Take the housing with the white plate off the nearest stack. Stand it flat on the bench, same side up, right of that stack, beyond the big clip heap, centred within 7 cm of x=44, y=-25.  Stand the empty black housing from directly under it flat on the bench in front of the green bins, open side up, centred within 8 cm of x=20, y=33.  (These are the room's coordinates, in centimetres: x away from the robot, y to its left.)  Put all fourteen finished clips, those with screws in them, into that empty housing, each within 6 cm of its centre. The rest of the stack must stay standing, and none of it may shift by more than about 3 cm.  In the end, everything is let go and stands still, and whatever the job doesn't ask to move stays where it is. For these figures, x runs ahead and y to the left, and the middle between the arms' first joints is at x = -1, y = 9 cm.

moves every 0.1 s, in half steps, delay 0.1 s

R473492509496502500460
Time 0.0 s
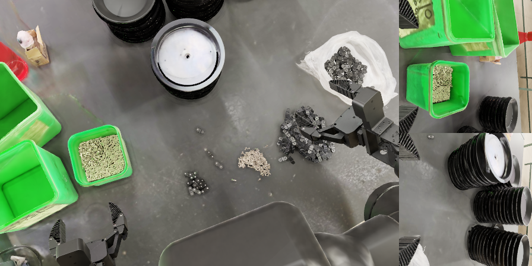C579 R563745322444558559573500569106e626670212 L439746257473558577594500533105e485676135

R447482519491504500460
R442474519496502503460
R442474519496502503461
R438478519490504502477
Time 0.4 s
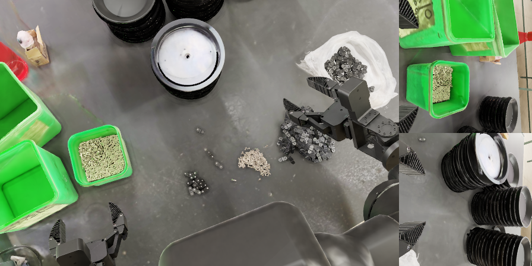C579 R556743324447562558575503566064e625674216 L439746257473558577594500533105e485676135

R425468526494502504487
R426468529494502504495
R427470527492502503500
R426466529494502504500
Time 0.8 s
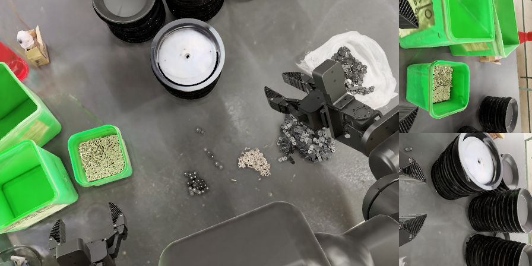C579 R543739328448566554577509563047e620684225 L439746257473558577594500533105e485676135

R427468531494504504500
R430472535494504504500
R432472536496504505500
R444482537494504504500
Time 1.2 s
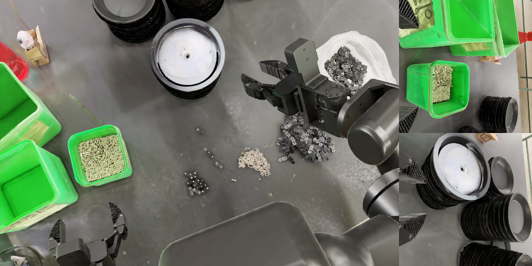C579 R530735334449568552579513560046e609696238 L439746257473558577594500533105e485676135

R452486535494502504500e453526566
R465490532495504502500e471512559
R476496526
R481498522497502501500
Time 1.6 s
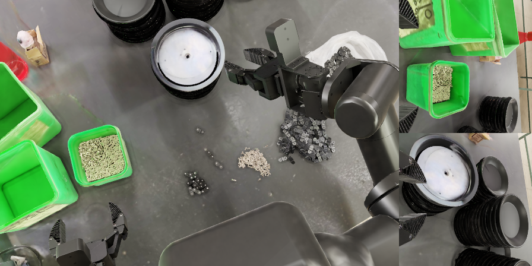C579 R521733340449570550580517557046e599702249 L439746257473558577594500533105e485676135

R483500516
R487502514496500500500e507494532
R490502511e515490534
R497502516
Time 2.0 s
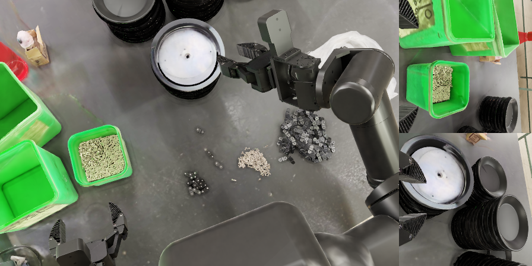C579 R518732342449571549580519556046e597703254 L439746257473558577594500533105e485676135

R490502511497502501500
R490502511
R492500507e524486525
R496500503e531484519
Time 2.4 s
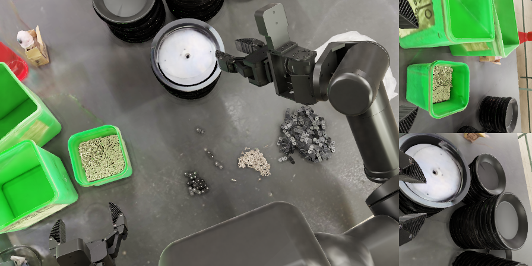C579 R517733345450571549581519555046e596702258 L439746257473558577594500533105e485676135

R506506501
R501504498
R501504498
hold
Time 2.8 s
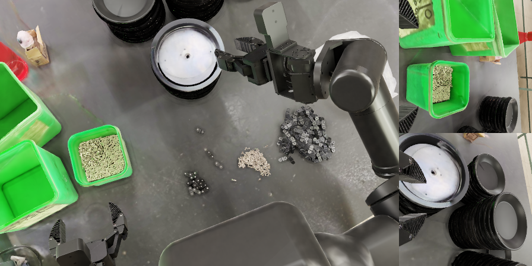C579 R516733345450571549581520555046e599701261 L439746257473558577594500533105e485676135

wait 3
R485506526
R473510547
R476504540
R481510531e501490536
R482518529e504488533
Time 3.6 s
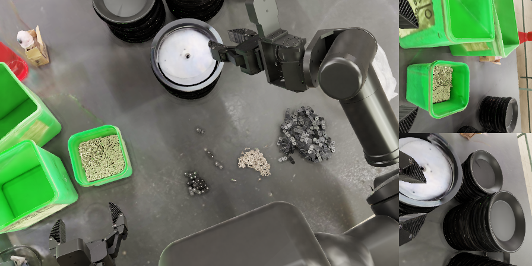C579 R513735352450571549581520555046e597700266 L439746257473558577594500533105e485676135

R485520526
R487514518
R492514512
R495516506
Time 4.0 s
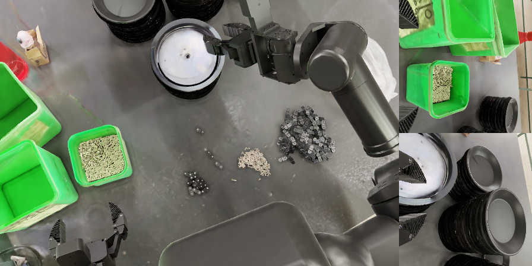C579 R510738357450571549581520555046e597699271 L439746257473558577594500533105e485676135

R498516504
R498512504
R498512504
R496512503
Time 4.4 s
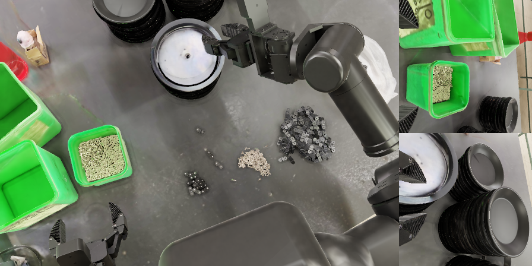C579 R509741357450571549581520555046e597699271 L439746257473558577594500533105e485676135

R496512503
R499506502
hold
hold
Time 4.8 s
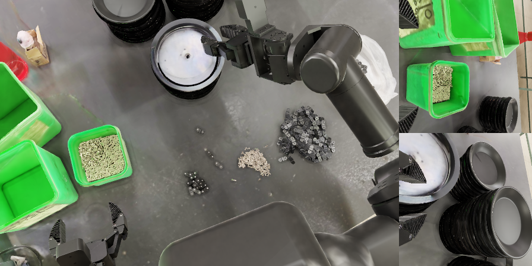C579 R509743358450572549581520555046e597699271 L439746257473558577594500533105e485676135

hold
R500500500500500500460
R500500500500500500460
R500500500500500500464
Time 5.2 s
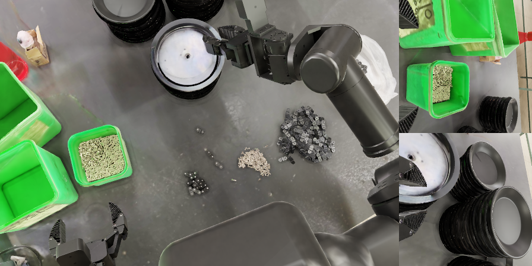C579 R509743358450572549581519555026e597699271 L439746257473558577594500533105e485676135

R500500500500500500484
R500500500500500500486
R500500500500500500486
R500500500500500500486
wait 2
R500480500
R500460500
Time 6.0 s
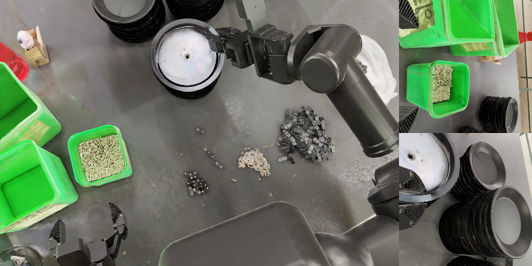C579 R509743357450572548581519555015e597699271 L439746257473558577594500533105e485676135

R496448505
R495450506
R496470505
R497484505
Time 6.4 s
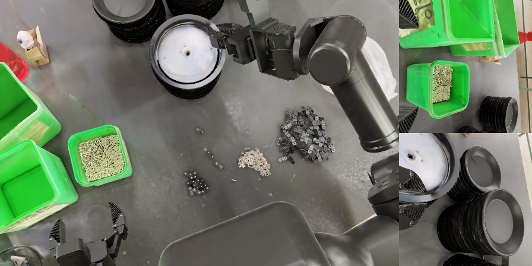C579 R509736357450572548581519555015e595699273 L439746257473558577594500533105e485676135

R497494501
R497494501
R497494501
R496494500
R497496501
hold
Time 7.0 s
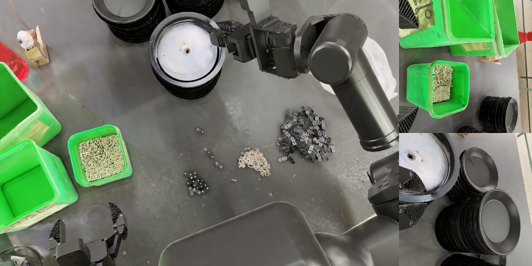C579 R509735358450572549581519555015e595699273 L439746257473558577594500533105e485676135

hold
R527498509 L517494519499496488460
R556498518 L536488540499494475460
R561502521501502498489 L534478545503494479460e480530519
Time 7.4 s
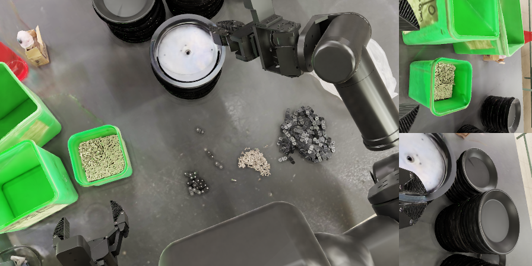C579 R512734359449571548581520556007e597698273 L441747259475561575594495535094e485678137

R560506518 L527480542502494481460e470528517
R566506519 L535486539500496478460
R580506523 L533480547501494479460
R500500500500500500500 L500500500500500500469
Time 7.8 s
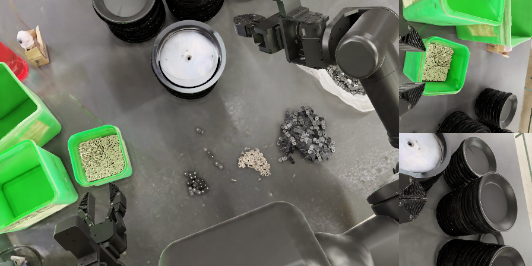C579 R524733363449571548581520556000e605694273 L448744267482565574590480539040e484684141

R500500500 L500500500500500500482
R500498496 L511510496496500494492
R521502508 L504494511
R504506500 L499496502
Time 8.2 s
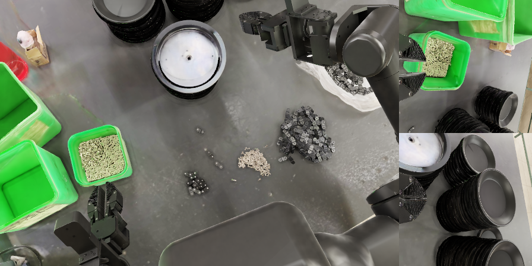C579 R525733363448571549580520556000e608693273 L449744267483565574589478540016e485685143

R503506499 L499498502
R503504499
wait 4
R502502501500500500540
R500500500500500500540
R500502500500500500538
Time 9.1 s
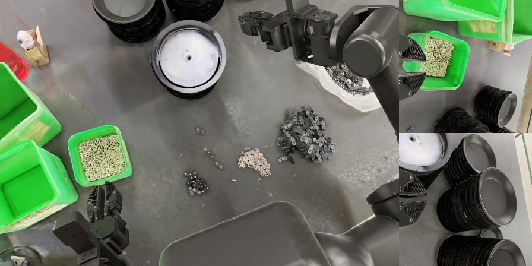C579 R526733363448571548580520556017e608693272 L449744268483565574589478539015e485685143

R500502500500500500519
R500502500500500500508
hold
hold
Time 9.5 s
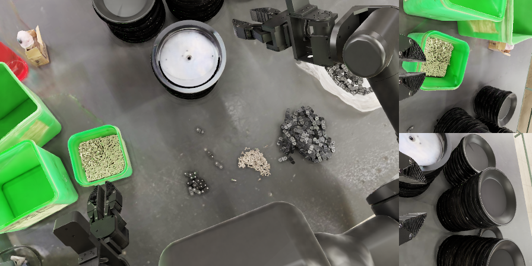C579 R526733364448570549580520556044e607693272 L449744268483565574589478539015e485685143

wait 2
R474506485
R448510470499500497500
R444506469
R449508477
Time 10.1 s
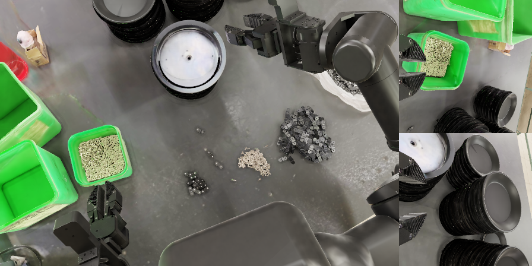C579 R521735360450572549581519555045e604695271 L449744268483565574589478539015e485685143

R458514482500500500500
R459514480
R469510487
R480514495
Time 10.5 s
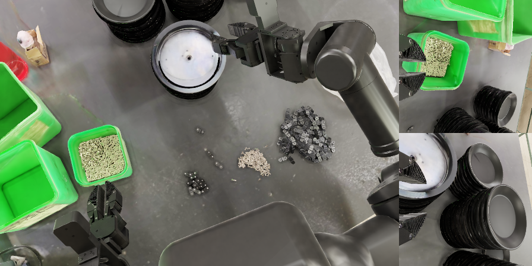C579 R513738356450572548581519555045e599698270 L449744268483565574589478539015e485685143

R490516502
R495516502
R496514500
R497512501
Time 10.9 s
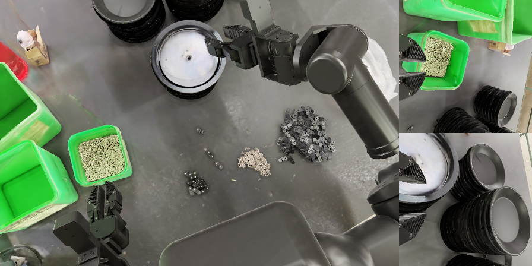C579 R511741356450572548581519555045e598699270 L449744268483565574589478539015e485685143

R498514499
R497514501
R498512499
R498506499
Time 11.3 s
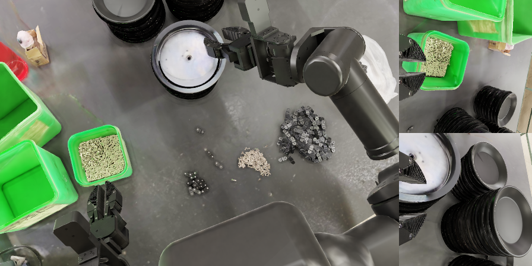C579 R510743357450572548581519555045e598699270 L449744268483565574589478539015e485685143

hold
hold
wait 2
R500500500498502499460
R500500500498502499460
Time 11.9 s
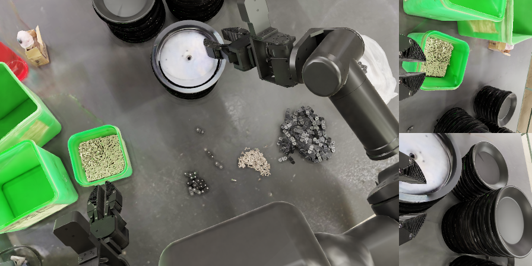C579 R510744356450572548581519555040e598699270 L449744268483565574589478539015e485685143

R497498501500500500466
R502500501500500500485
R500500500500500500489
R500500500500500500489
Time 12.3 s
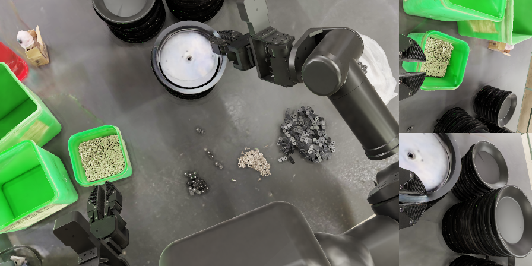C579 R510744356450572548581520555012e598699270 L449744268483565574589478539015e485685143

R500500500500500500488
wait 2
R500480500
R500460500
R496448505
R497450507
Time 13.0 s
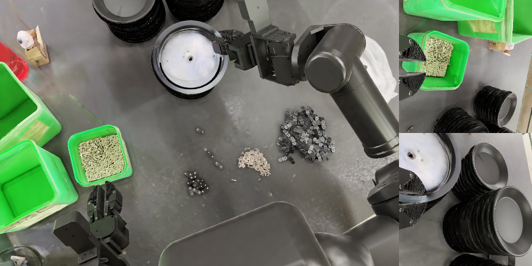C579 R511741356451573548581519555012e597699270 L449744268483565574589478539015e485685143

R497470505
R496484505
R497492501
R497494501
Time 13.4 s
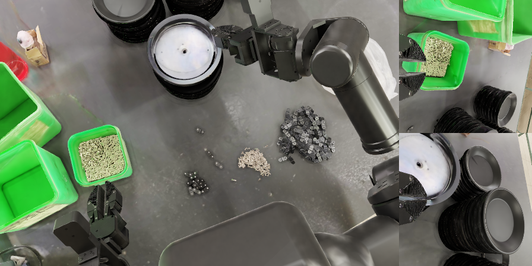C579 R510736356450572548581519555002e596699272 L449744268483565574589478539015e485685143

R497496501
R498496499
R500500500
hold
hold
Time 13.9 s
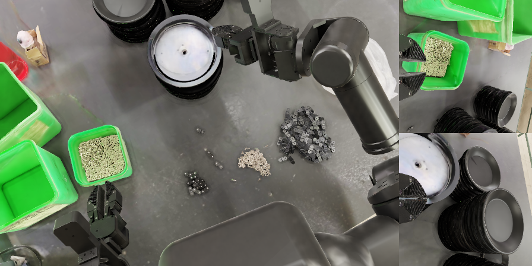C579 R510736357450572548581520555000e596699271 L449744268483565574589478539015e485685143

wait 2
R500500500500500500540
R500500500500500500540
R500498500500500500538
R500498500500500500519
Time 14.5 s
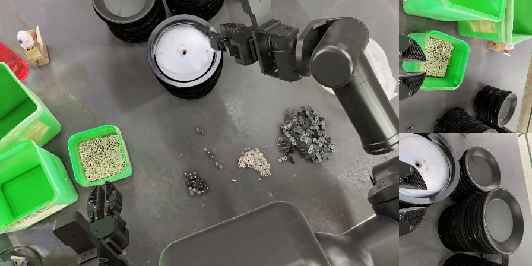C579 R510736357450572548581520555026e596699271 L449744268483565574589478539015e485685143

R500500500500500500508
hold
hold
hold
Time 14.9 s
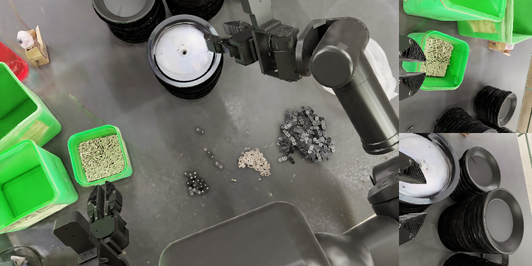C579 R510736357450572548581520555045e596699272 L449744268483565574589478539015e485685143

hold
R492510507
R484518515
R482518514
R487512509
R491512505
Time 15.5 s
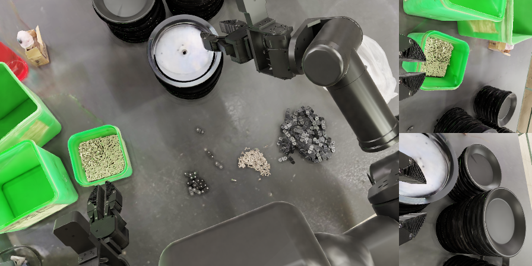C579 R508739359450572548581519555045e595699273 L449744268483565574589478539015e485685143

R494512504
R496512503
R498512504
R498512504
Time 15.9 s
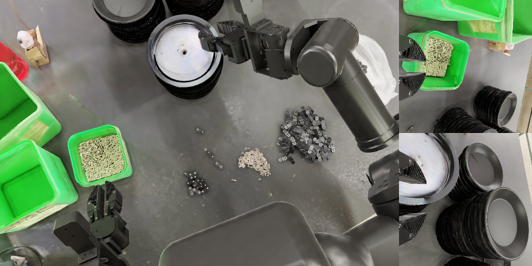C579 R507742359450572548581520555045e594699273 L449744268483565574589478539015e485685143

R499514502
R499510502
R500506500
hold
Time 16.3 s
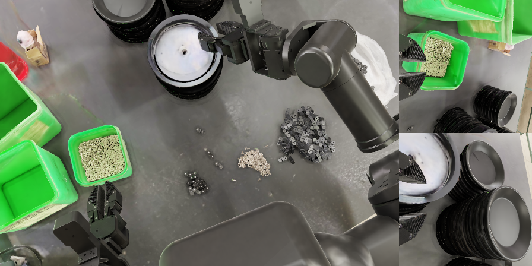C579 R507743360450572548581520555045e594699273 L449744268483565574589478539015e485685143

hold
hold
R500500500500500500460
R500500500500500500460
R500500500500500500466
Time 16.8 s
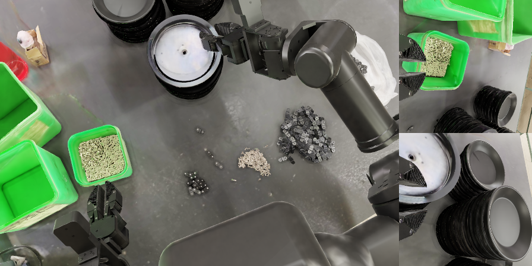C579 R507744360450572548581519555025e594699273 L449744268483565574589478539015e485685143

R500500500500500500485
R500500500500500500488
R500500500500500500488
R500500500500500500488
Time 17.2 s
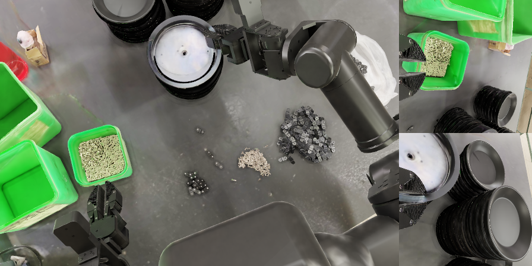C579 R507744360450572548581519555012e594699273 L449744268483565574589478539015e485685143

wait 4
R500480500
R500460500
R496448505
R495450506
R496468505
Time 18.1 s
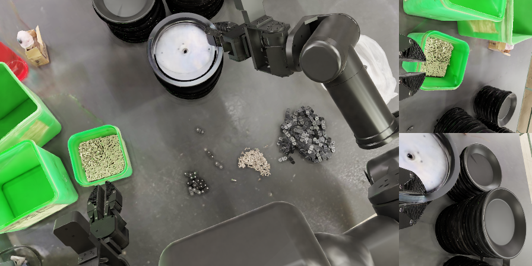C579 R508739359451573548582519555012e593699274 L449744268483565574589478539015e485685143

R496484505
R497494501
R497494501
R497494501
R497494501
R497494501
R496496500
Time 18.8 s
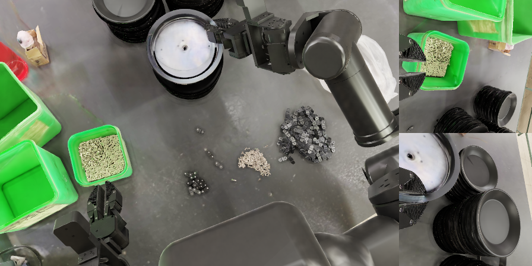C579 R507736360451572548582519555012e592699275 L449744268483565574589478539015e485685143

R496496500
hold
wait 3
R530500508 L519496520499496488500
R559500515 L537490542498492477500
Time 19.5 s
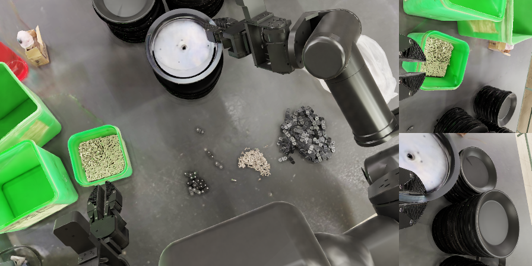C579 R507735360450572548581520555012e593698275 L450744268484566574589476540015e485686145

R565502518 L532482549501494479500
R561502516 L527484546502494481500e492536545
R566502516 L526490543499492479500e483534545
R578502522 L527496544500494478500
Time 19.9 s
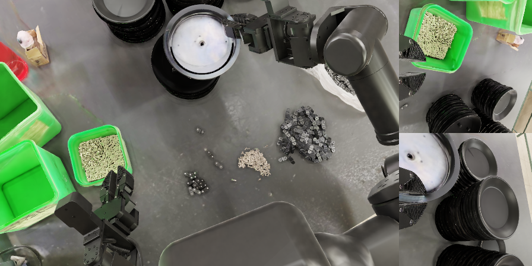C579 R519735363449572548581520555012e602695275 L458742277491568573581462545015e488694155

R551504514e541478498 L514496531500496487500
R553506514 L515500529498496486500e478520527
R563506513 L523498540499494479500e471524533
R581506521 L525498545500494478500
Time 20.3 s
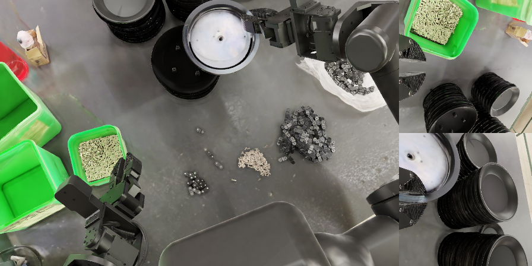C579 R530734366449571548581520556012e610691274 L463740284498569572573452548015e486699163

R553504514 L515498529500496487500
R553510514 L514500531500496487500e480514524
R562512514 L522500542499494479500e472516531
R581518521 L526502548498494477500
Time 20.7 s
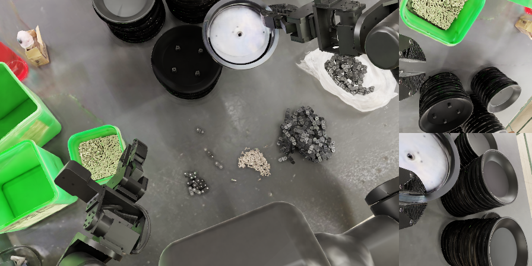C579 R541735369449571548581520556012e617686273 L467740292505569572564443551015e482702169

R552512512 L515502529500498487500
R543530507 L513502533500496487500e474510521
R544546510 L519504543499494479500e470512530
R557562510 L525504550498496477500
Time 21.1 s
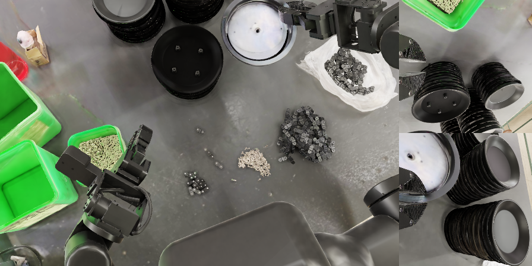C579 R550737372449571549581520555012e621683271 L470739298510568572555436553015e479705175

R536540504 L512504530498496486500
R520546501 L511502532500496487500e474506521
R513562502 L518506542499494479500e467508526
R516578499 L522508551497494479500
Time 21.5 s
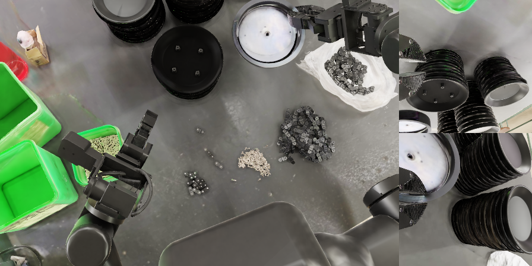C579 R557748374450571549581519555012e623682270 L474739308518566573542428555015e476707182

R510550498 L514504531498498486500
R507548499 L514508531499498488500e472504517
R507560503 L515518538499496488500e465504521
R508578497 L524522543499498488500
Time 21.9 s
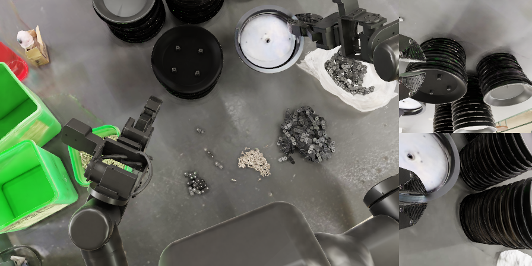C579 R559759374450572549581519555012e620684270 L477741316523564573532424557015e473708188

R507570499 L522524537499500493500
R506558501 L517524530e473500520
R506548501 L512522521e461500512
R504538500 L509520513
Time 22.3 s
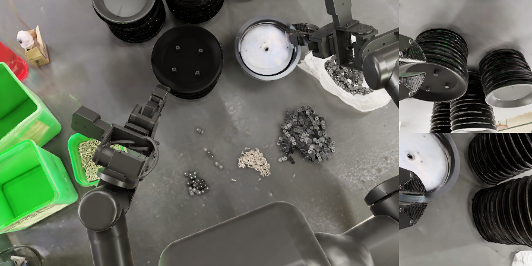C579 R560771374450572548581519555012e616688271 L481744323525563573528423557015e470708193

R504530500 L507510508
R504524500 L499506502e467498500
R503520499 Le455496496
R503518499 L499506497
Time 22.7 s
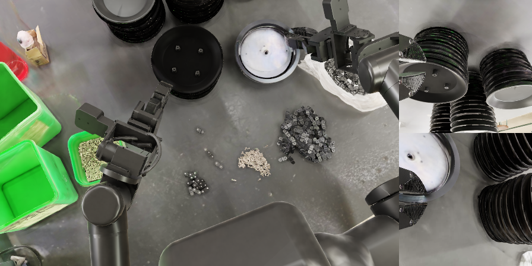C579 R561778374450572548581519555012e613690272 L482746325525563573528423557015e464708194

R502516501 L503502499
R502514501 Le468496498
R503514499 Le459494498
R503512499
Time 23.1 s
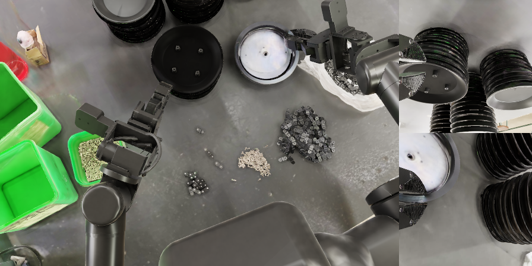C579 R561781374450572548581520555012e612690272 L482746325525564573528423557015e459707194

R503508499
hold
hold
hold
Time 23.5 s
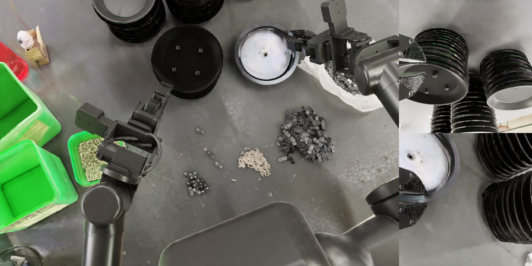C579 R561782374450572548581520555012e611691272 L482747325525564573529423557015e457707194

hold
R501502498500500500528 L504512506
R503502499500500500528 L508526511
R506474492500500500523 L509528513
R512446484500500500509 L510522516e481496520
R511446487 L506514514e474494516
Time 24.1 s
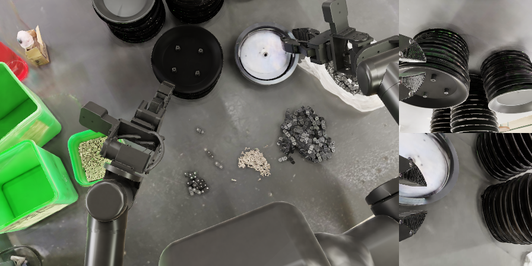C579 R561778373450572548581520555037e613690271 L483750327525563573528423557015e457707196

R515456483 L503510504
R515460478 L503504499
R518462482
R515470483 L498504499e479494503
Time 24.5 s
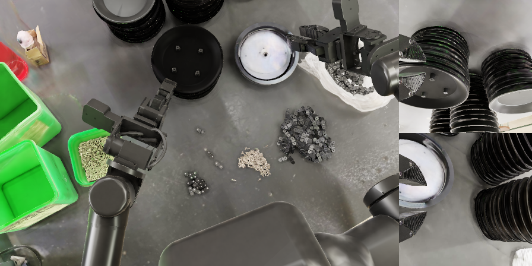C579 R563769370449571549581520555039e620686267 L484751328525563573529423557015e453706198

R514478485 L498504499e474494503
R511482487
R509486491
R508488493
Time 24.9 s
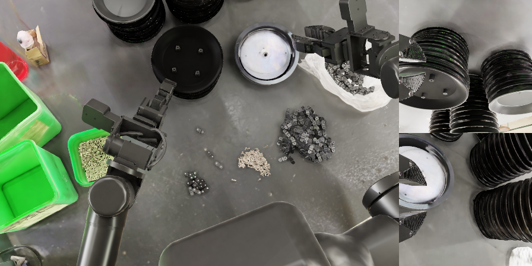C579 R565764368449571549581520555039e624683264 L484752328525564573529423557015e451705198

R508490493
R508490493 Le483494503
R506490492 Le480494504
R506490492
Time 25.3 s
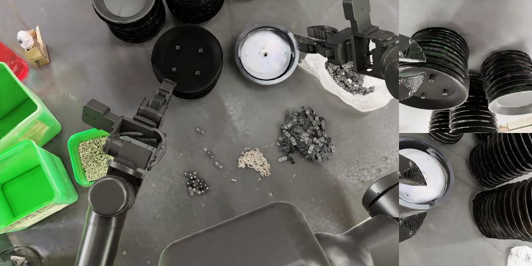C579 R566762366449571549581520555039e625682263 L484752328525564573528423557015e449705198

R504496495
R504500497
hold
hold
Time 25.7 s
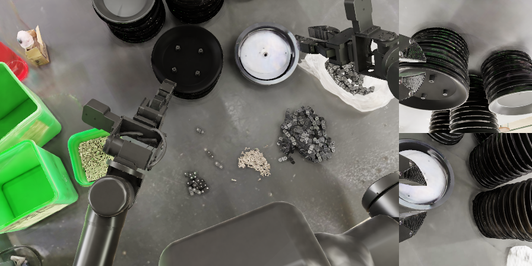C579 R567761366449571549581520555039e626681262 L484752328525564573529423557015e448705199

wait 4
L500500500500500500484
L500500500500500500484
L500500500500500500491
hold
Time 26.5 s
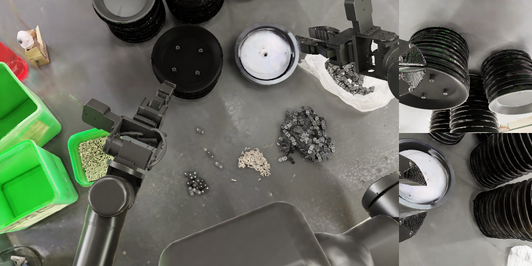C579 R567761366450571549581520555039e626681262 L484752328525564573529423557005e448705199

hold
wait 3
L500480500
L500462500
L499452502
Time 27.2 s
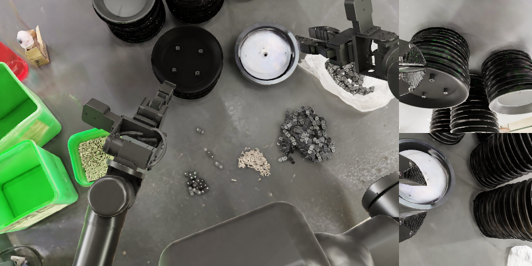C579 R567761366450571549581520555039e626681262 L484750328525564572529424558005e448705199

L499456502
L498474504
L498488504
L497496501
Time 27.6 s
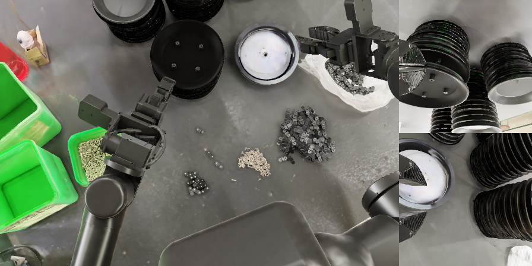C579 R567761366450571549581520555039e626681262 L484743328525564573529423557005e448704199

hold
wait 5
L497502470
L493502441
L495506437
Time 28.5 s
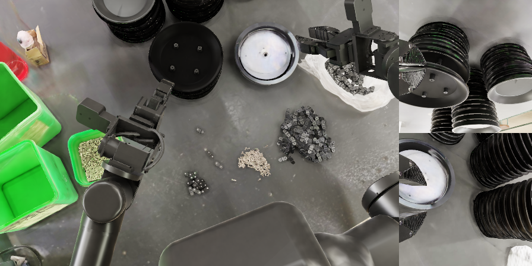C579 R567761366450571549581520555039e626681262 L483743324525564573529423557005e446704195

L496504438
L495502431
L494504426
L498504450
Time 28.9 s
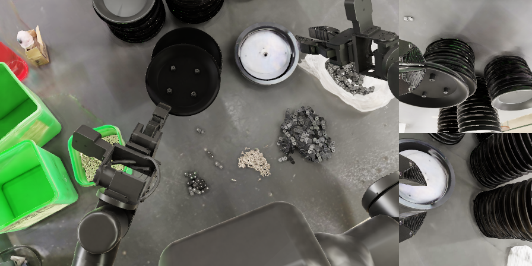C579 R567761366450571549581520555039e626681262 L482743311525564573529423557005e444702182

L497504452
L494502439
L492506425501500498496
L497504447e501480447
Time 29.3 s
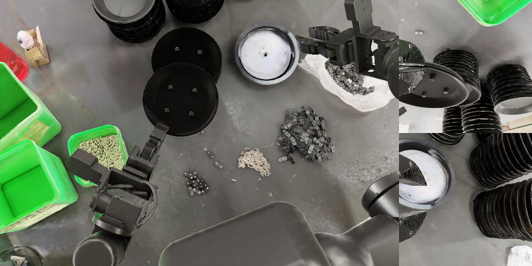C579 R567761366450571549581520555039e626681262 L481744299525563573528423557004e441698171

L497506447e505478449
L496502438
L494506426
L496504449
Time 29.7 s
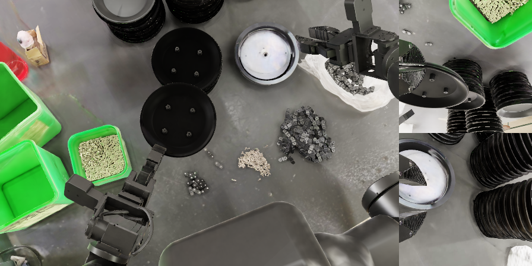C579 R567761366450571549581520555039e626681262 L479744287526563573528422556004e440691159

L494506448
L488506437
L487512425
L493510450
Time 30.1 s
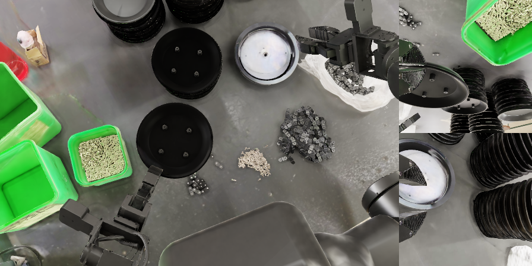C579 R567761366450571549581520555039e626681262 L477745276526562574528422556004e436683150

L490512451
L482512440502500501496
L478520427
L488516447
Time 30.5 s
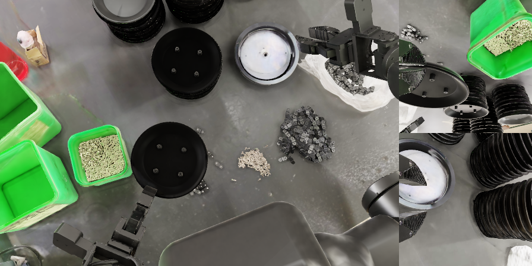C579 R567761366450571549581520555039e626681262 L474747265526562574528422556004e433673144

L483518452
L475520446
L469530432e487450480
L480524450e498468486
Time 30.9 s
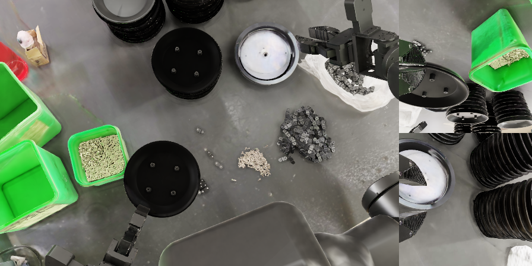C579 R567761366450571549581520555039e626681262 L470750254526562574528421555004e429663140

L475526455
L468530451
L460540441
L472528457
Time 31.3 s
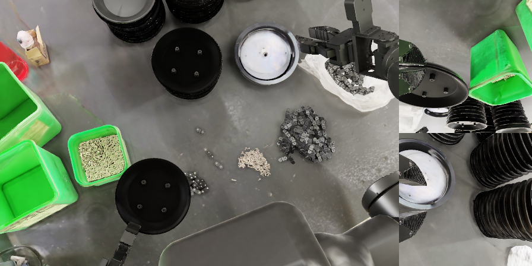C579 R567761366450571549581520555039e626681262 L465754246526562574528422555004e427658138

L470528461
L463532458
L455542447
L470530461
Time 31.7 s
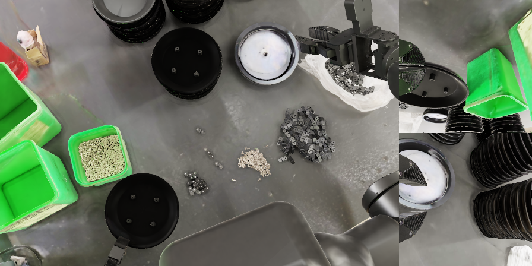C579 R567761366450571549581520555039e626681262 L458760237526562574528422556004e425654139

L473534465
L470542461
L460552454
L475534473
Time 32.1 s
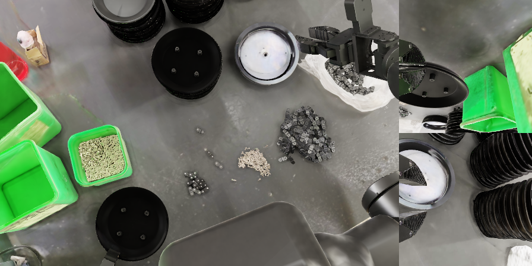C579 R567761366450571549581520555039e626681262 L451768229526562574528422556004e425655139

L485536481e520526496
L489542486e524536496
L485546484
L489536490
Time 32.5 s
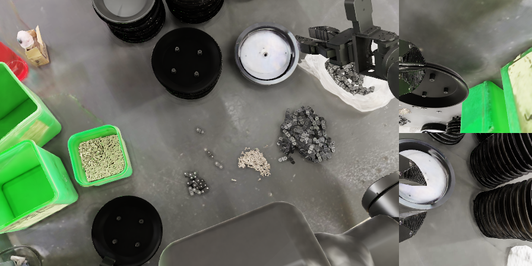C579 R567761366450571549581520555039e626681262 L448776225526563574528422556004e428659139

L495530493
L499524497
L501520498
L501518498
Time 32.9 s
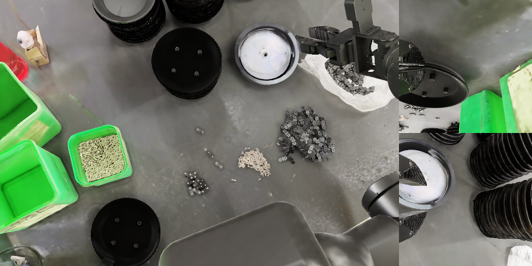C579 R567761366450571549581520555039e626681262 L446781224526563574528422556004e430664140

L502518496
L503516499
L504516497
L503512499
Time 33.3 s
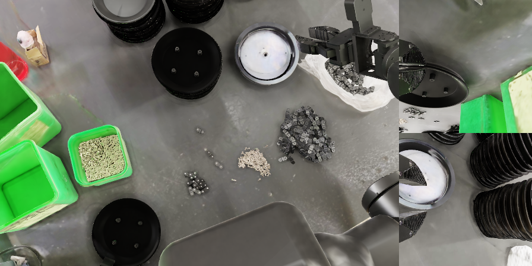C579 R567761366450571549581520555039e626681262 L446784224526563574528422556004e431667140

L502506496
hold
L504502497
L504502497
L502502496
L502502496
L502502496
L504502497
L504502497
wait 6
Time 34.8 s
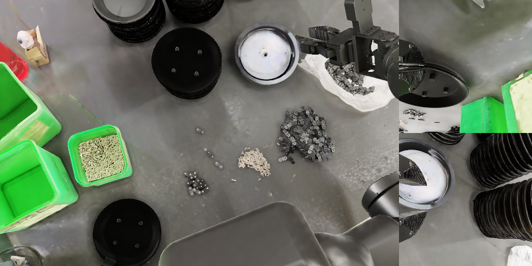C579 R567761366450571549581520555039e626681262 L446785224526563574528422556004e432668141

L500500500501500498514
L500500500501500498510
L497500501500498500507
hold
hold
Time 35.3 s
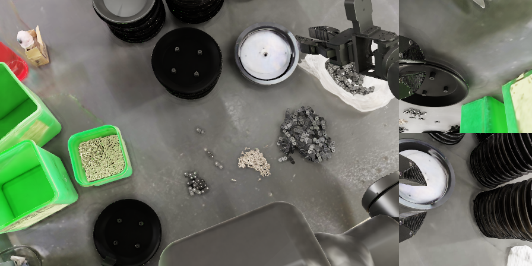C579 R567761366450571549581520555039e626681262 L447785224526562574528422556013e432668141

hold
hold
L496476485498502504500
L495452469496506505500
L517444493488514512500
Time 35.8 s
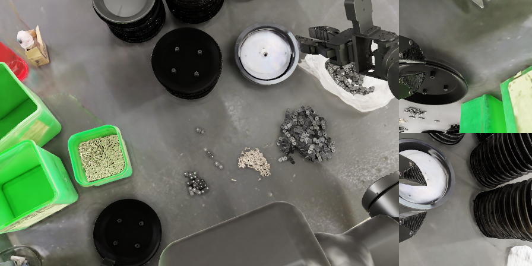C579 R567761366450571549581520555039e626681262 L446782222525563573529423556013e430664140

L541446526481522517500
L536460531492516507500
L513484511
L502500496
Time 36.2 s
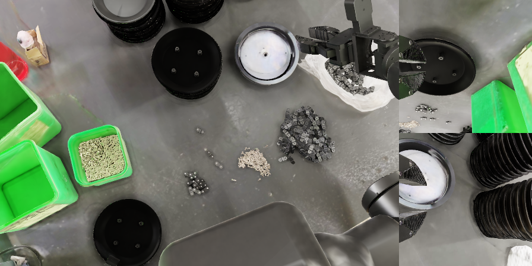C579 R567761366450571549581520555039e626681262 L451774225527571565540430559013e423655141

hold
hold
hold
L520494519491510509540
L539486539483518516540
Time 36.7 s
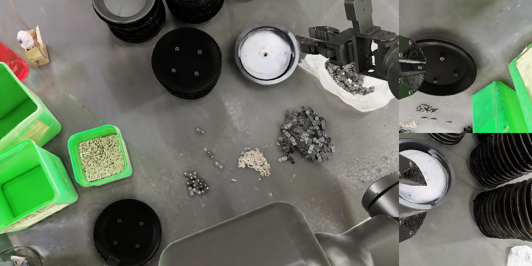C579 R567761366450571549581520555039e626681262 L451774225527571565540430559013e423655141

L537478542493514510537
L539490543494514508519
L547504545487516514509
L547496558490516511500
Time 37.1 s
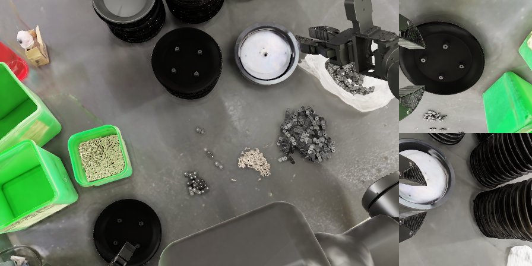C579 R567761366450571549581520555039e626681262 L458773231525582552555444562058e422659144

L549500559490516511500
L549504559489516514500
L546500556493514510500
L544502557493516510500
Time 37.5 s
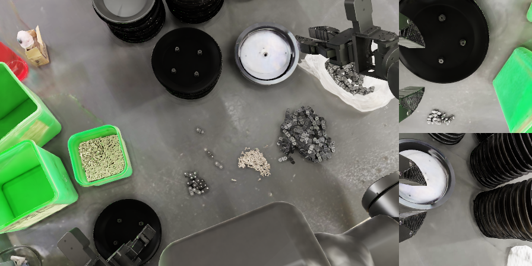C579 R567761366450571549581520555039e626681262 L468774241523589541567456560059e427673149

L546508556487518514500
L543504554490514511500
L543504554490514511500
L546510551487516514500
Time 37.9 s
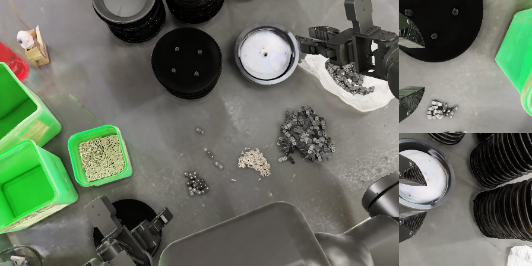C579 R567761366450571549581520555039e626681262 L476776250518594530577468555059e433687160

L547504554490514511500
L545506550489516510500
L548510552485518513500
L545508550490516511500e549540583
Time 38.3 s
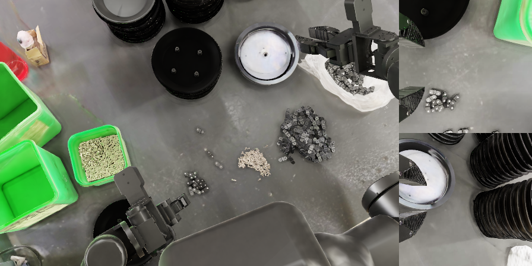C579 R567761366450571549581520555039e626681262 L485778259511598518585481549059e441699175

L541506544491514509500e544528575
L532508535489512510500
L532504535492510507500
L525504527494508508500
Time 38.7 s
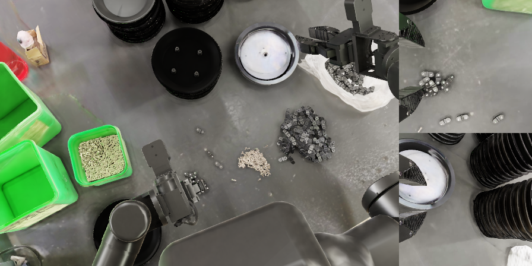C579 R567761366450571549581520555039e626681262 L493779267505599510591491541059e449705191

L521504521495508506500
L518504518496506505500e496498545
L513504515496504503500e487494540
L507504512496506505500
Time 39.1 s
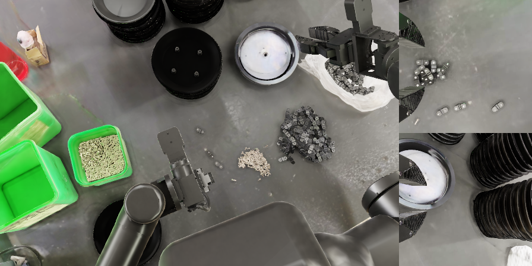C579 R567761366450571549581520555039e626681262 L497780271502600506592496538059e452706200

L506504510496506505500
L512500512
L510502511496504503500e490492535
L507502508e480490532
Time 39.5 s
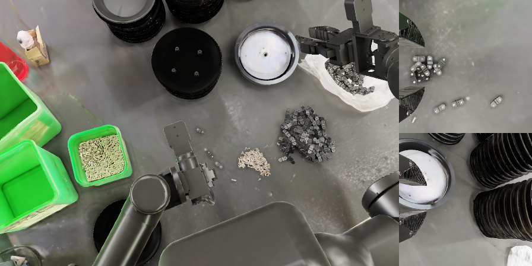C579 R567761366450571549581520555039e626681262 L499781273500600503594499535059e452705205

L497500505
L496502500
hold
hold
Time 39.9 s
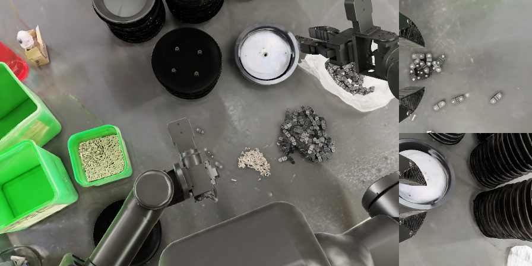C579 R567761366450571549581520555039e626681262 L499781274499600502594500534059e450704209

hold
L501518494500510500506
L503532488500520500506
L502534487499520502505
L501520494501512503500
L501516498e484492515
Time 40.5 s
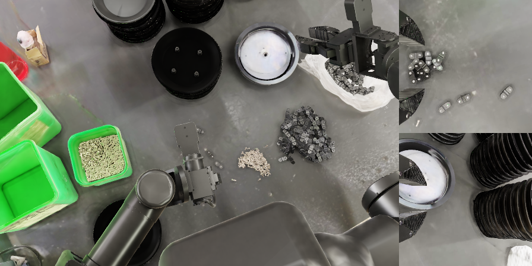C579 R567761366450571549581520555039e626681262 L500786272499600502597500524065e449703211

L503516499e483490516
L494516499
L498516499
L498516499
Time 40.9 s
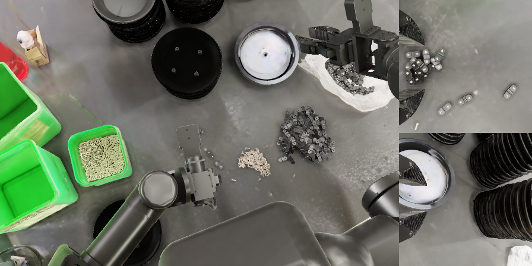C579 R567761366450571549581520555039e626681262 L500789271499600503597500522065e448702213

L502514501
L504510502
L503506504e492494512
L501502503e492494512
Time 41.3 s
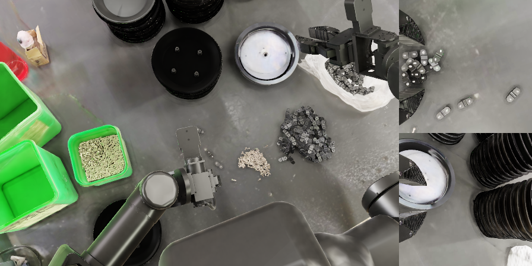C579 R567761366450571549581520555039e626681262 L500791271499600503597500522065e448702213

hold
L496502498
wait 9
L496498498500502500494
L496494498500502500494
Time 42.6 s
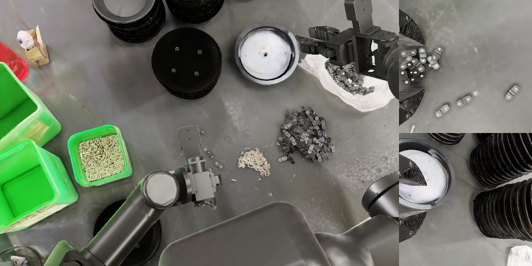C579 R567761366450571549581520555039e626681262 L501791272499600503598500522065e447702214

L500494500500500500488
L504494500500500500488
L504494502500500500488
L504494502500500500488e490494511
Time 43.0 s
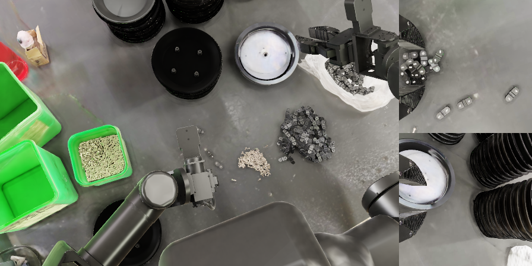C579 R567761366450571549581520555039e626681262 L500791271499600503598501522053e446701214

L504494502500500500488e489492513
L503496504500502500488
L504496502501502498488
L504496502501500498488
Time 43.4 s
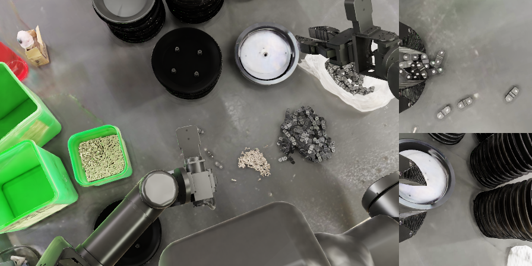C579 R567761366450571549581520555039e626681262 L500790271499600503598501522039e445701215

L504496502501500498488
L505496503500500500494
L505488503500500500494
L508480502501500498494
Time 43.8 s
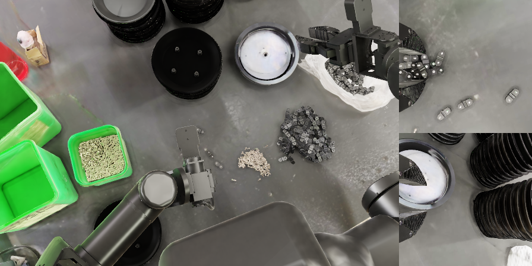C579 R567761366450571549581520555039e626681262 L499790271498600502598501522038e444700215

L509470504501500498504e485492508
L505466503e482490509
L504476506
L505490504
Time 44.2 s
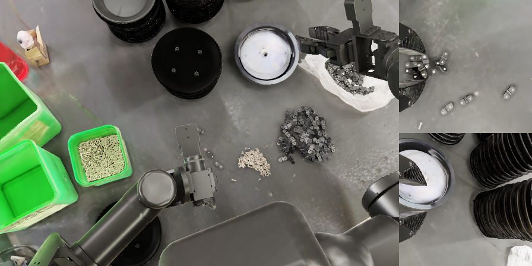C579 R567761366450571549581520555039e626681262 L500785271498600502598501522038e442699216

L504496502
L505496503
L504496502
L504498502
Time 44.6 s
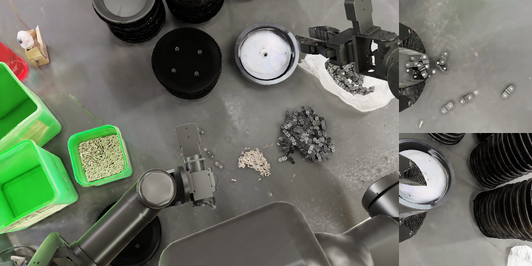C579 R567761366450571549581520555039e626681262 L500785271499600502598501522038e441699216

L504498502
L504498502
L504498502
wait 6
L475496483503504499500
L451492468504508500500
L444496464502506501500
L450494465503506499500
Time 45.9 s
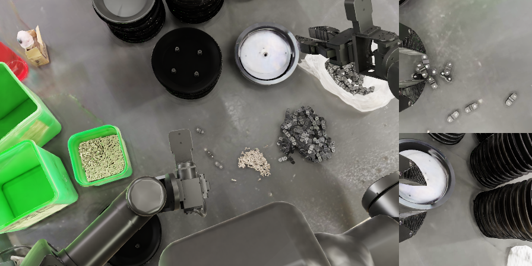C579 R567761366450571549581520555039e626681262 L494783268499600504598500519038e436697212

L446492461504508500500
L437494456504508502500
L461496470
L458498471502504501500
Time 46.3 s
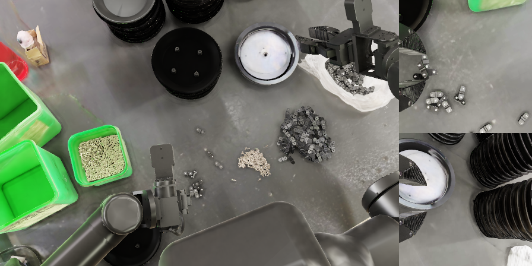C579 R567761366450571549581520555039e626681262 L484782261499600507599500514038e426693204

L449498462504508500500
L433500454504508502500
L459498469
L458500471502506501500
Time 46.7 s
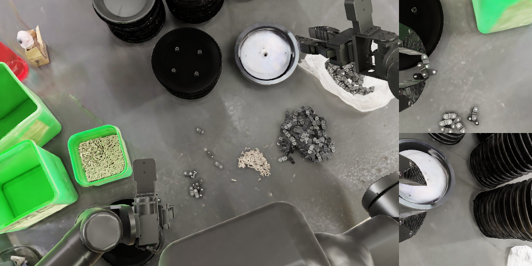C579 R567761366450571549581520555039e626681262 L475781255500600510600499509038e419688197

L449500464503508499500
L432502452503508504500
L461502470
L469506472500504500500
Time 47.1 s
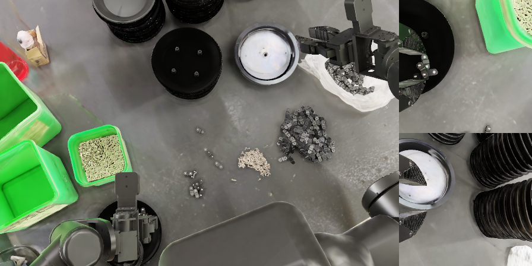C579 R567761366450571549581520555039e626681262 L464781248499599512600500504038e412680190

L466508470501506498500
L456510468
L469508472502504501500
L484504483
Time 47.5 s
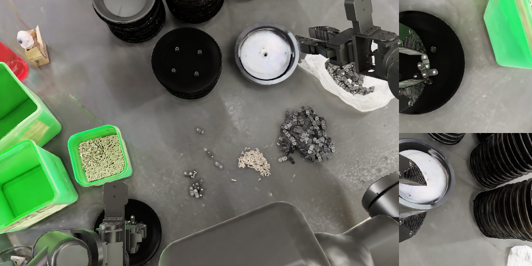C579 R567761366450571549581520555039e626681262 L457782244500599514600500501038e409676185

L488508483
L488512488
L484514483499502502500
L485512486
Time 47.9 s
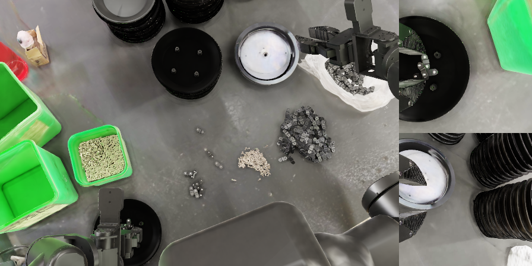C579 R567761366450571549581520555039e626681262 L455783242500599515600500500038e408674183

L486510487500502500500
L485512486
L485512486
L488508488
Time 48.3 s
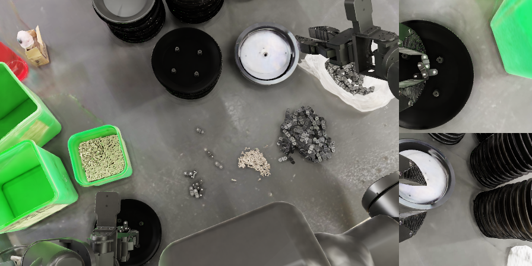C579 R567761366450571549581520555039e626681262 L453785240500599515600500498038e408673182

L493506492
L495504493
L496504494
L498502495
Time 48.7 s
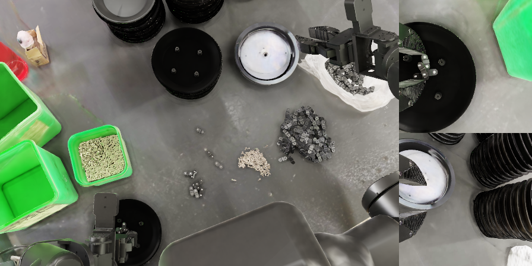C579 R567761366450571549581520555039e626681262 L452785240500599515600500499038e408673182

L496502494
L496504494
L498504495
L498502495
L498502495
L498502495
L498502495
L498502495
L497502496
L496502498
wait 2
L498500499500502500522
L498498499500502500522
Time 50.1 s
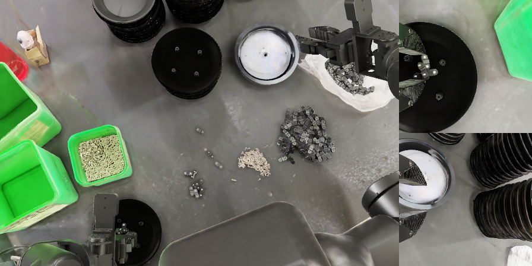C579 R567761366450571549581520555039e626681262 L452786239500599515600500498040e408673182

L525478517497510501517
L556460536496518500506
L574468554498518499500
L565486549497516501500
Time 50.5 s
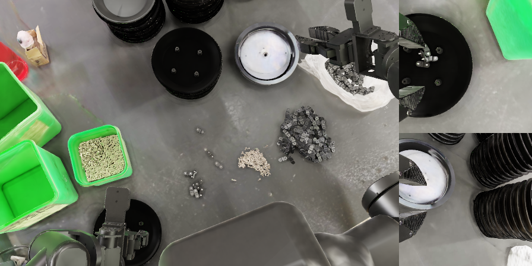C579 R567761366450571549581520555039e626681262 L459781242501599512600501490058e409676187

L563496544497516501500
L539498530500510500500
L540502528498510499500
L551506533495514502500
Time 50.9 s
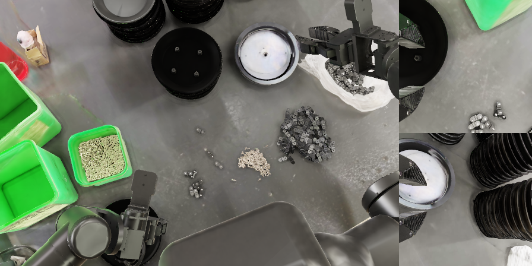C579 R567761366450571549581520555039e626681262 L469780249501600510598501481058e415683197

L568502544496516500500e552544558
L542502529498510499500e537528533
L542504527498508499500
L551506531497514501500
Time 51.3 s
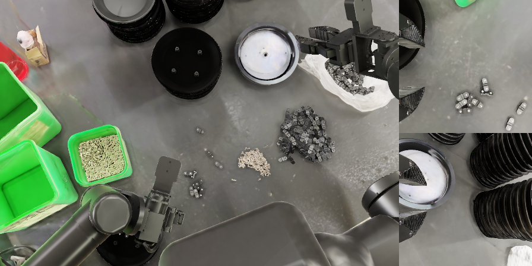C579 R567761366450571549581520555039e626681262 L479781255502600507596500473058e422689206

L566502543496516500500
L536502526497510501500
L531504524499508502500
L533508523497510501500
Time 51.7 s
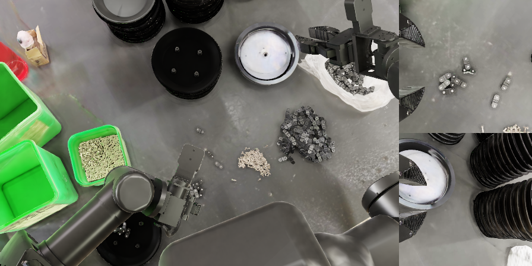C579 R567761366450571549581520555039e626681262 L489782261502600505594500465058e430693216

L542504527498510499500
L529504523499508502500
L516502512
L511508510
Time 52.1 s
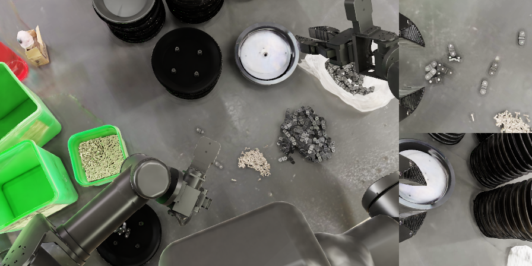C579 R567761366450571549581520555039e626681262 L496783265501600503591500459058e437694224

L509512509
L514510509
L512510508
L510510507
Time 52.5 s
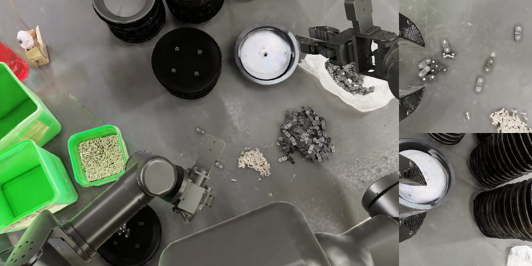C579 R567761366450571549581520555039e626681262 L498786267501600503591500458058e439694225

L510510507
L512510508498502499500
L508506506
L502500505
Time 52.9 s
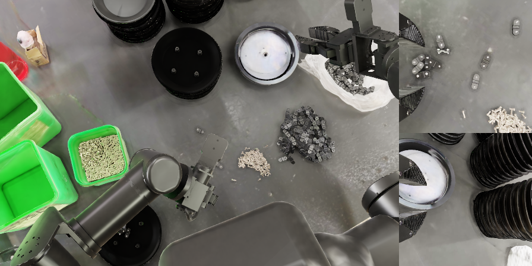C579 R567761366450571549581520555039e626681262 L500788268501600502591500458058e441695227

hold
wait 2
L501510503502500501494
L501520503502500501494
L503514499500500500488
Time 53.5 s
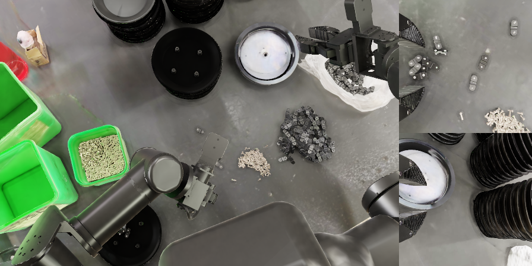C579 R567761366450571549581520555039e626681262 L499789268501600503591501457056e442694228

L503504499498500499488
L503498499498500499488
L502498501500500500488
L501498503500500500488
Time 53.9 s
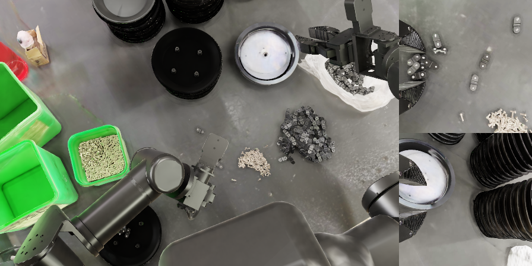C579 R567761366450571549581520555039e626681262 L500790268501600502590500457042e442695228

L501498503501500498488
L501498503501500498488
L499498502502500501488
L499498502502500501488
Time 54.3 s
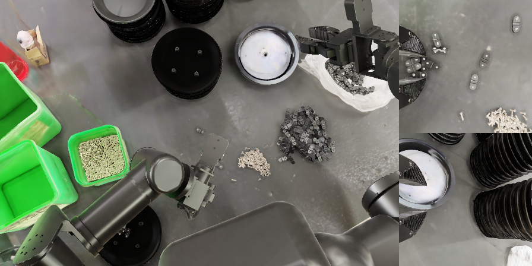C579 R567761366450571549581520555039e626681262 L500790268501600502590500457032e442695228

L500500500500500500494
L500492500500498500494
L500484500500498500494
L500474500500500500504
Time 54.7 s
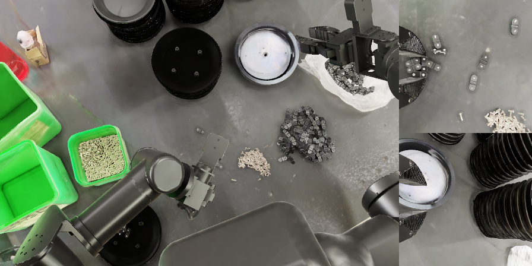C579 R567761366450571549581520555039e626681262 L500789268501600503591500458032e442695228

L501468498
L500480500
L499494502
hold
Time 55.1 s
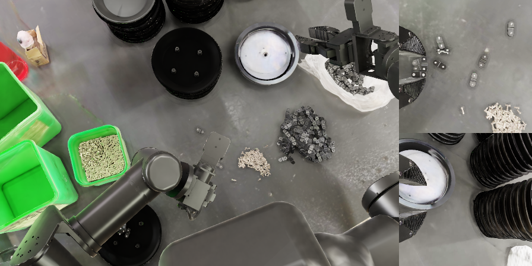C579 R567761366450571549581520555039e626681262 L500784268501600503590500457032e440694227

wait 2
L473492487501500498500
L450486471504500497500
L447488468
L455490465504500497500
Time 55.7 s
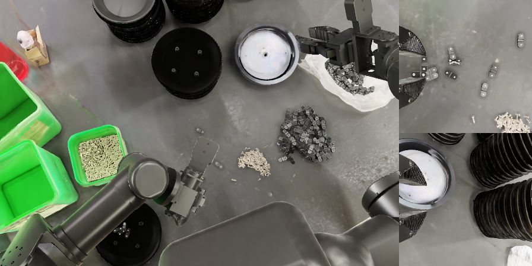C579 R567761366450571549581520555039e626681262 L493783265501600504591501457032e434693222

L449492464504500495500
L440494460504500497500
L462494473
L462496473504500497500
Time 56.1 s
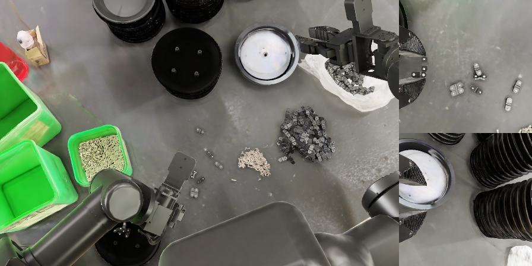C579 R567761366450571549581520555039e626681262 L482781258503600507590500457032e423689212

L452498466506500496500
L436502458
L467500473
L469502476503500499500e482486460
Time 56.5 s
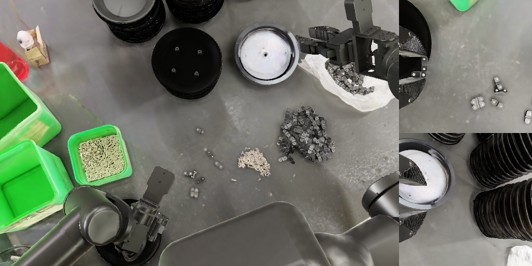C579 R567761366450571549581520555039e626681262 L472781252504599510590500457032e416684203

L467506473e481480453
L462508468501498498500
L473504478
L486502487
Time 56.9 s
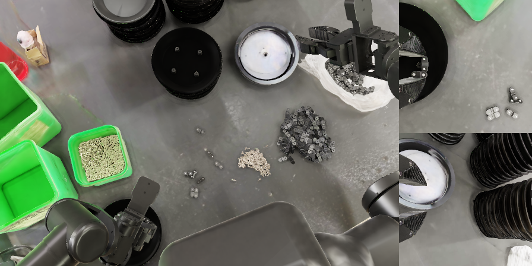C579 R567761366450571549581520555039e626681262 L465782247505599512591500458032e412680196

L492506489501500498500
L492510489
L487512485
L490510489501500498500
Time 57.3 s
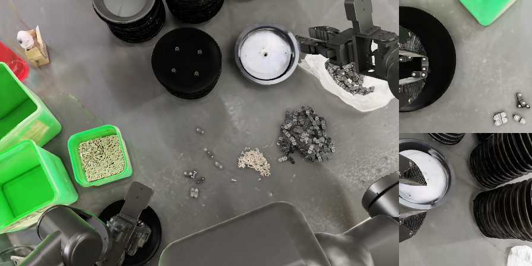C579 R567761366450571549581520555039e626681262 L462783245506599512591500458032e410678193

L490508489
L491508487
L494508490
L495506491
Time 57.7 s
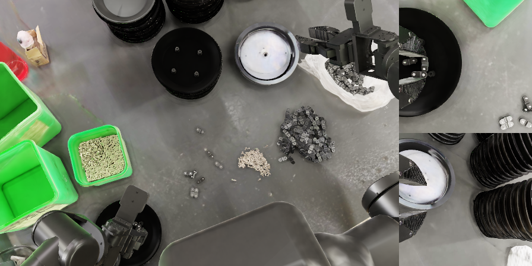C579 R567761366450571549581520555039e626681262 L460785244506599513591500458032e409677191

L496504494
L500504496
L499504497
L501502498
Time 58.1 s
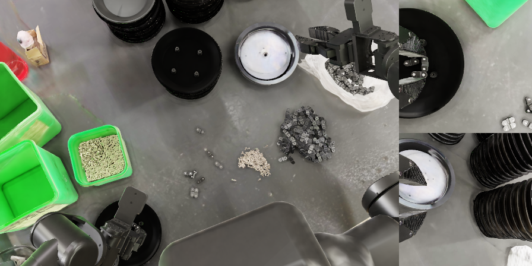C579 R567761366450571549581520555039e626681262 L459785243507599513591500458032e409676191

L502502496
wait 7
L500500500502500501540
L500498500502500501540
L518482518499500502536
L538468536497500501518
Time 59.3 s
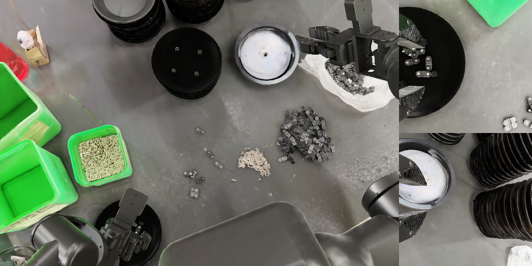C579 R567761366450571549581520555039e626681262 L460785243506599512591500458063e409677191

L538472545500502500508
L536486546499500502500
L545494549496500503500
L554494557
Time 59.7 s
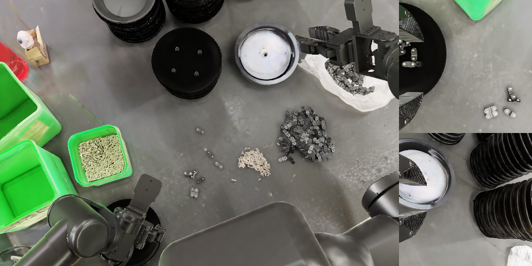C579 R567761366450571549581520555039e626681262 L468781250505599510591500458076e414682199

L551500556497500501500
L552504554
L553504557496500503500
L550502553
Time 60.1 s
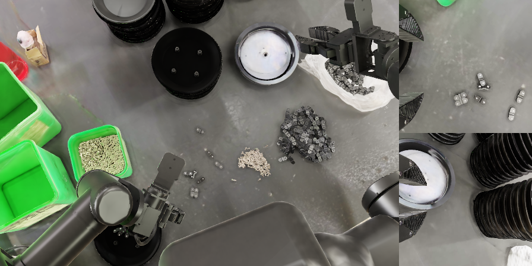C579 R567761366450571549581520555039e626681262 L478781259504600508591500458076e422689210

L553502557497500501500
L547504549496500503500
L543508545
L534510534496500503500
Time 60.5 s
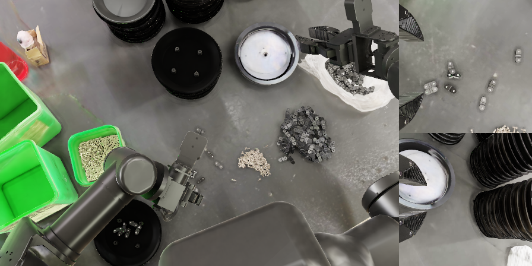C579 R567761366450571549581520555039e626681262 L490782270502600505591500458076e434692223

L528508529
L523506527e521490539
L514510518e510488529
L506512514
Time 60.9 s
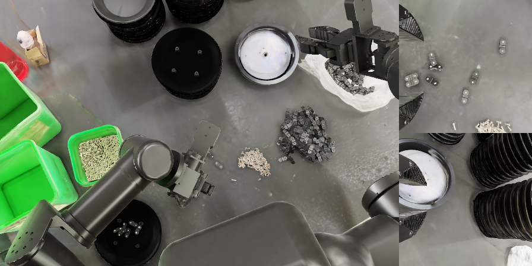C579 R567761366450571549581520555039e626681262 L495784274502600503591500458076e440692230

L506512512
L508510511
L508510511
L508510511
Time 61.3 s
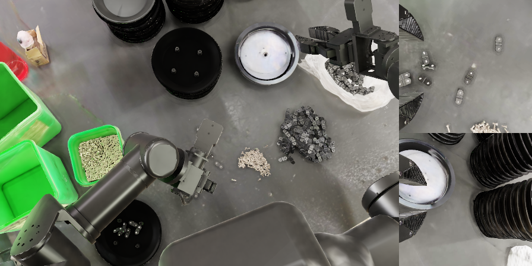C579 R567761366450571549581520555039e626681262 L497787276501600503591500458076e442692233

L506510510
L503504508
L500500504
L500498504
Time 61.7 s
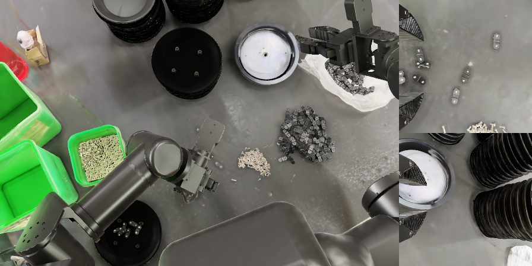C579 R567761366450571549581520555039e626681262 L498789277501600503591500458076e444692234

L500498504
L500498504
L500498504
L500498504
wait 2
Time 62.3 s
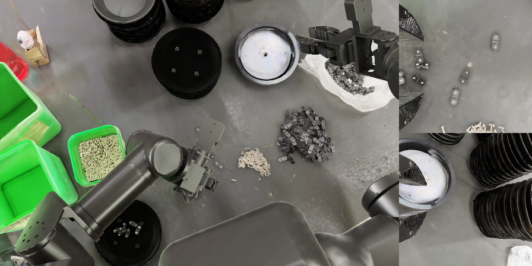C579 R567761366450571549581520555039e626681262 L498789277501600503591500458076e444692234

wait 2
L502510501498500499494
L501518503498500499494
L497512501499500502488
L498502499499500502488
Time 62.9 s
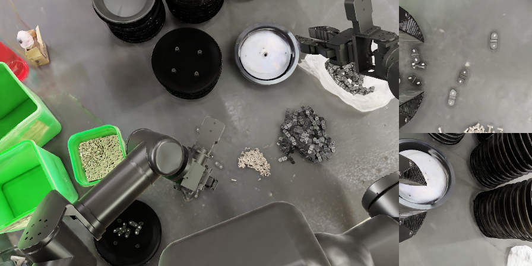C579 R567761366450571549581520555039e626681262 L498791278502600503591500458071e445692235

L501498498500500500488
L499496497500500500488
L499496497500500500488
L497498496500500500488
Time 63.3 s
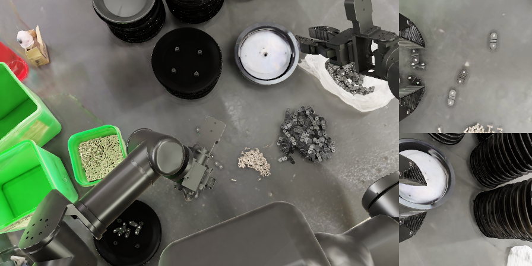C579 R567761366450571549581520555039e626681262 L498790278501600503591500458056e445692235

L497498496500500500488
L497498496500500500488
L499500497500500500488
L499500497500500500488
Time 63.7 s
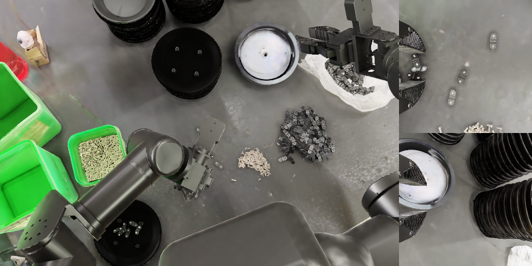C579 R567761366450571549581520555039e626681262 L498790278502600503590500457041e445692234

L497500496500500500488
L497500496499500502488
L497500496499500502488e497494507
L502500496498500499488e495494506
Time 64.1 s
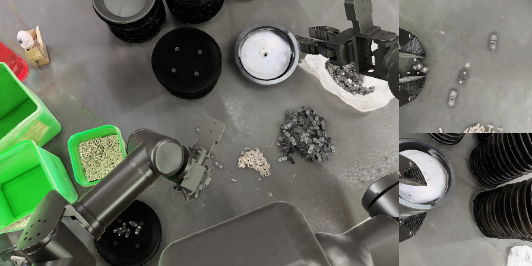C579 R567761366450571549581520555039e626681262 L498790278501600503590500457026e444692234

L498492499500500500488
L496486498500500500488
L496476498500500500494
L496468498500500500494
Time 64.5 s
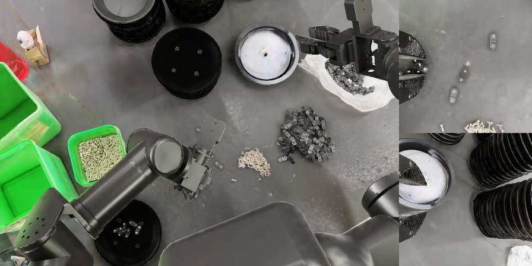C579 R567761366450571549581520555039e626681262 L498788278501600503590500457022e443691235

L500480500500500500494
L497494501500500500504
hold
hold
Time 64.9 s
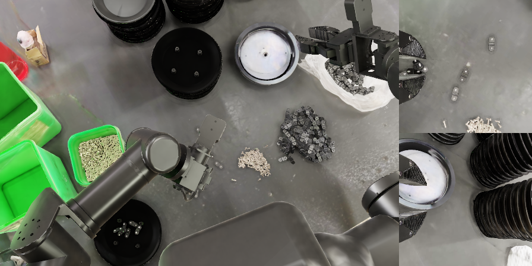C579 R567761366450571549581520555039e626681262 L498784278501600503590500457022e441690234

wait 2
L480496477
L459490456503500499500
L463494458
L467494458504500497500
L463490453
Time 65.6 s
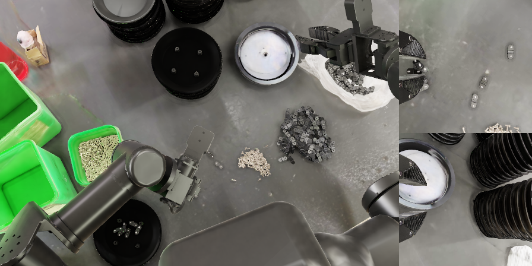C579 R567761366450571549581520555039e626681262 L491783271502600504590500457022e434690227

L451492445503500499500
L456492448505500498500
L454496444504500497500
L454498444504500497500
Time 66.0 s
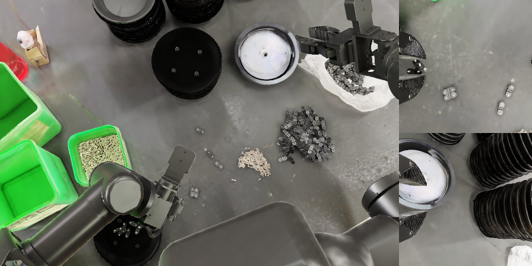C579 R567761366450571549581520555039e626681262 L481781261503600507590500457022e423688215

L455500447
L454500442504500497500e464478427
L457500446e468476429
L464502451503500499500
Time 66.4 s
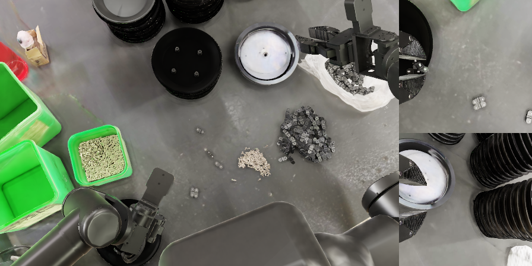C579 R567761366450571549581520555039e626681262 L471781250505599510590500457022e415683202

L472504462
L475506464501500498500
L481506471
L485508475501500498500
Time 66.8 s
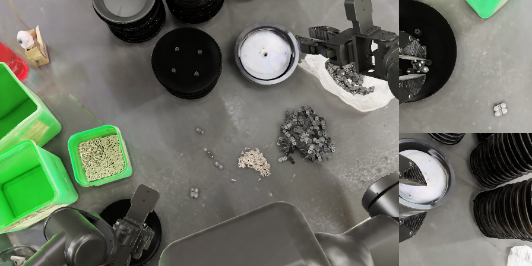C579 R567761366450571549581520555039e626681262 L465782243505599512590500457022e410678193

L492508480
L491508482
L493506488
L493508488502500501500
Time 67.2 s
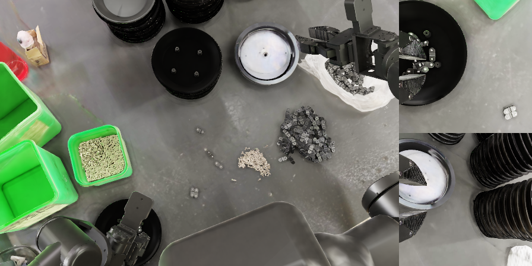C579 R567761366450571549581520555039e626681262 L462783240506599513590500457022e409676190

L494508486
L495508482
L498504490
L500502496
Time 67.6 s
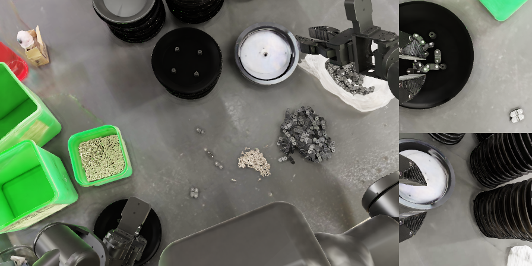C579 R567761366450571549581520555039e626681262 L460784238506599513590501457022e408675188

hold
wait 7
L500498500501500498517
L500496500501500498517
L521486517497494501513
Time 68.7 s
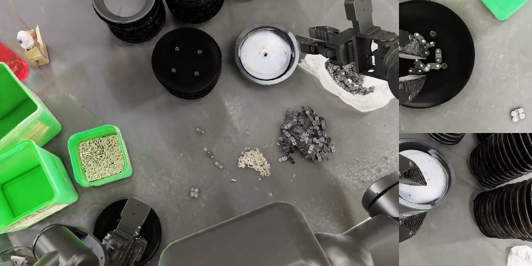C579 R567761366450571549581520555039e626681262 L460784238506599514590500457029e408675188

L545476535495490502505
L552476545498490499500
L545490544497490501500
L549500546496490503500
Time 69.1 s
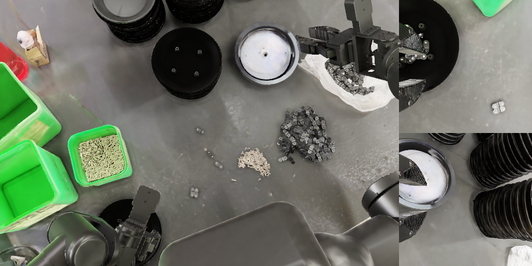C579 R567761366450571549581520555039e626681262 L468780243505599511593500463038e412680194

L561502549496490500500
L542502533496492500500
L539504534497492501500e542534527
L545506544496488503500e552540534
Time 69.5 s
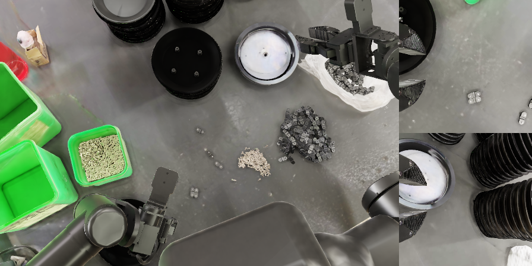C579 R567761366450571549581520555039e626681262 L478781251503600508595500470038e420688203

L562506546496488500500
L540504533497492501500
L534504530497492501500
L535506533497492501500
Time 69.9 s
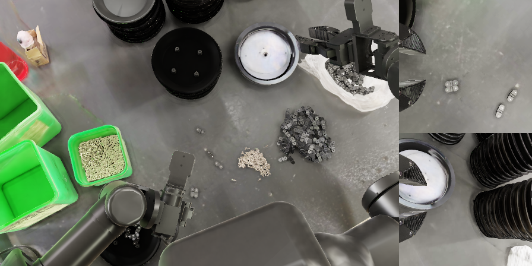C579 R567761366450571549581520555039e626681262 L487782257502600506597500475038e428694209

L539504534497494501500
L529504527497494501500
L516502517
L510506511
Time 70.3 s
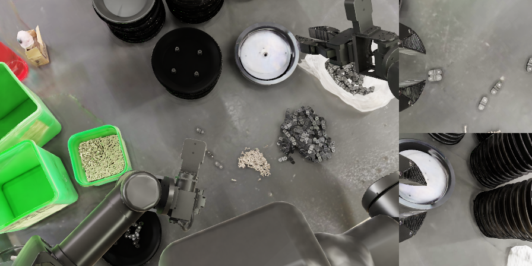C579 R567761366450571549581520555039e626681262 L494783263501600504598500481038e436697215

L512510512
L514510513500498500500
L510508511
L510508511
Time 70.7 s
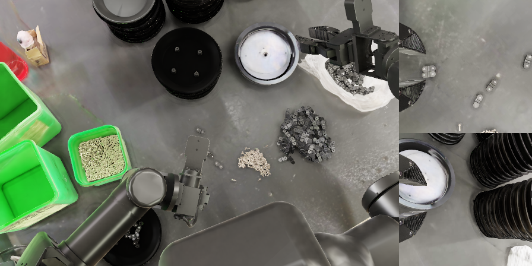C579 R567761366450571549581520555039e626681262 L496785265501600503598500482038e438697217

L510508511
L510508511
L507506508
L505502504e500494513
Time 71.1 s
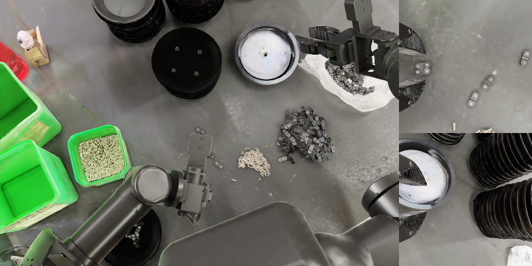C579 R567761366450571549581520555039e626681262 L497787266501600503598500482038e440698218

L502500505e498494513
L498498504
hold
hold
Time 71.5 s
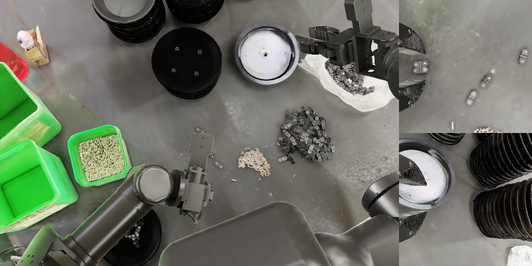C579 R567761366450571549581520555039e626681262 L498787267501600504598500482038e440697220

hold
L499512502497498501494
L499522502497498501494
L501516503500500500488
L501506503502500501488
L501500503500500500488
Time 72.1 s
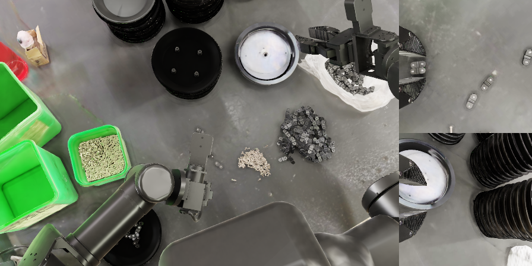C579 R567761366450571549581520555039e626681262 L498790267501600503598500483029e441697220

L502500501500500500488
L502500501500500500488
L502498501500500500489
L502498501500500500490
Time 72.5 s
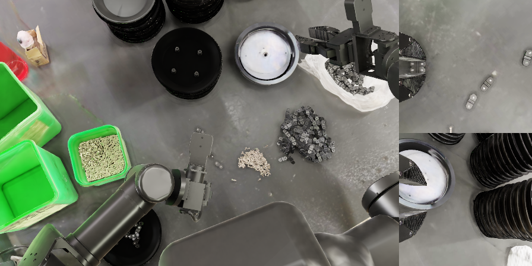C579 R567761366450571549581520555039e626681262 L498790267500600503598500483019e441697220

L504492502500500500494
L504484502500500500494
L503472504501500498494
L499466502501500498504
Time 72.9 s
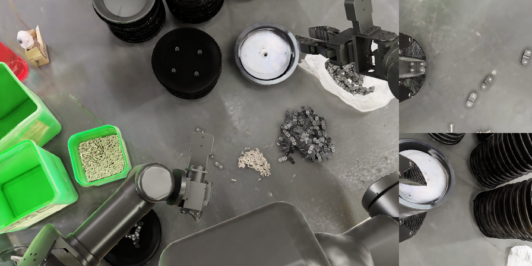C579 R567761366450571549581520555039e626681262 L498788267500600502598500483019e441697220

L498480504
L500494504
hold
hold
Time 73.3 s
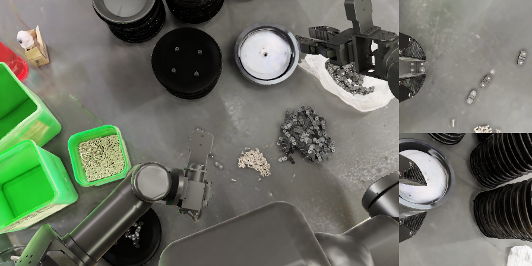C579 R567761366450571549581520555039e626681262 L498784267501600503599500483019e439697220

L474492490502500501500
L448486475504500500500
L456492476
L460492476503502499500
L451488472505502498500
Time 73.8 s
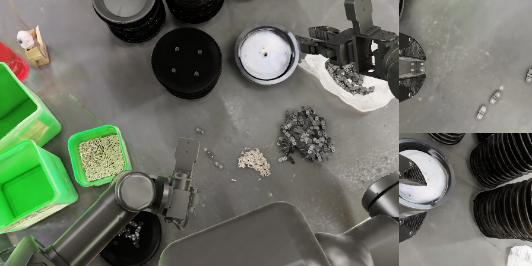C579 R567761366450571549581520555039e626681262 L490783263501600505598500483019e432695214

L441492471
L445494471504500500500
L441496470505500498500
L442500468
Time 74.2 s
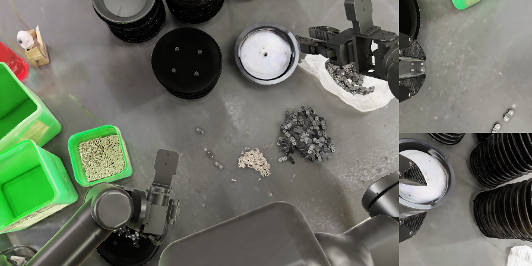C579 R567761366450571549581520555039e626681262 L478781258501600508598500482019e423690205

L443498470504498500500
L441498470
L448500470503500499500
L458502477504500500500
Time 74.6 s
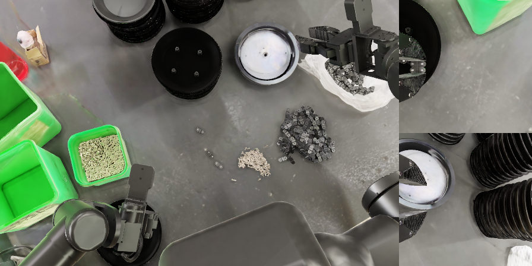C579 R567761366450571549581520555039e626681262 L466781252502599511598500483019e415684196

L464504478e487482463
L469506481503500499500
L478504485
L482506487
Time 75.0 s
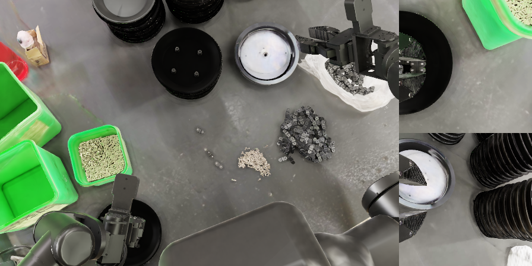C579 R567761366450571549581520555039e626681262 L459782248502599513598500482019e412680189

L486506491
L486508491
L487508489
L487508489500500500500
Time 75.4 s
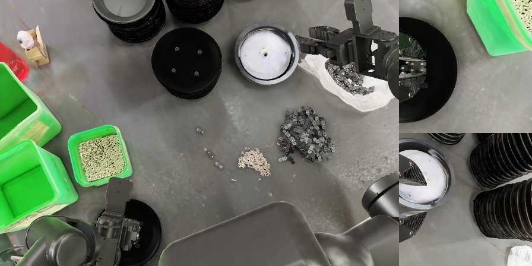C579 R567761366450571549581520555039e626681262 L456783247502599514598500482019e410678188

L487508489
L491506491
L496504494
L499504497
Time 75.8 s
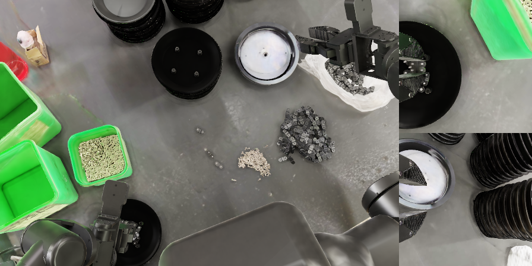C579 R567761366450571549581520555039e626681262 L454784246502599514598500482019e410677186

L499502497
hold
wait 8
L500500500503500499540
L500498500503500499540
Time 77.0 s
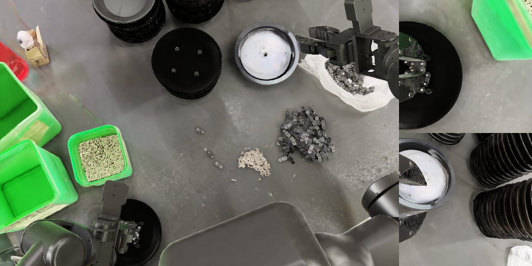C579 R567761366450571549581520555039e626681262 L454784246503599514598500482023e410677187

L522486515500508500540
L546474533503516499532
L545476540505514498521
L543488536503514499511
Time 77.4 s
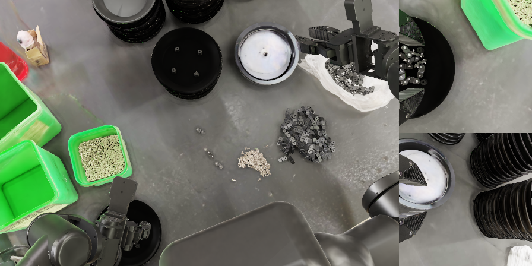C579 R567761366450571549581520555039e626681262 L459781249504599515597500476069e411678189

L551494542503518499500
L559494548504518497500
L554500548503518499500
L554502548504520500500
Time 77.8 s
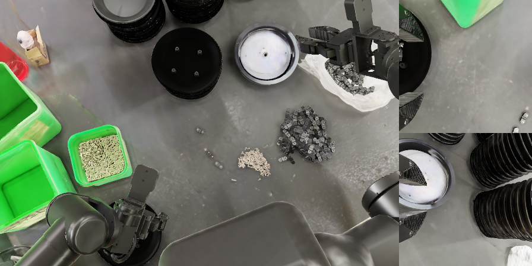C579 R567761366450571549581520555039e626681262 L469780256507599516594499465076e415684198

L554502548504518500500e537530547
L555502547503518499500e539526548
L559502548504518497500
L555502547504518497500
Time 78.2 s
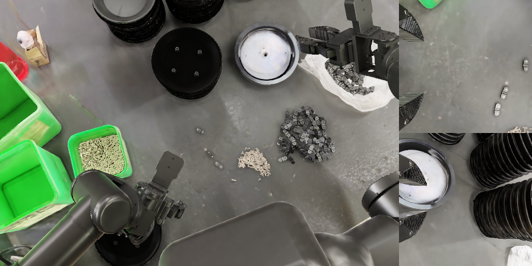C579 R567761366450571549581520555039e626681262 L481781265510598517588499452076e422689208

L553502546503518499500
L554502548504518500500
L555500547504518500500
L554502544503520499500
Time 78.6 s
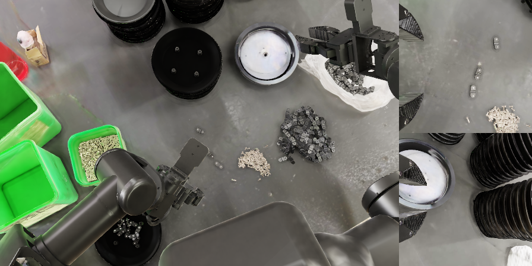C579 R567761366450571549581520555039e626681262 L492782274514598517581499441076e429691220

L555502547503520499500
L547500545504516502500
L543504539504514502500
L535508533503514499500
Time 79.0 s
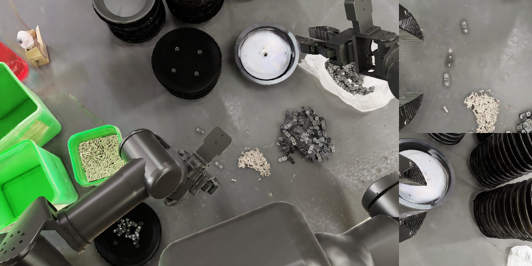C579 R567761366450571549581520555039e626681262 L502782281517597517574499432076e436690230

L529508527503512499500e521484539
L519506525504508502500
L516508517
L512510512
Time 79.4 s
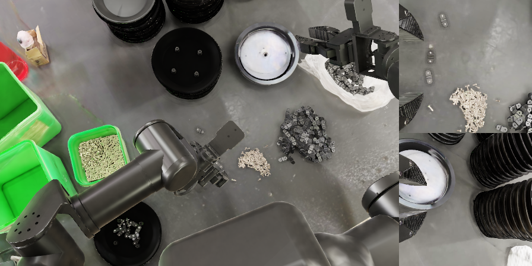C579 R567761366450571549581520555039e626681262 L509784286519597517568500427076e441688237

L509512509
L509510509
L509510509
L510510507
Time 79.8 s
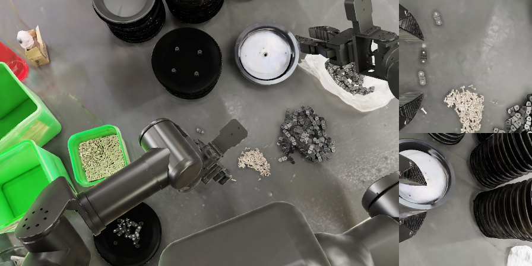C579 R567761366450571549581520555039e626681262 L511787288518597517568500426076e444688238

L510510507
L507504503
L504500502
hold
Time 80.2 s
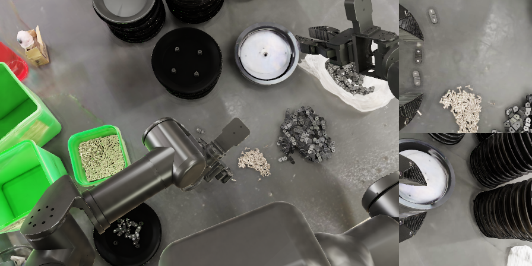C579 R567761366450571549581520555039e626681262 L512788289518597517568500426076e445689239

hold
L501508503500502500494
L503518504500502500494
L498512504500500500488
L499500502500500500488
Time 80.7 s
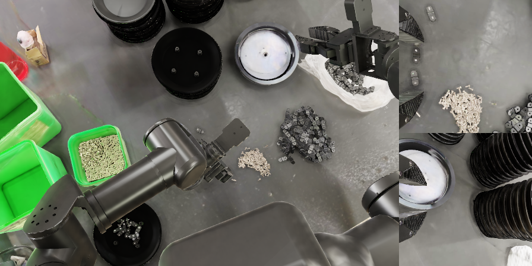C579 R567761366450571549581520555039e626681262 L512790289519597517567500426071e446689239

L499496502500500500488
L499494502500500500488
L499494502500500500488
L498494504500500500488
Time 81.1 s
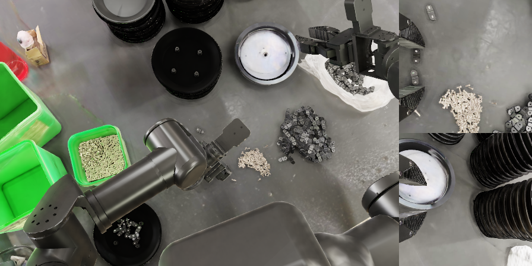C579 R567761366450571549581520555039e626681262 L512790289519597516567500426056e446689239

L498496504500498500488
L498496504502498501488
L499496502502500501488
L498498499500500500488
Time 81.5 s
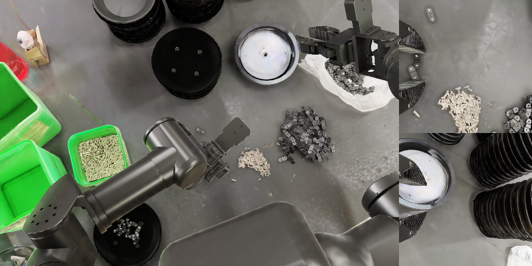C579 R567761366450571549581520555039e626681262 L512789290518597517567500426041e446689240

L497498501500500500488
L497498501500500500488
L500498500500500500488
L497498501500500500488
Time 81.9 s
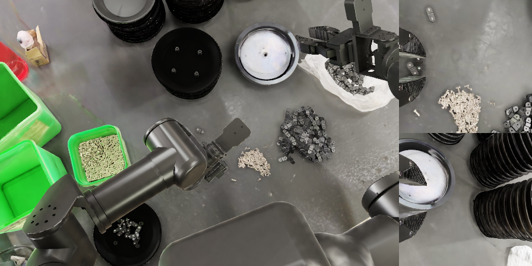C579 R567761366450571549581520555039e626681262 L512789290518597517567500426027e446689239

L497490501500500500488
L497482501500500500488
L498472504500500500489
L497466505500500500494
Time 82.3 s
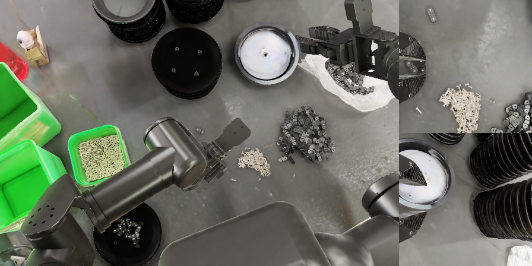C579 R567761366450571549581520555039e626681262 L512787289519597516567500426020e445688239

L499478506500500500494
L497490505502498501494
L498498504500498500504e503506495
hold
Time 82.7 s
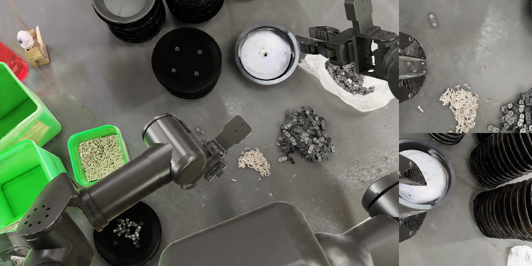C579 R567761366450571549581520555039e626681262 L512784290518597517567500426020e444688240

hold
hold
hold
L479496479
L456496459499500502500
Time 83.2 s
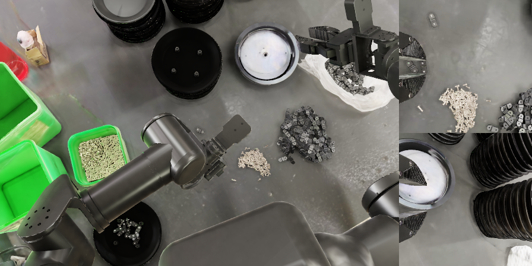C579 R567761366450571549581520555039e626681262 L512783289519597517568500426020e444688238

L457498459
L463496462
L457494455499502502500
L446496447
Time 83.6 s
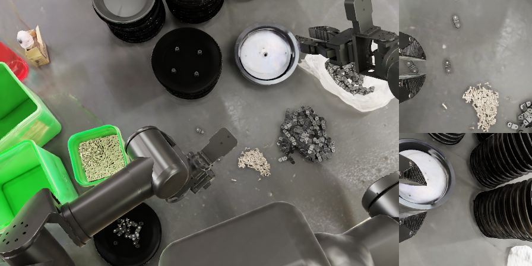C579 R567761366450571549581520555039e626681262 L503783281517597516567500426020e435688232

L452494448497500501500
L448496446
L449496449499500502500
L448496446
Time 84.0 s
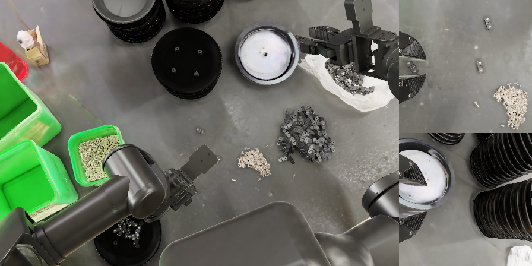C579 R567761366450571549581520555039e626681262 L492782271516598514568500426020e425686223

L449494449499500502500
L449496449496500503500
L451496450
L448496451
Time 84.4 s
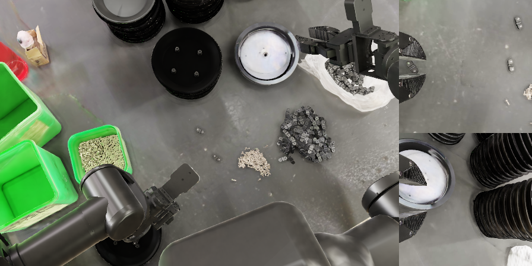C579 R567761366450571549581520555039e626681262 L481781260515598513568500426020e417682214

L447498448498502504500
L449498449
L448498451497500501500
L448498451
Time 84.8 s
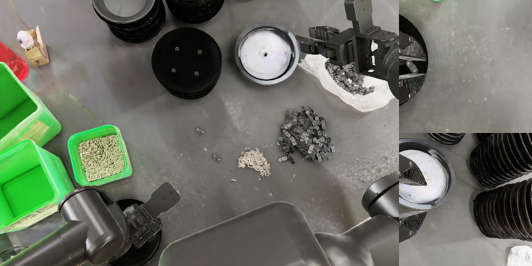C579 R567761366450571549581520555039e626681262 L471781250513598512567500426020e409676205

L456500459
L465502463499500502500
L470502470
L478500476
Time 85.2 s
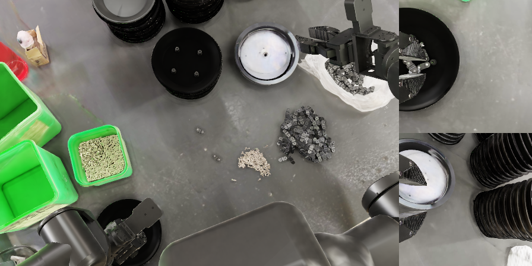C579 R567761366450571549581520555039e626681262 L462782242512599511567500426020e405670198

L482502482
L487504485
L488504488499500502500
L490504489
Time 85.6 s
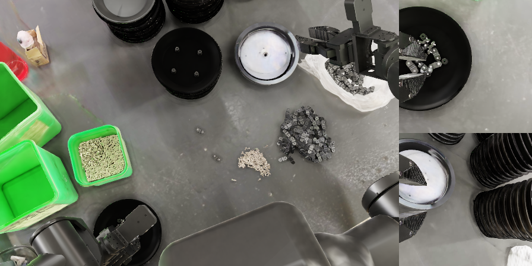C579 R567761366450571549581520555039e626681262 L458782238512599511567500426020e403668194

L489506490
L487506489
L488506488
L493502492
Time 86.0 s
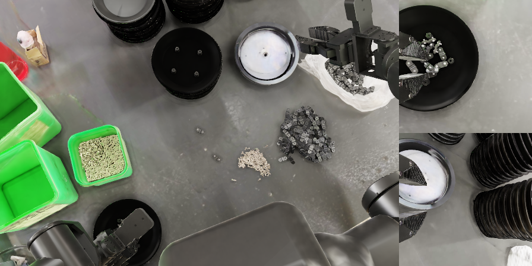C579 R567761366450571549581520555039e626681262 L457783237511599511567500426020e403667193

L495502496
hold
hold
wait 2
L498498499500500500514
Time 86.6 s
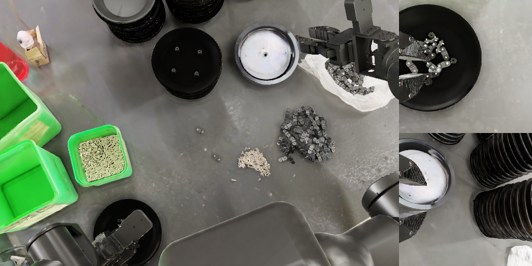C579 R567761366450571549581520555039e626681262 L456784236511599511567500426020e403666193

L500496500500500500511
L521486521499514502508
L541476540499528502500
L543476545503524499500
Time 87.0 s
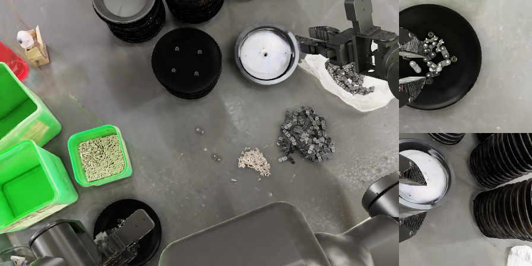C579 R567761366450571549581520555039e626681262 L458782237511599508562500422030e403667196

L540488541502524501500
L549494546499530502500
L546494547502526501500
L540498546502524501500e522514560
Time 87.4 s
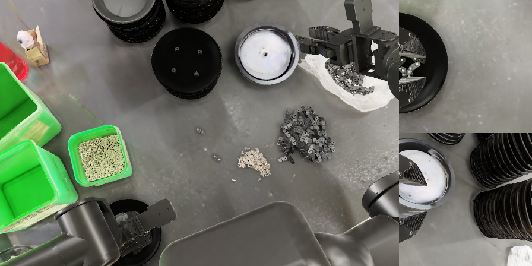C579 R567761366450571549581520555039e626681262 L467780246512599507547500411030e407671209

L544504546499528502500
L544502543502526501500
L539502543501526503500
L545502549501528503500
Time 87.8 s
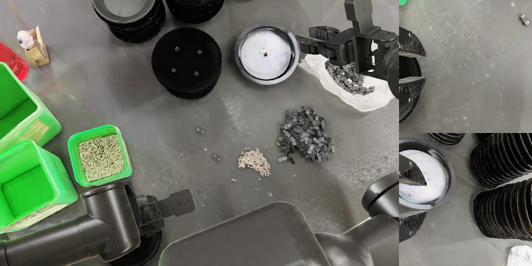C579 R567761366450571549581520555039e626681262 L476781254512599504529500404030e412672222

L544500548502526501500
L539502543501526503500
L544504548501530503500
L543500545502526501500
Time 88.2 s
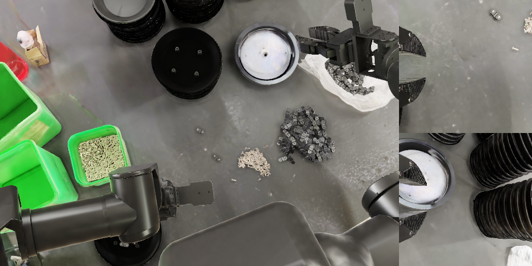C579 R567761366450571549581520555039e626681262 L485781263512599501510500401030e420671236

L536502544501524503500
L544502548501528503500
L540500546501526503500
L538502545501526503500e543498534
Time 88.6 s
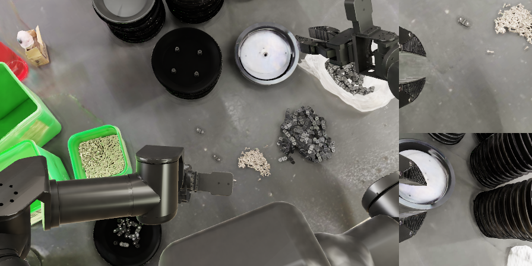C579 R567761366450571549581520555039e626681262 L493782271512599499493500400030e428668247

L545504550501528503500e550502531
L543504539500524500500
L539504539502522501500
L532504540501520503500
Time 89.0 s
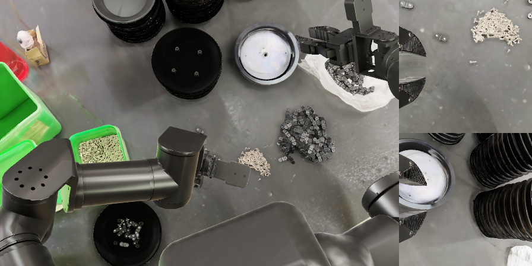C579 R567761366450571549581520555039e626681262 L503782280510599497472500404030e438668254

L532502535501518503500e534512508
L524502529502514501500e521520497
L526508515499508497500
L521510512
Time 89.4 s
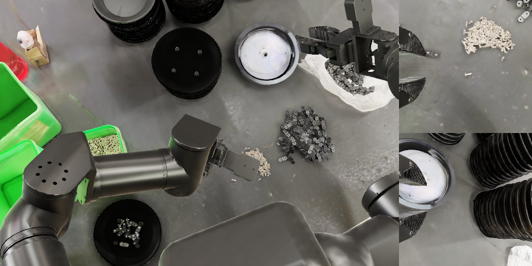C579 R567761366450571549581520555039e626681262 L507783286508600497462500408030e444669256

L514510511500504500500
L514508509e511528486
L514508509e507532481
L514510502499500497500
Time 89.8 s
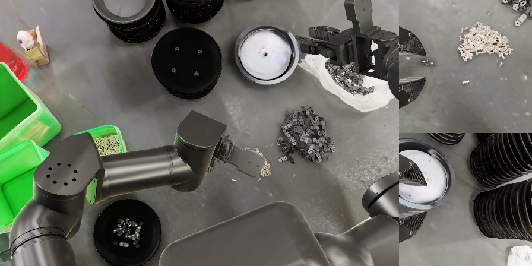C579 R567761366450571549581520555039e626681262 L510785289508600496458500409030e448672256

L513508506
L511504505500502500500
L508502502e505516489
L506500501e501514489
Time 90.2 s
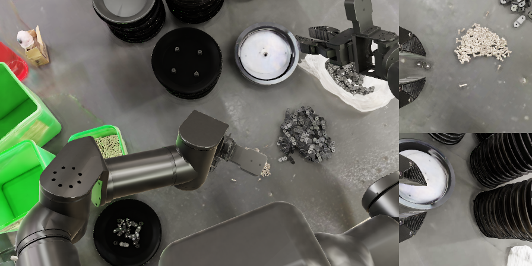C579 R567761366450571549581520555039e626681262 L512786290508600496458500409030e449675254

L504500497
hold
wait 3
L504512502500500500494
L504524502500502500494
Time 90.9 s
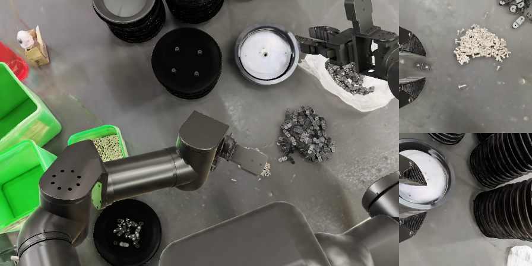C579 R567761366450571549581520555039e626681262 L512787290508600496458500409030e449676253

L504520502500502500488
L504508497500500500488
L504500500500498500488e500510491
L504500500500500500489e499508493
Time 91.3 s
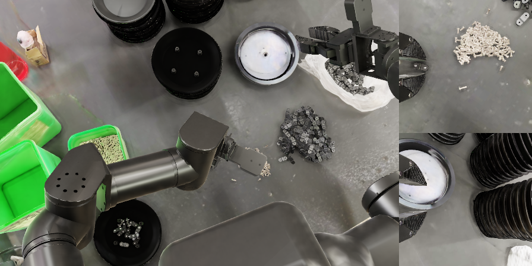C579 R567761366450571549581520555039e626681262 L512789291508600496457500410017e450678252

L504502497501500498491
L500500500500500500493
L498500499500500500494
L500492500500500500495
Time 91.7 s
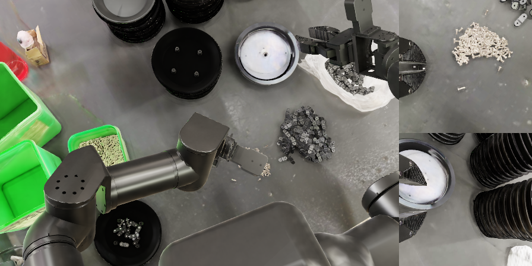C579 R567761366450571549581520555039e626681262 L513789291508600496457500410009e450679251

L500484500500500500495
L500474500500498500504
L499468502e482502491
L502480501e489506490
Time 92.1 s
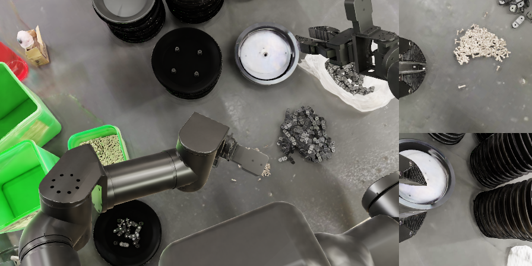C579 R567761366450571549581520555039e626681262 L512786291508600496457500410009e449678251

L505496498
L504500497
hold
hold
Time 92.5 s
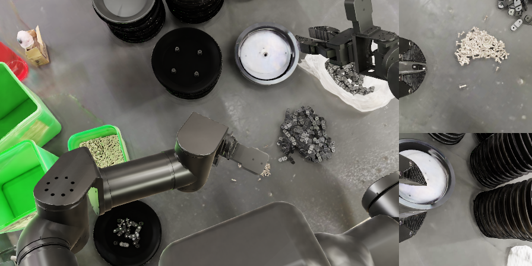C579 R567761366450571549581520555039e626681262 L512784291508600496458500409009e447679250

L478498481501494498500
L457494461499490497500
L452496461498490499500
L457494464501490498500e449510458
L452492461501488498500e445510449
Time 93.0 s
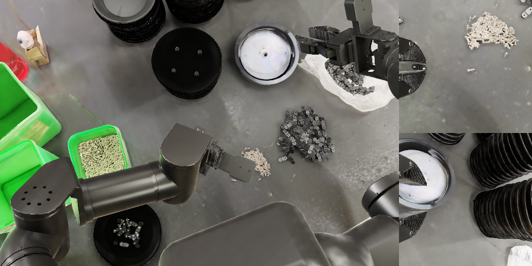C579 R567761366450571549581520555039e626681262 L504783284509600497463500407009e438679245

L447496450497484496500
L468496469499490497500
L466496470501492498500
L457494461501490498500
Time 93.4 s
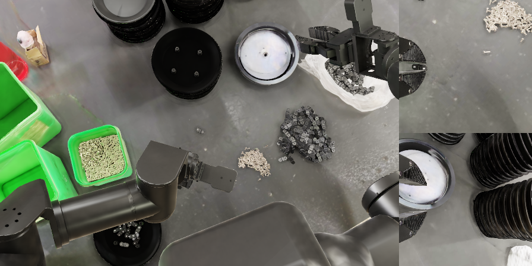C579 R567761366450571549581520555039e626681262 L495782277510599496471500404009e429680237

L443496452498486499500
L466496468501490498500
L466498470501490498500
L457498461499488497500
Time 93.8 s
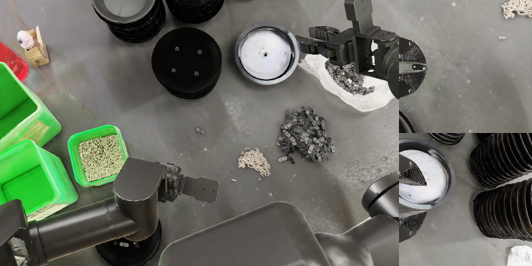C579 R567761366450571549581520555039e626681262 L486781269512599498479500402009e420678228

L442498454498486499500
L466498470501492498500
L466500468501492498500
L456500459499488497500
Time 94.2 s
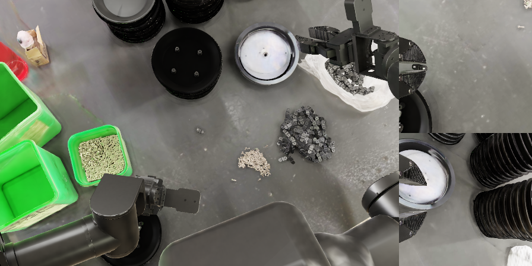C579 R567761366450571549581520555039e626681262 L476781262513599499487501401009e413676218

L443502452498486499500
L467500471499492497500
L473500474499492497500e487492458
L468502474501490498500
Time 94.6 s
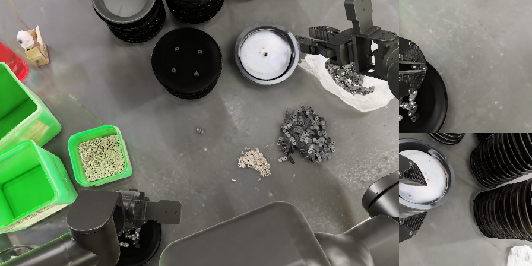C579 R567761366450571549581520555039e626681262 L468781255514599499494500400009e408673209

L466506470500490500500
L476502475500494500500
L489500486
L490504489499498497500
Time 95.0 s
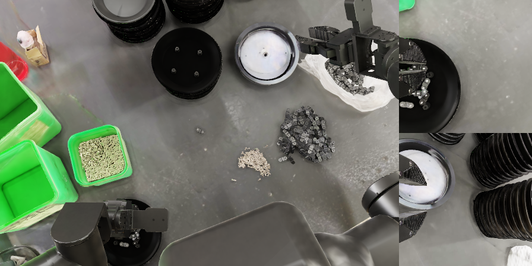C579 R567761366450571549581520555039e626681262 L461781250514599500500500400009e405670201

L490508489499496497500
L481510489
L487506489500496500500
L487506489
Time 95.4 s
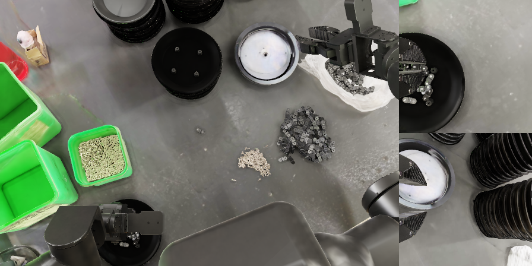C579 R567761366450571549581520555039e626681262 L459782248515599500502500400009e405669199

L489506490500496500500
L489506490
L491506491
L495504496
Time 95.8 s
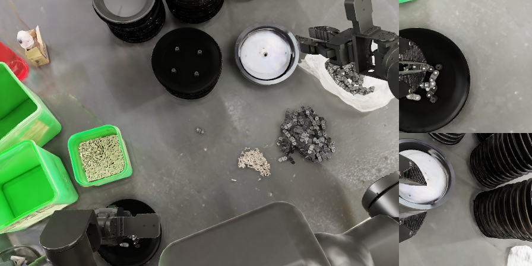C579 R567761366450571549581520555039e626681262 L457783247515599501504500400009e404669197

hold
hold
hold
L499500497500498500534
L501498498500498500534
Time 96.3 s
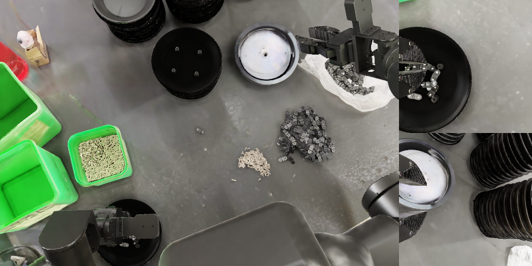C579 R567761366450571549581520555039e626681262 L456783246515599501504500400013e404669197

L522488519501488498526
L545478540503478495510
L552476543505482494500
L550488544503482495500
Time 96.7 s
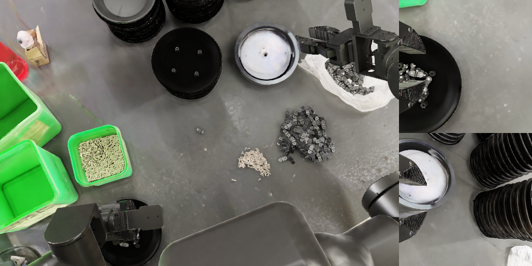C579 R567761366450571549581520555039e626681262 L461781250516599503515501401042e406672199

L553496550503478495500
L557496556505476494500
L554500555503474493500
L553502557503474495500
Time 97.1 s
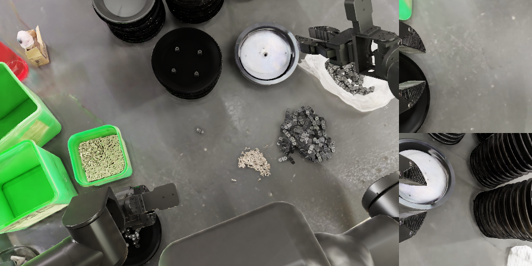C579 R567761366450571549581520555039e626681262 L471780260519598508531502405042e412679204

L550502557504476495500
L550502557503476493500
L546502558503474495500
L545502559503474495500
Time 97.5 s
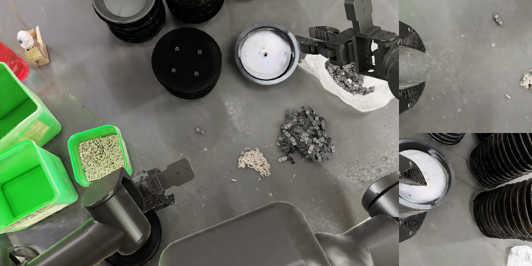C579 R567761366450571549581520555039e626681262 L481781272520597514548503412042e422689208

L547502558503476493500
L542502560503474495500
L542502560503474495500
L541502562503474493500
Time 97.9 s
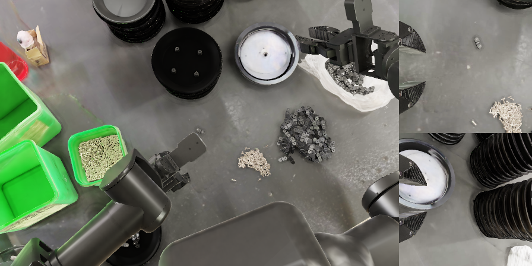C579 R567761366450571549581520555039e626681262 L489781284521596520563503422042e435696213

L538504560501474494500
L538504560501474494500
L534502559503478495500
L525504550502482496500
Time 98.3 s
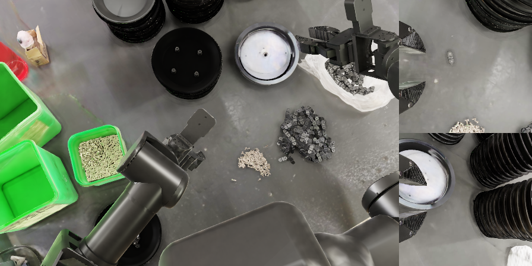C579 R567761366450571549581520555039e626681262 L497782297520595525576501435042e448701217

L519504543502484496500
L517502535502486496500
L509500518501492498500
L506504514
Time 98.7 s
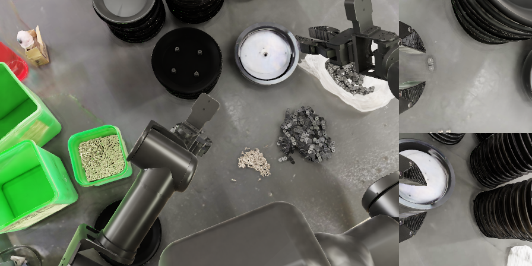C579 R567761366450571549581520555039e626681262 L500783304520594529582500443042e456702221

L506508516500498500500e502494519
L507506519
L504504520502498501500
L507504517501496498500
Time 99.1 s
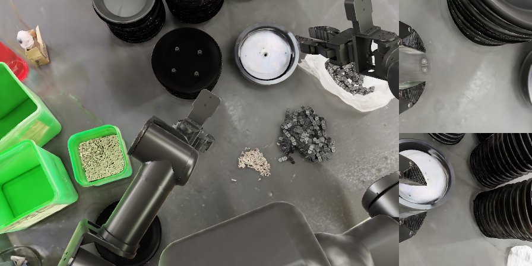C579 R567761366450571549581520555039e626681262 L501785307519594529583500444042e458701223

L506504516
L506504516e498492517
L506502512e492492516
L500498509
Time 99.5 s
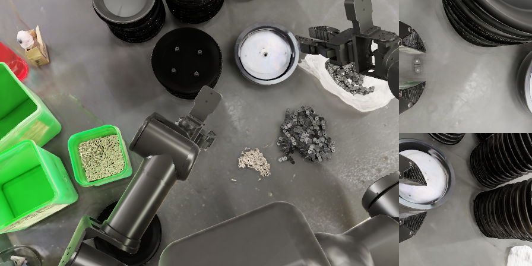C579 R567761366450571549581520555039e626681262 L503786309520594529584499446042e459701225

L498498504
hold
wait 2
L499510502502498501494
L499522502502498501494
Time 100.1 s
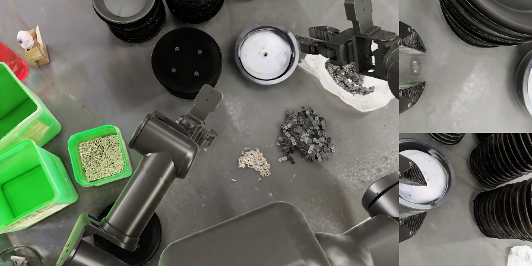C579 R567761366450571549581520555039e626681262 L503786310520593530584500446042e458700226

L501520498500500500488
L503506499500500500488
L504498502500500500488
L504498502500500500488e490494511
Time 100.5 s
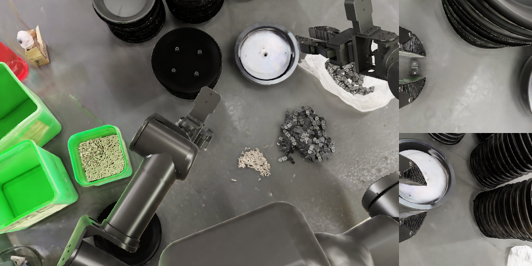C579 R567761366450571549581520555039e626681262 L502789310519593530584500446029e458700226

L504498502500500500488e490494511
L494498504499500502488
L497500501500500500488
L502492501500500500494
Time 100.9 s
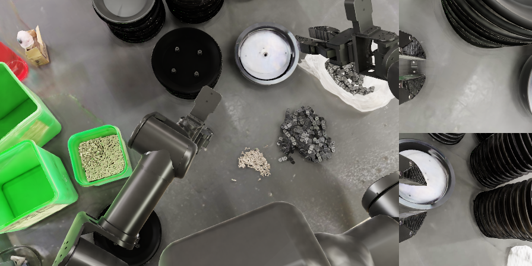C579 R567761366450571549581520555039e626681262 L502789310519594530584500446023e457700227

L502484501500500500494
L504472502500500500494
L501464503501500498504
L500476504e485494504
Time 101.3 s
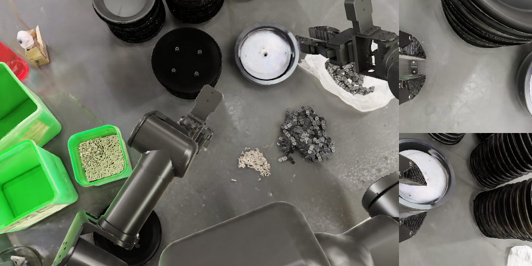C579 R567761366450571549581520555039e626681262 L503786309519594529584500446023e457699227

L497492505e488494506
L496498503
hold
hold
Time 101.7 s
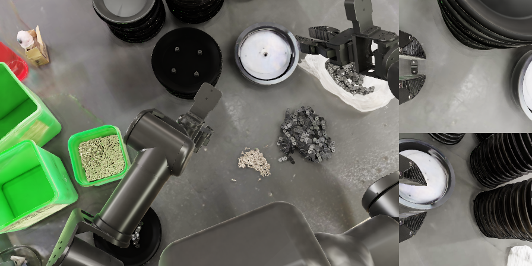C579 R567761366450571549581520555039e626681262 L503783310520593530584499446023e455699227

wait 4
L485498475499500502500
L469498449496500503500
L468500447
L469496449496500503500
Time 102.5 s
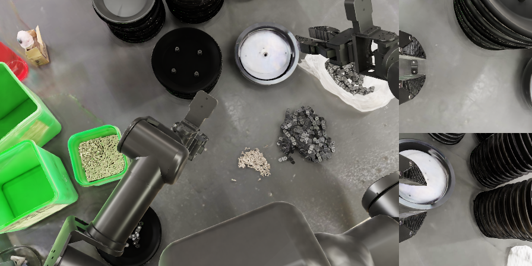C579 R567761366450571549581520555039e626681262 L498783304518594528584500446023e451700223

L467496444e459500465
L462496440496500503500e455498460
L472498462
L478496463497500501500
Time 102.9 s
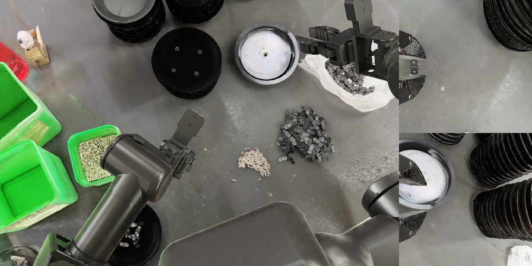C579 R567761366450571549581520555039e626681262 L491782292516595526584501446023e443700215

L468496451496500500500
L456500439495500502500
L474498461
L474498461497500501500
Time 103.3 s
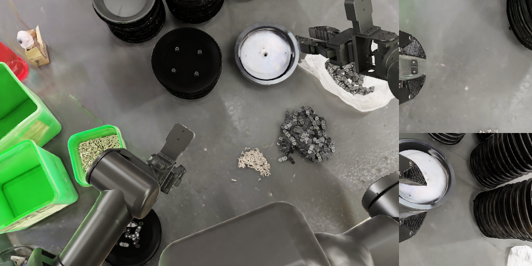C579 R567761366450571549581520555039e626681262 L484782283515596523584500446023e438699208

L465496452496500503500e461484470
L453498442496498505500e453478464
L469496467
L472498466497500501500
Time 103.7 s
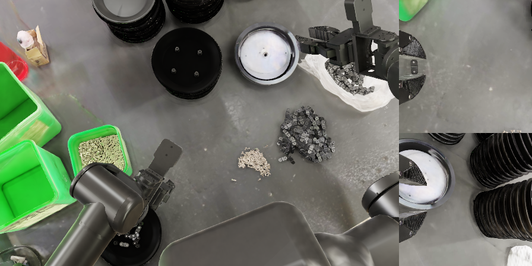C579 R567761366450571549581520555039e626681262 L478781274513597521584500446023e431697202

L465498452496500500500
L453500442495500502500
L473498465
L474498465497500501500
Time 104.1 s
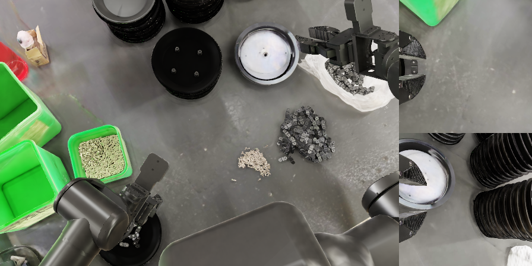C579 R567761366450571549581520555039e626681262 L470781264512598518584500446023e424692195

L466498455497500501500e459466474
L452502443496500503500e453456468
L466500468
L475502473497500501500
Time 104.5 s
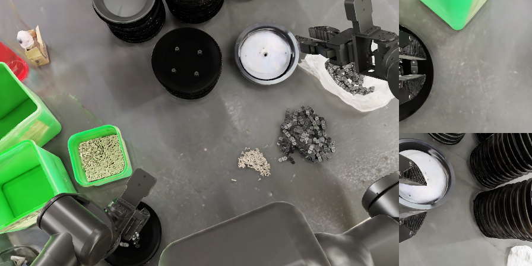C579 R567761366450571549581520555039e626681262 L462781255510598516584500446023e418686189

L475504468497500501500
L466504464
L478502472497500501500
L490502484e487484500
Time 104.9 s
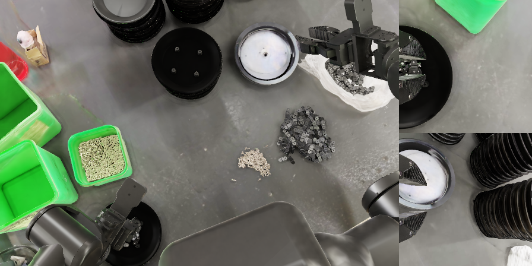C579 R567761366450571549581520555039e626681262 L456781249509598515584501446023e414682185

L494504488e488486503
L485506490
L482508487497500501500
L487506489
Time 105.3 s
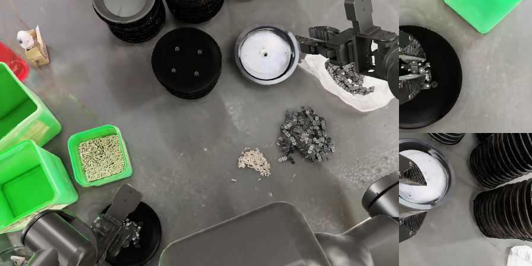C579 R567761366450571549581520555039e626681262 L455782246509599514584500446023e412679184

L486506491
L486506491
L489506490499500502500
L493506492
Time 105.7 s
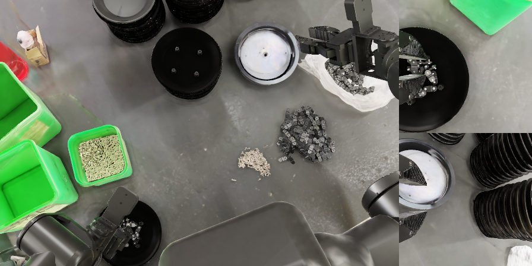C579 R567761366450571549581520555039e626681262 L452783245509599513584500446023e411677183

L495504496
L497502496
hold
hold
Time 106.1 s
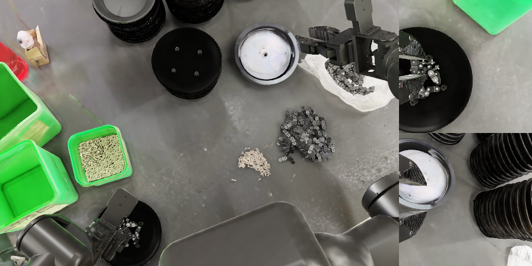C579 R567761366450571549581520555039e626681262 L452783244508599513584500446023e411677183

hold
hold
L499500502500500500540
L499498502500500500540
L499464502500500500540
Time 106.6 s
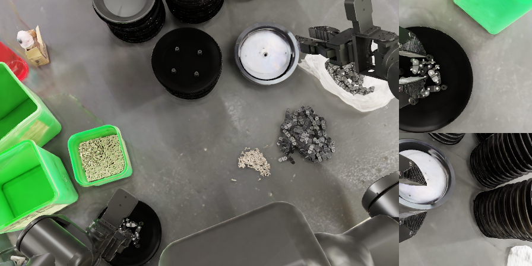C579 R567761366450571549581520555039e626681262 L452783243508599513584500446040e410677182

L499432502500500500525
L498426508502500501514
L499434506502500501506
L500462504
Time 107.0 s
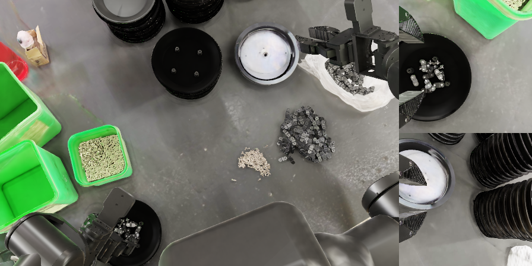C579 R567761366450571549581520555039e626681262 L452773243508599512584500446072e409674182

L498488504
hold
hold
hold
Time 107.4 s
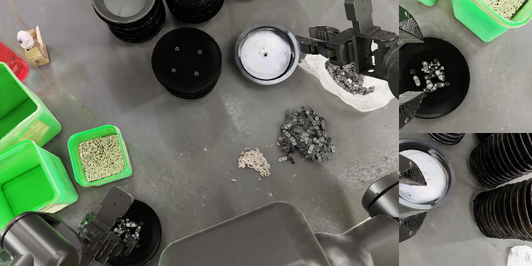C579 R567761366450571549581520555039e626681262 L451769244508599513584501446074e408673181

hold
hold
hold
hold
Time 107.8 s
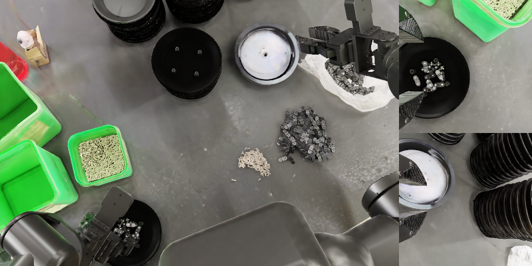C579 R567761366450571549581520555039e626681262 L451769244508599513584501446074e408673181

hold
hold
hold
hold
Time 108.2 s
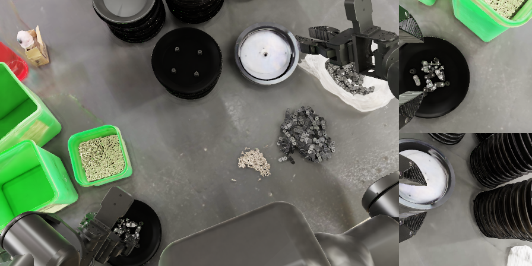C579 R567761366450571549581520555039e626681262 L452769244508599513584500446074e408673181

hold
hold
hold
hold
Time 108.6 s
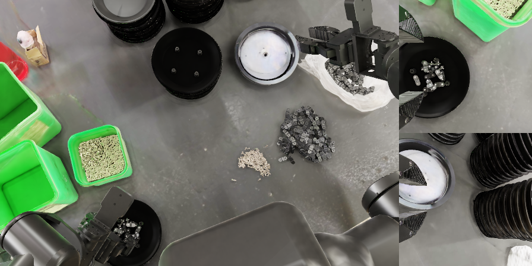C579 R567761366450571549581520555039e626681262 L452769244508599513584500446074e408673181

done
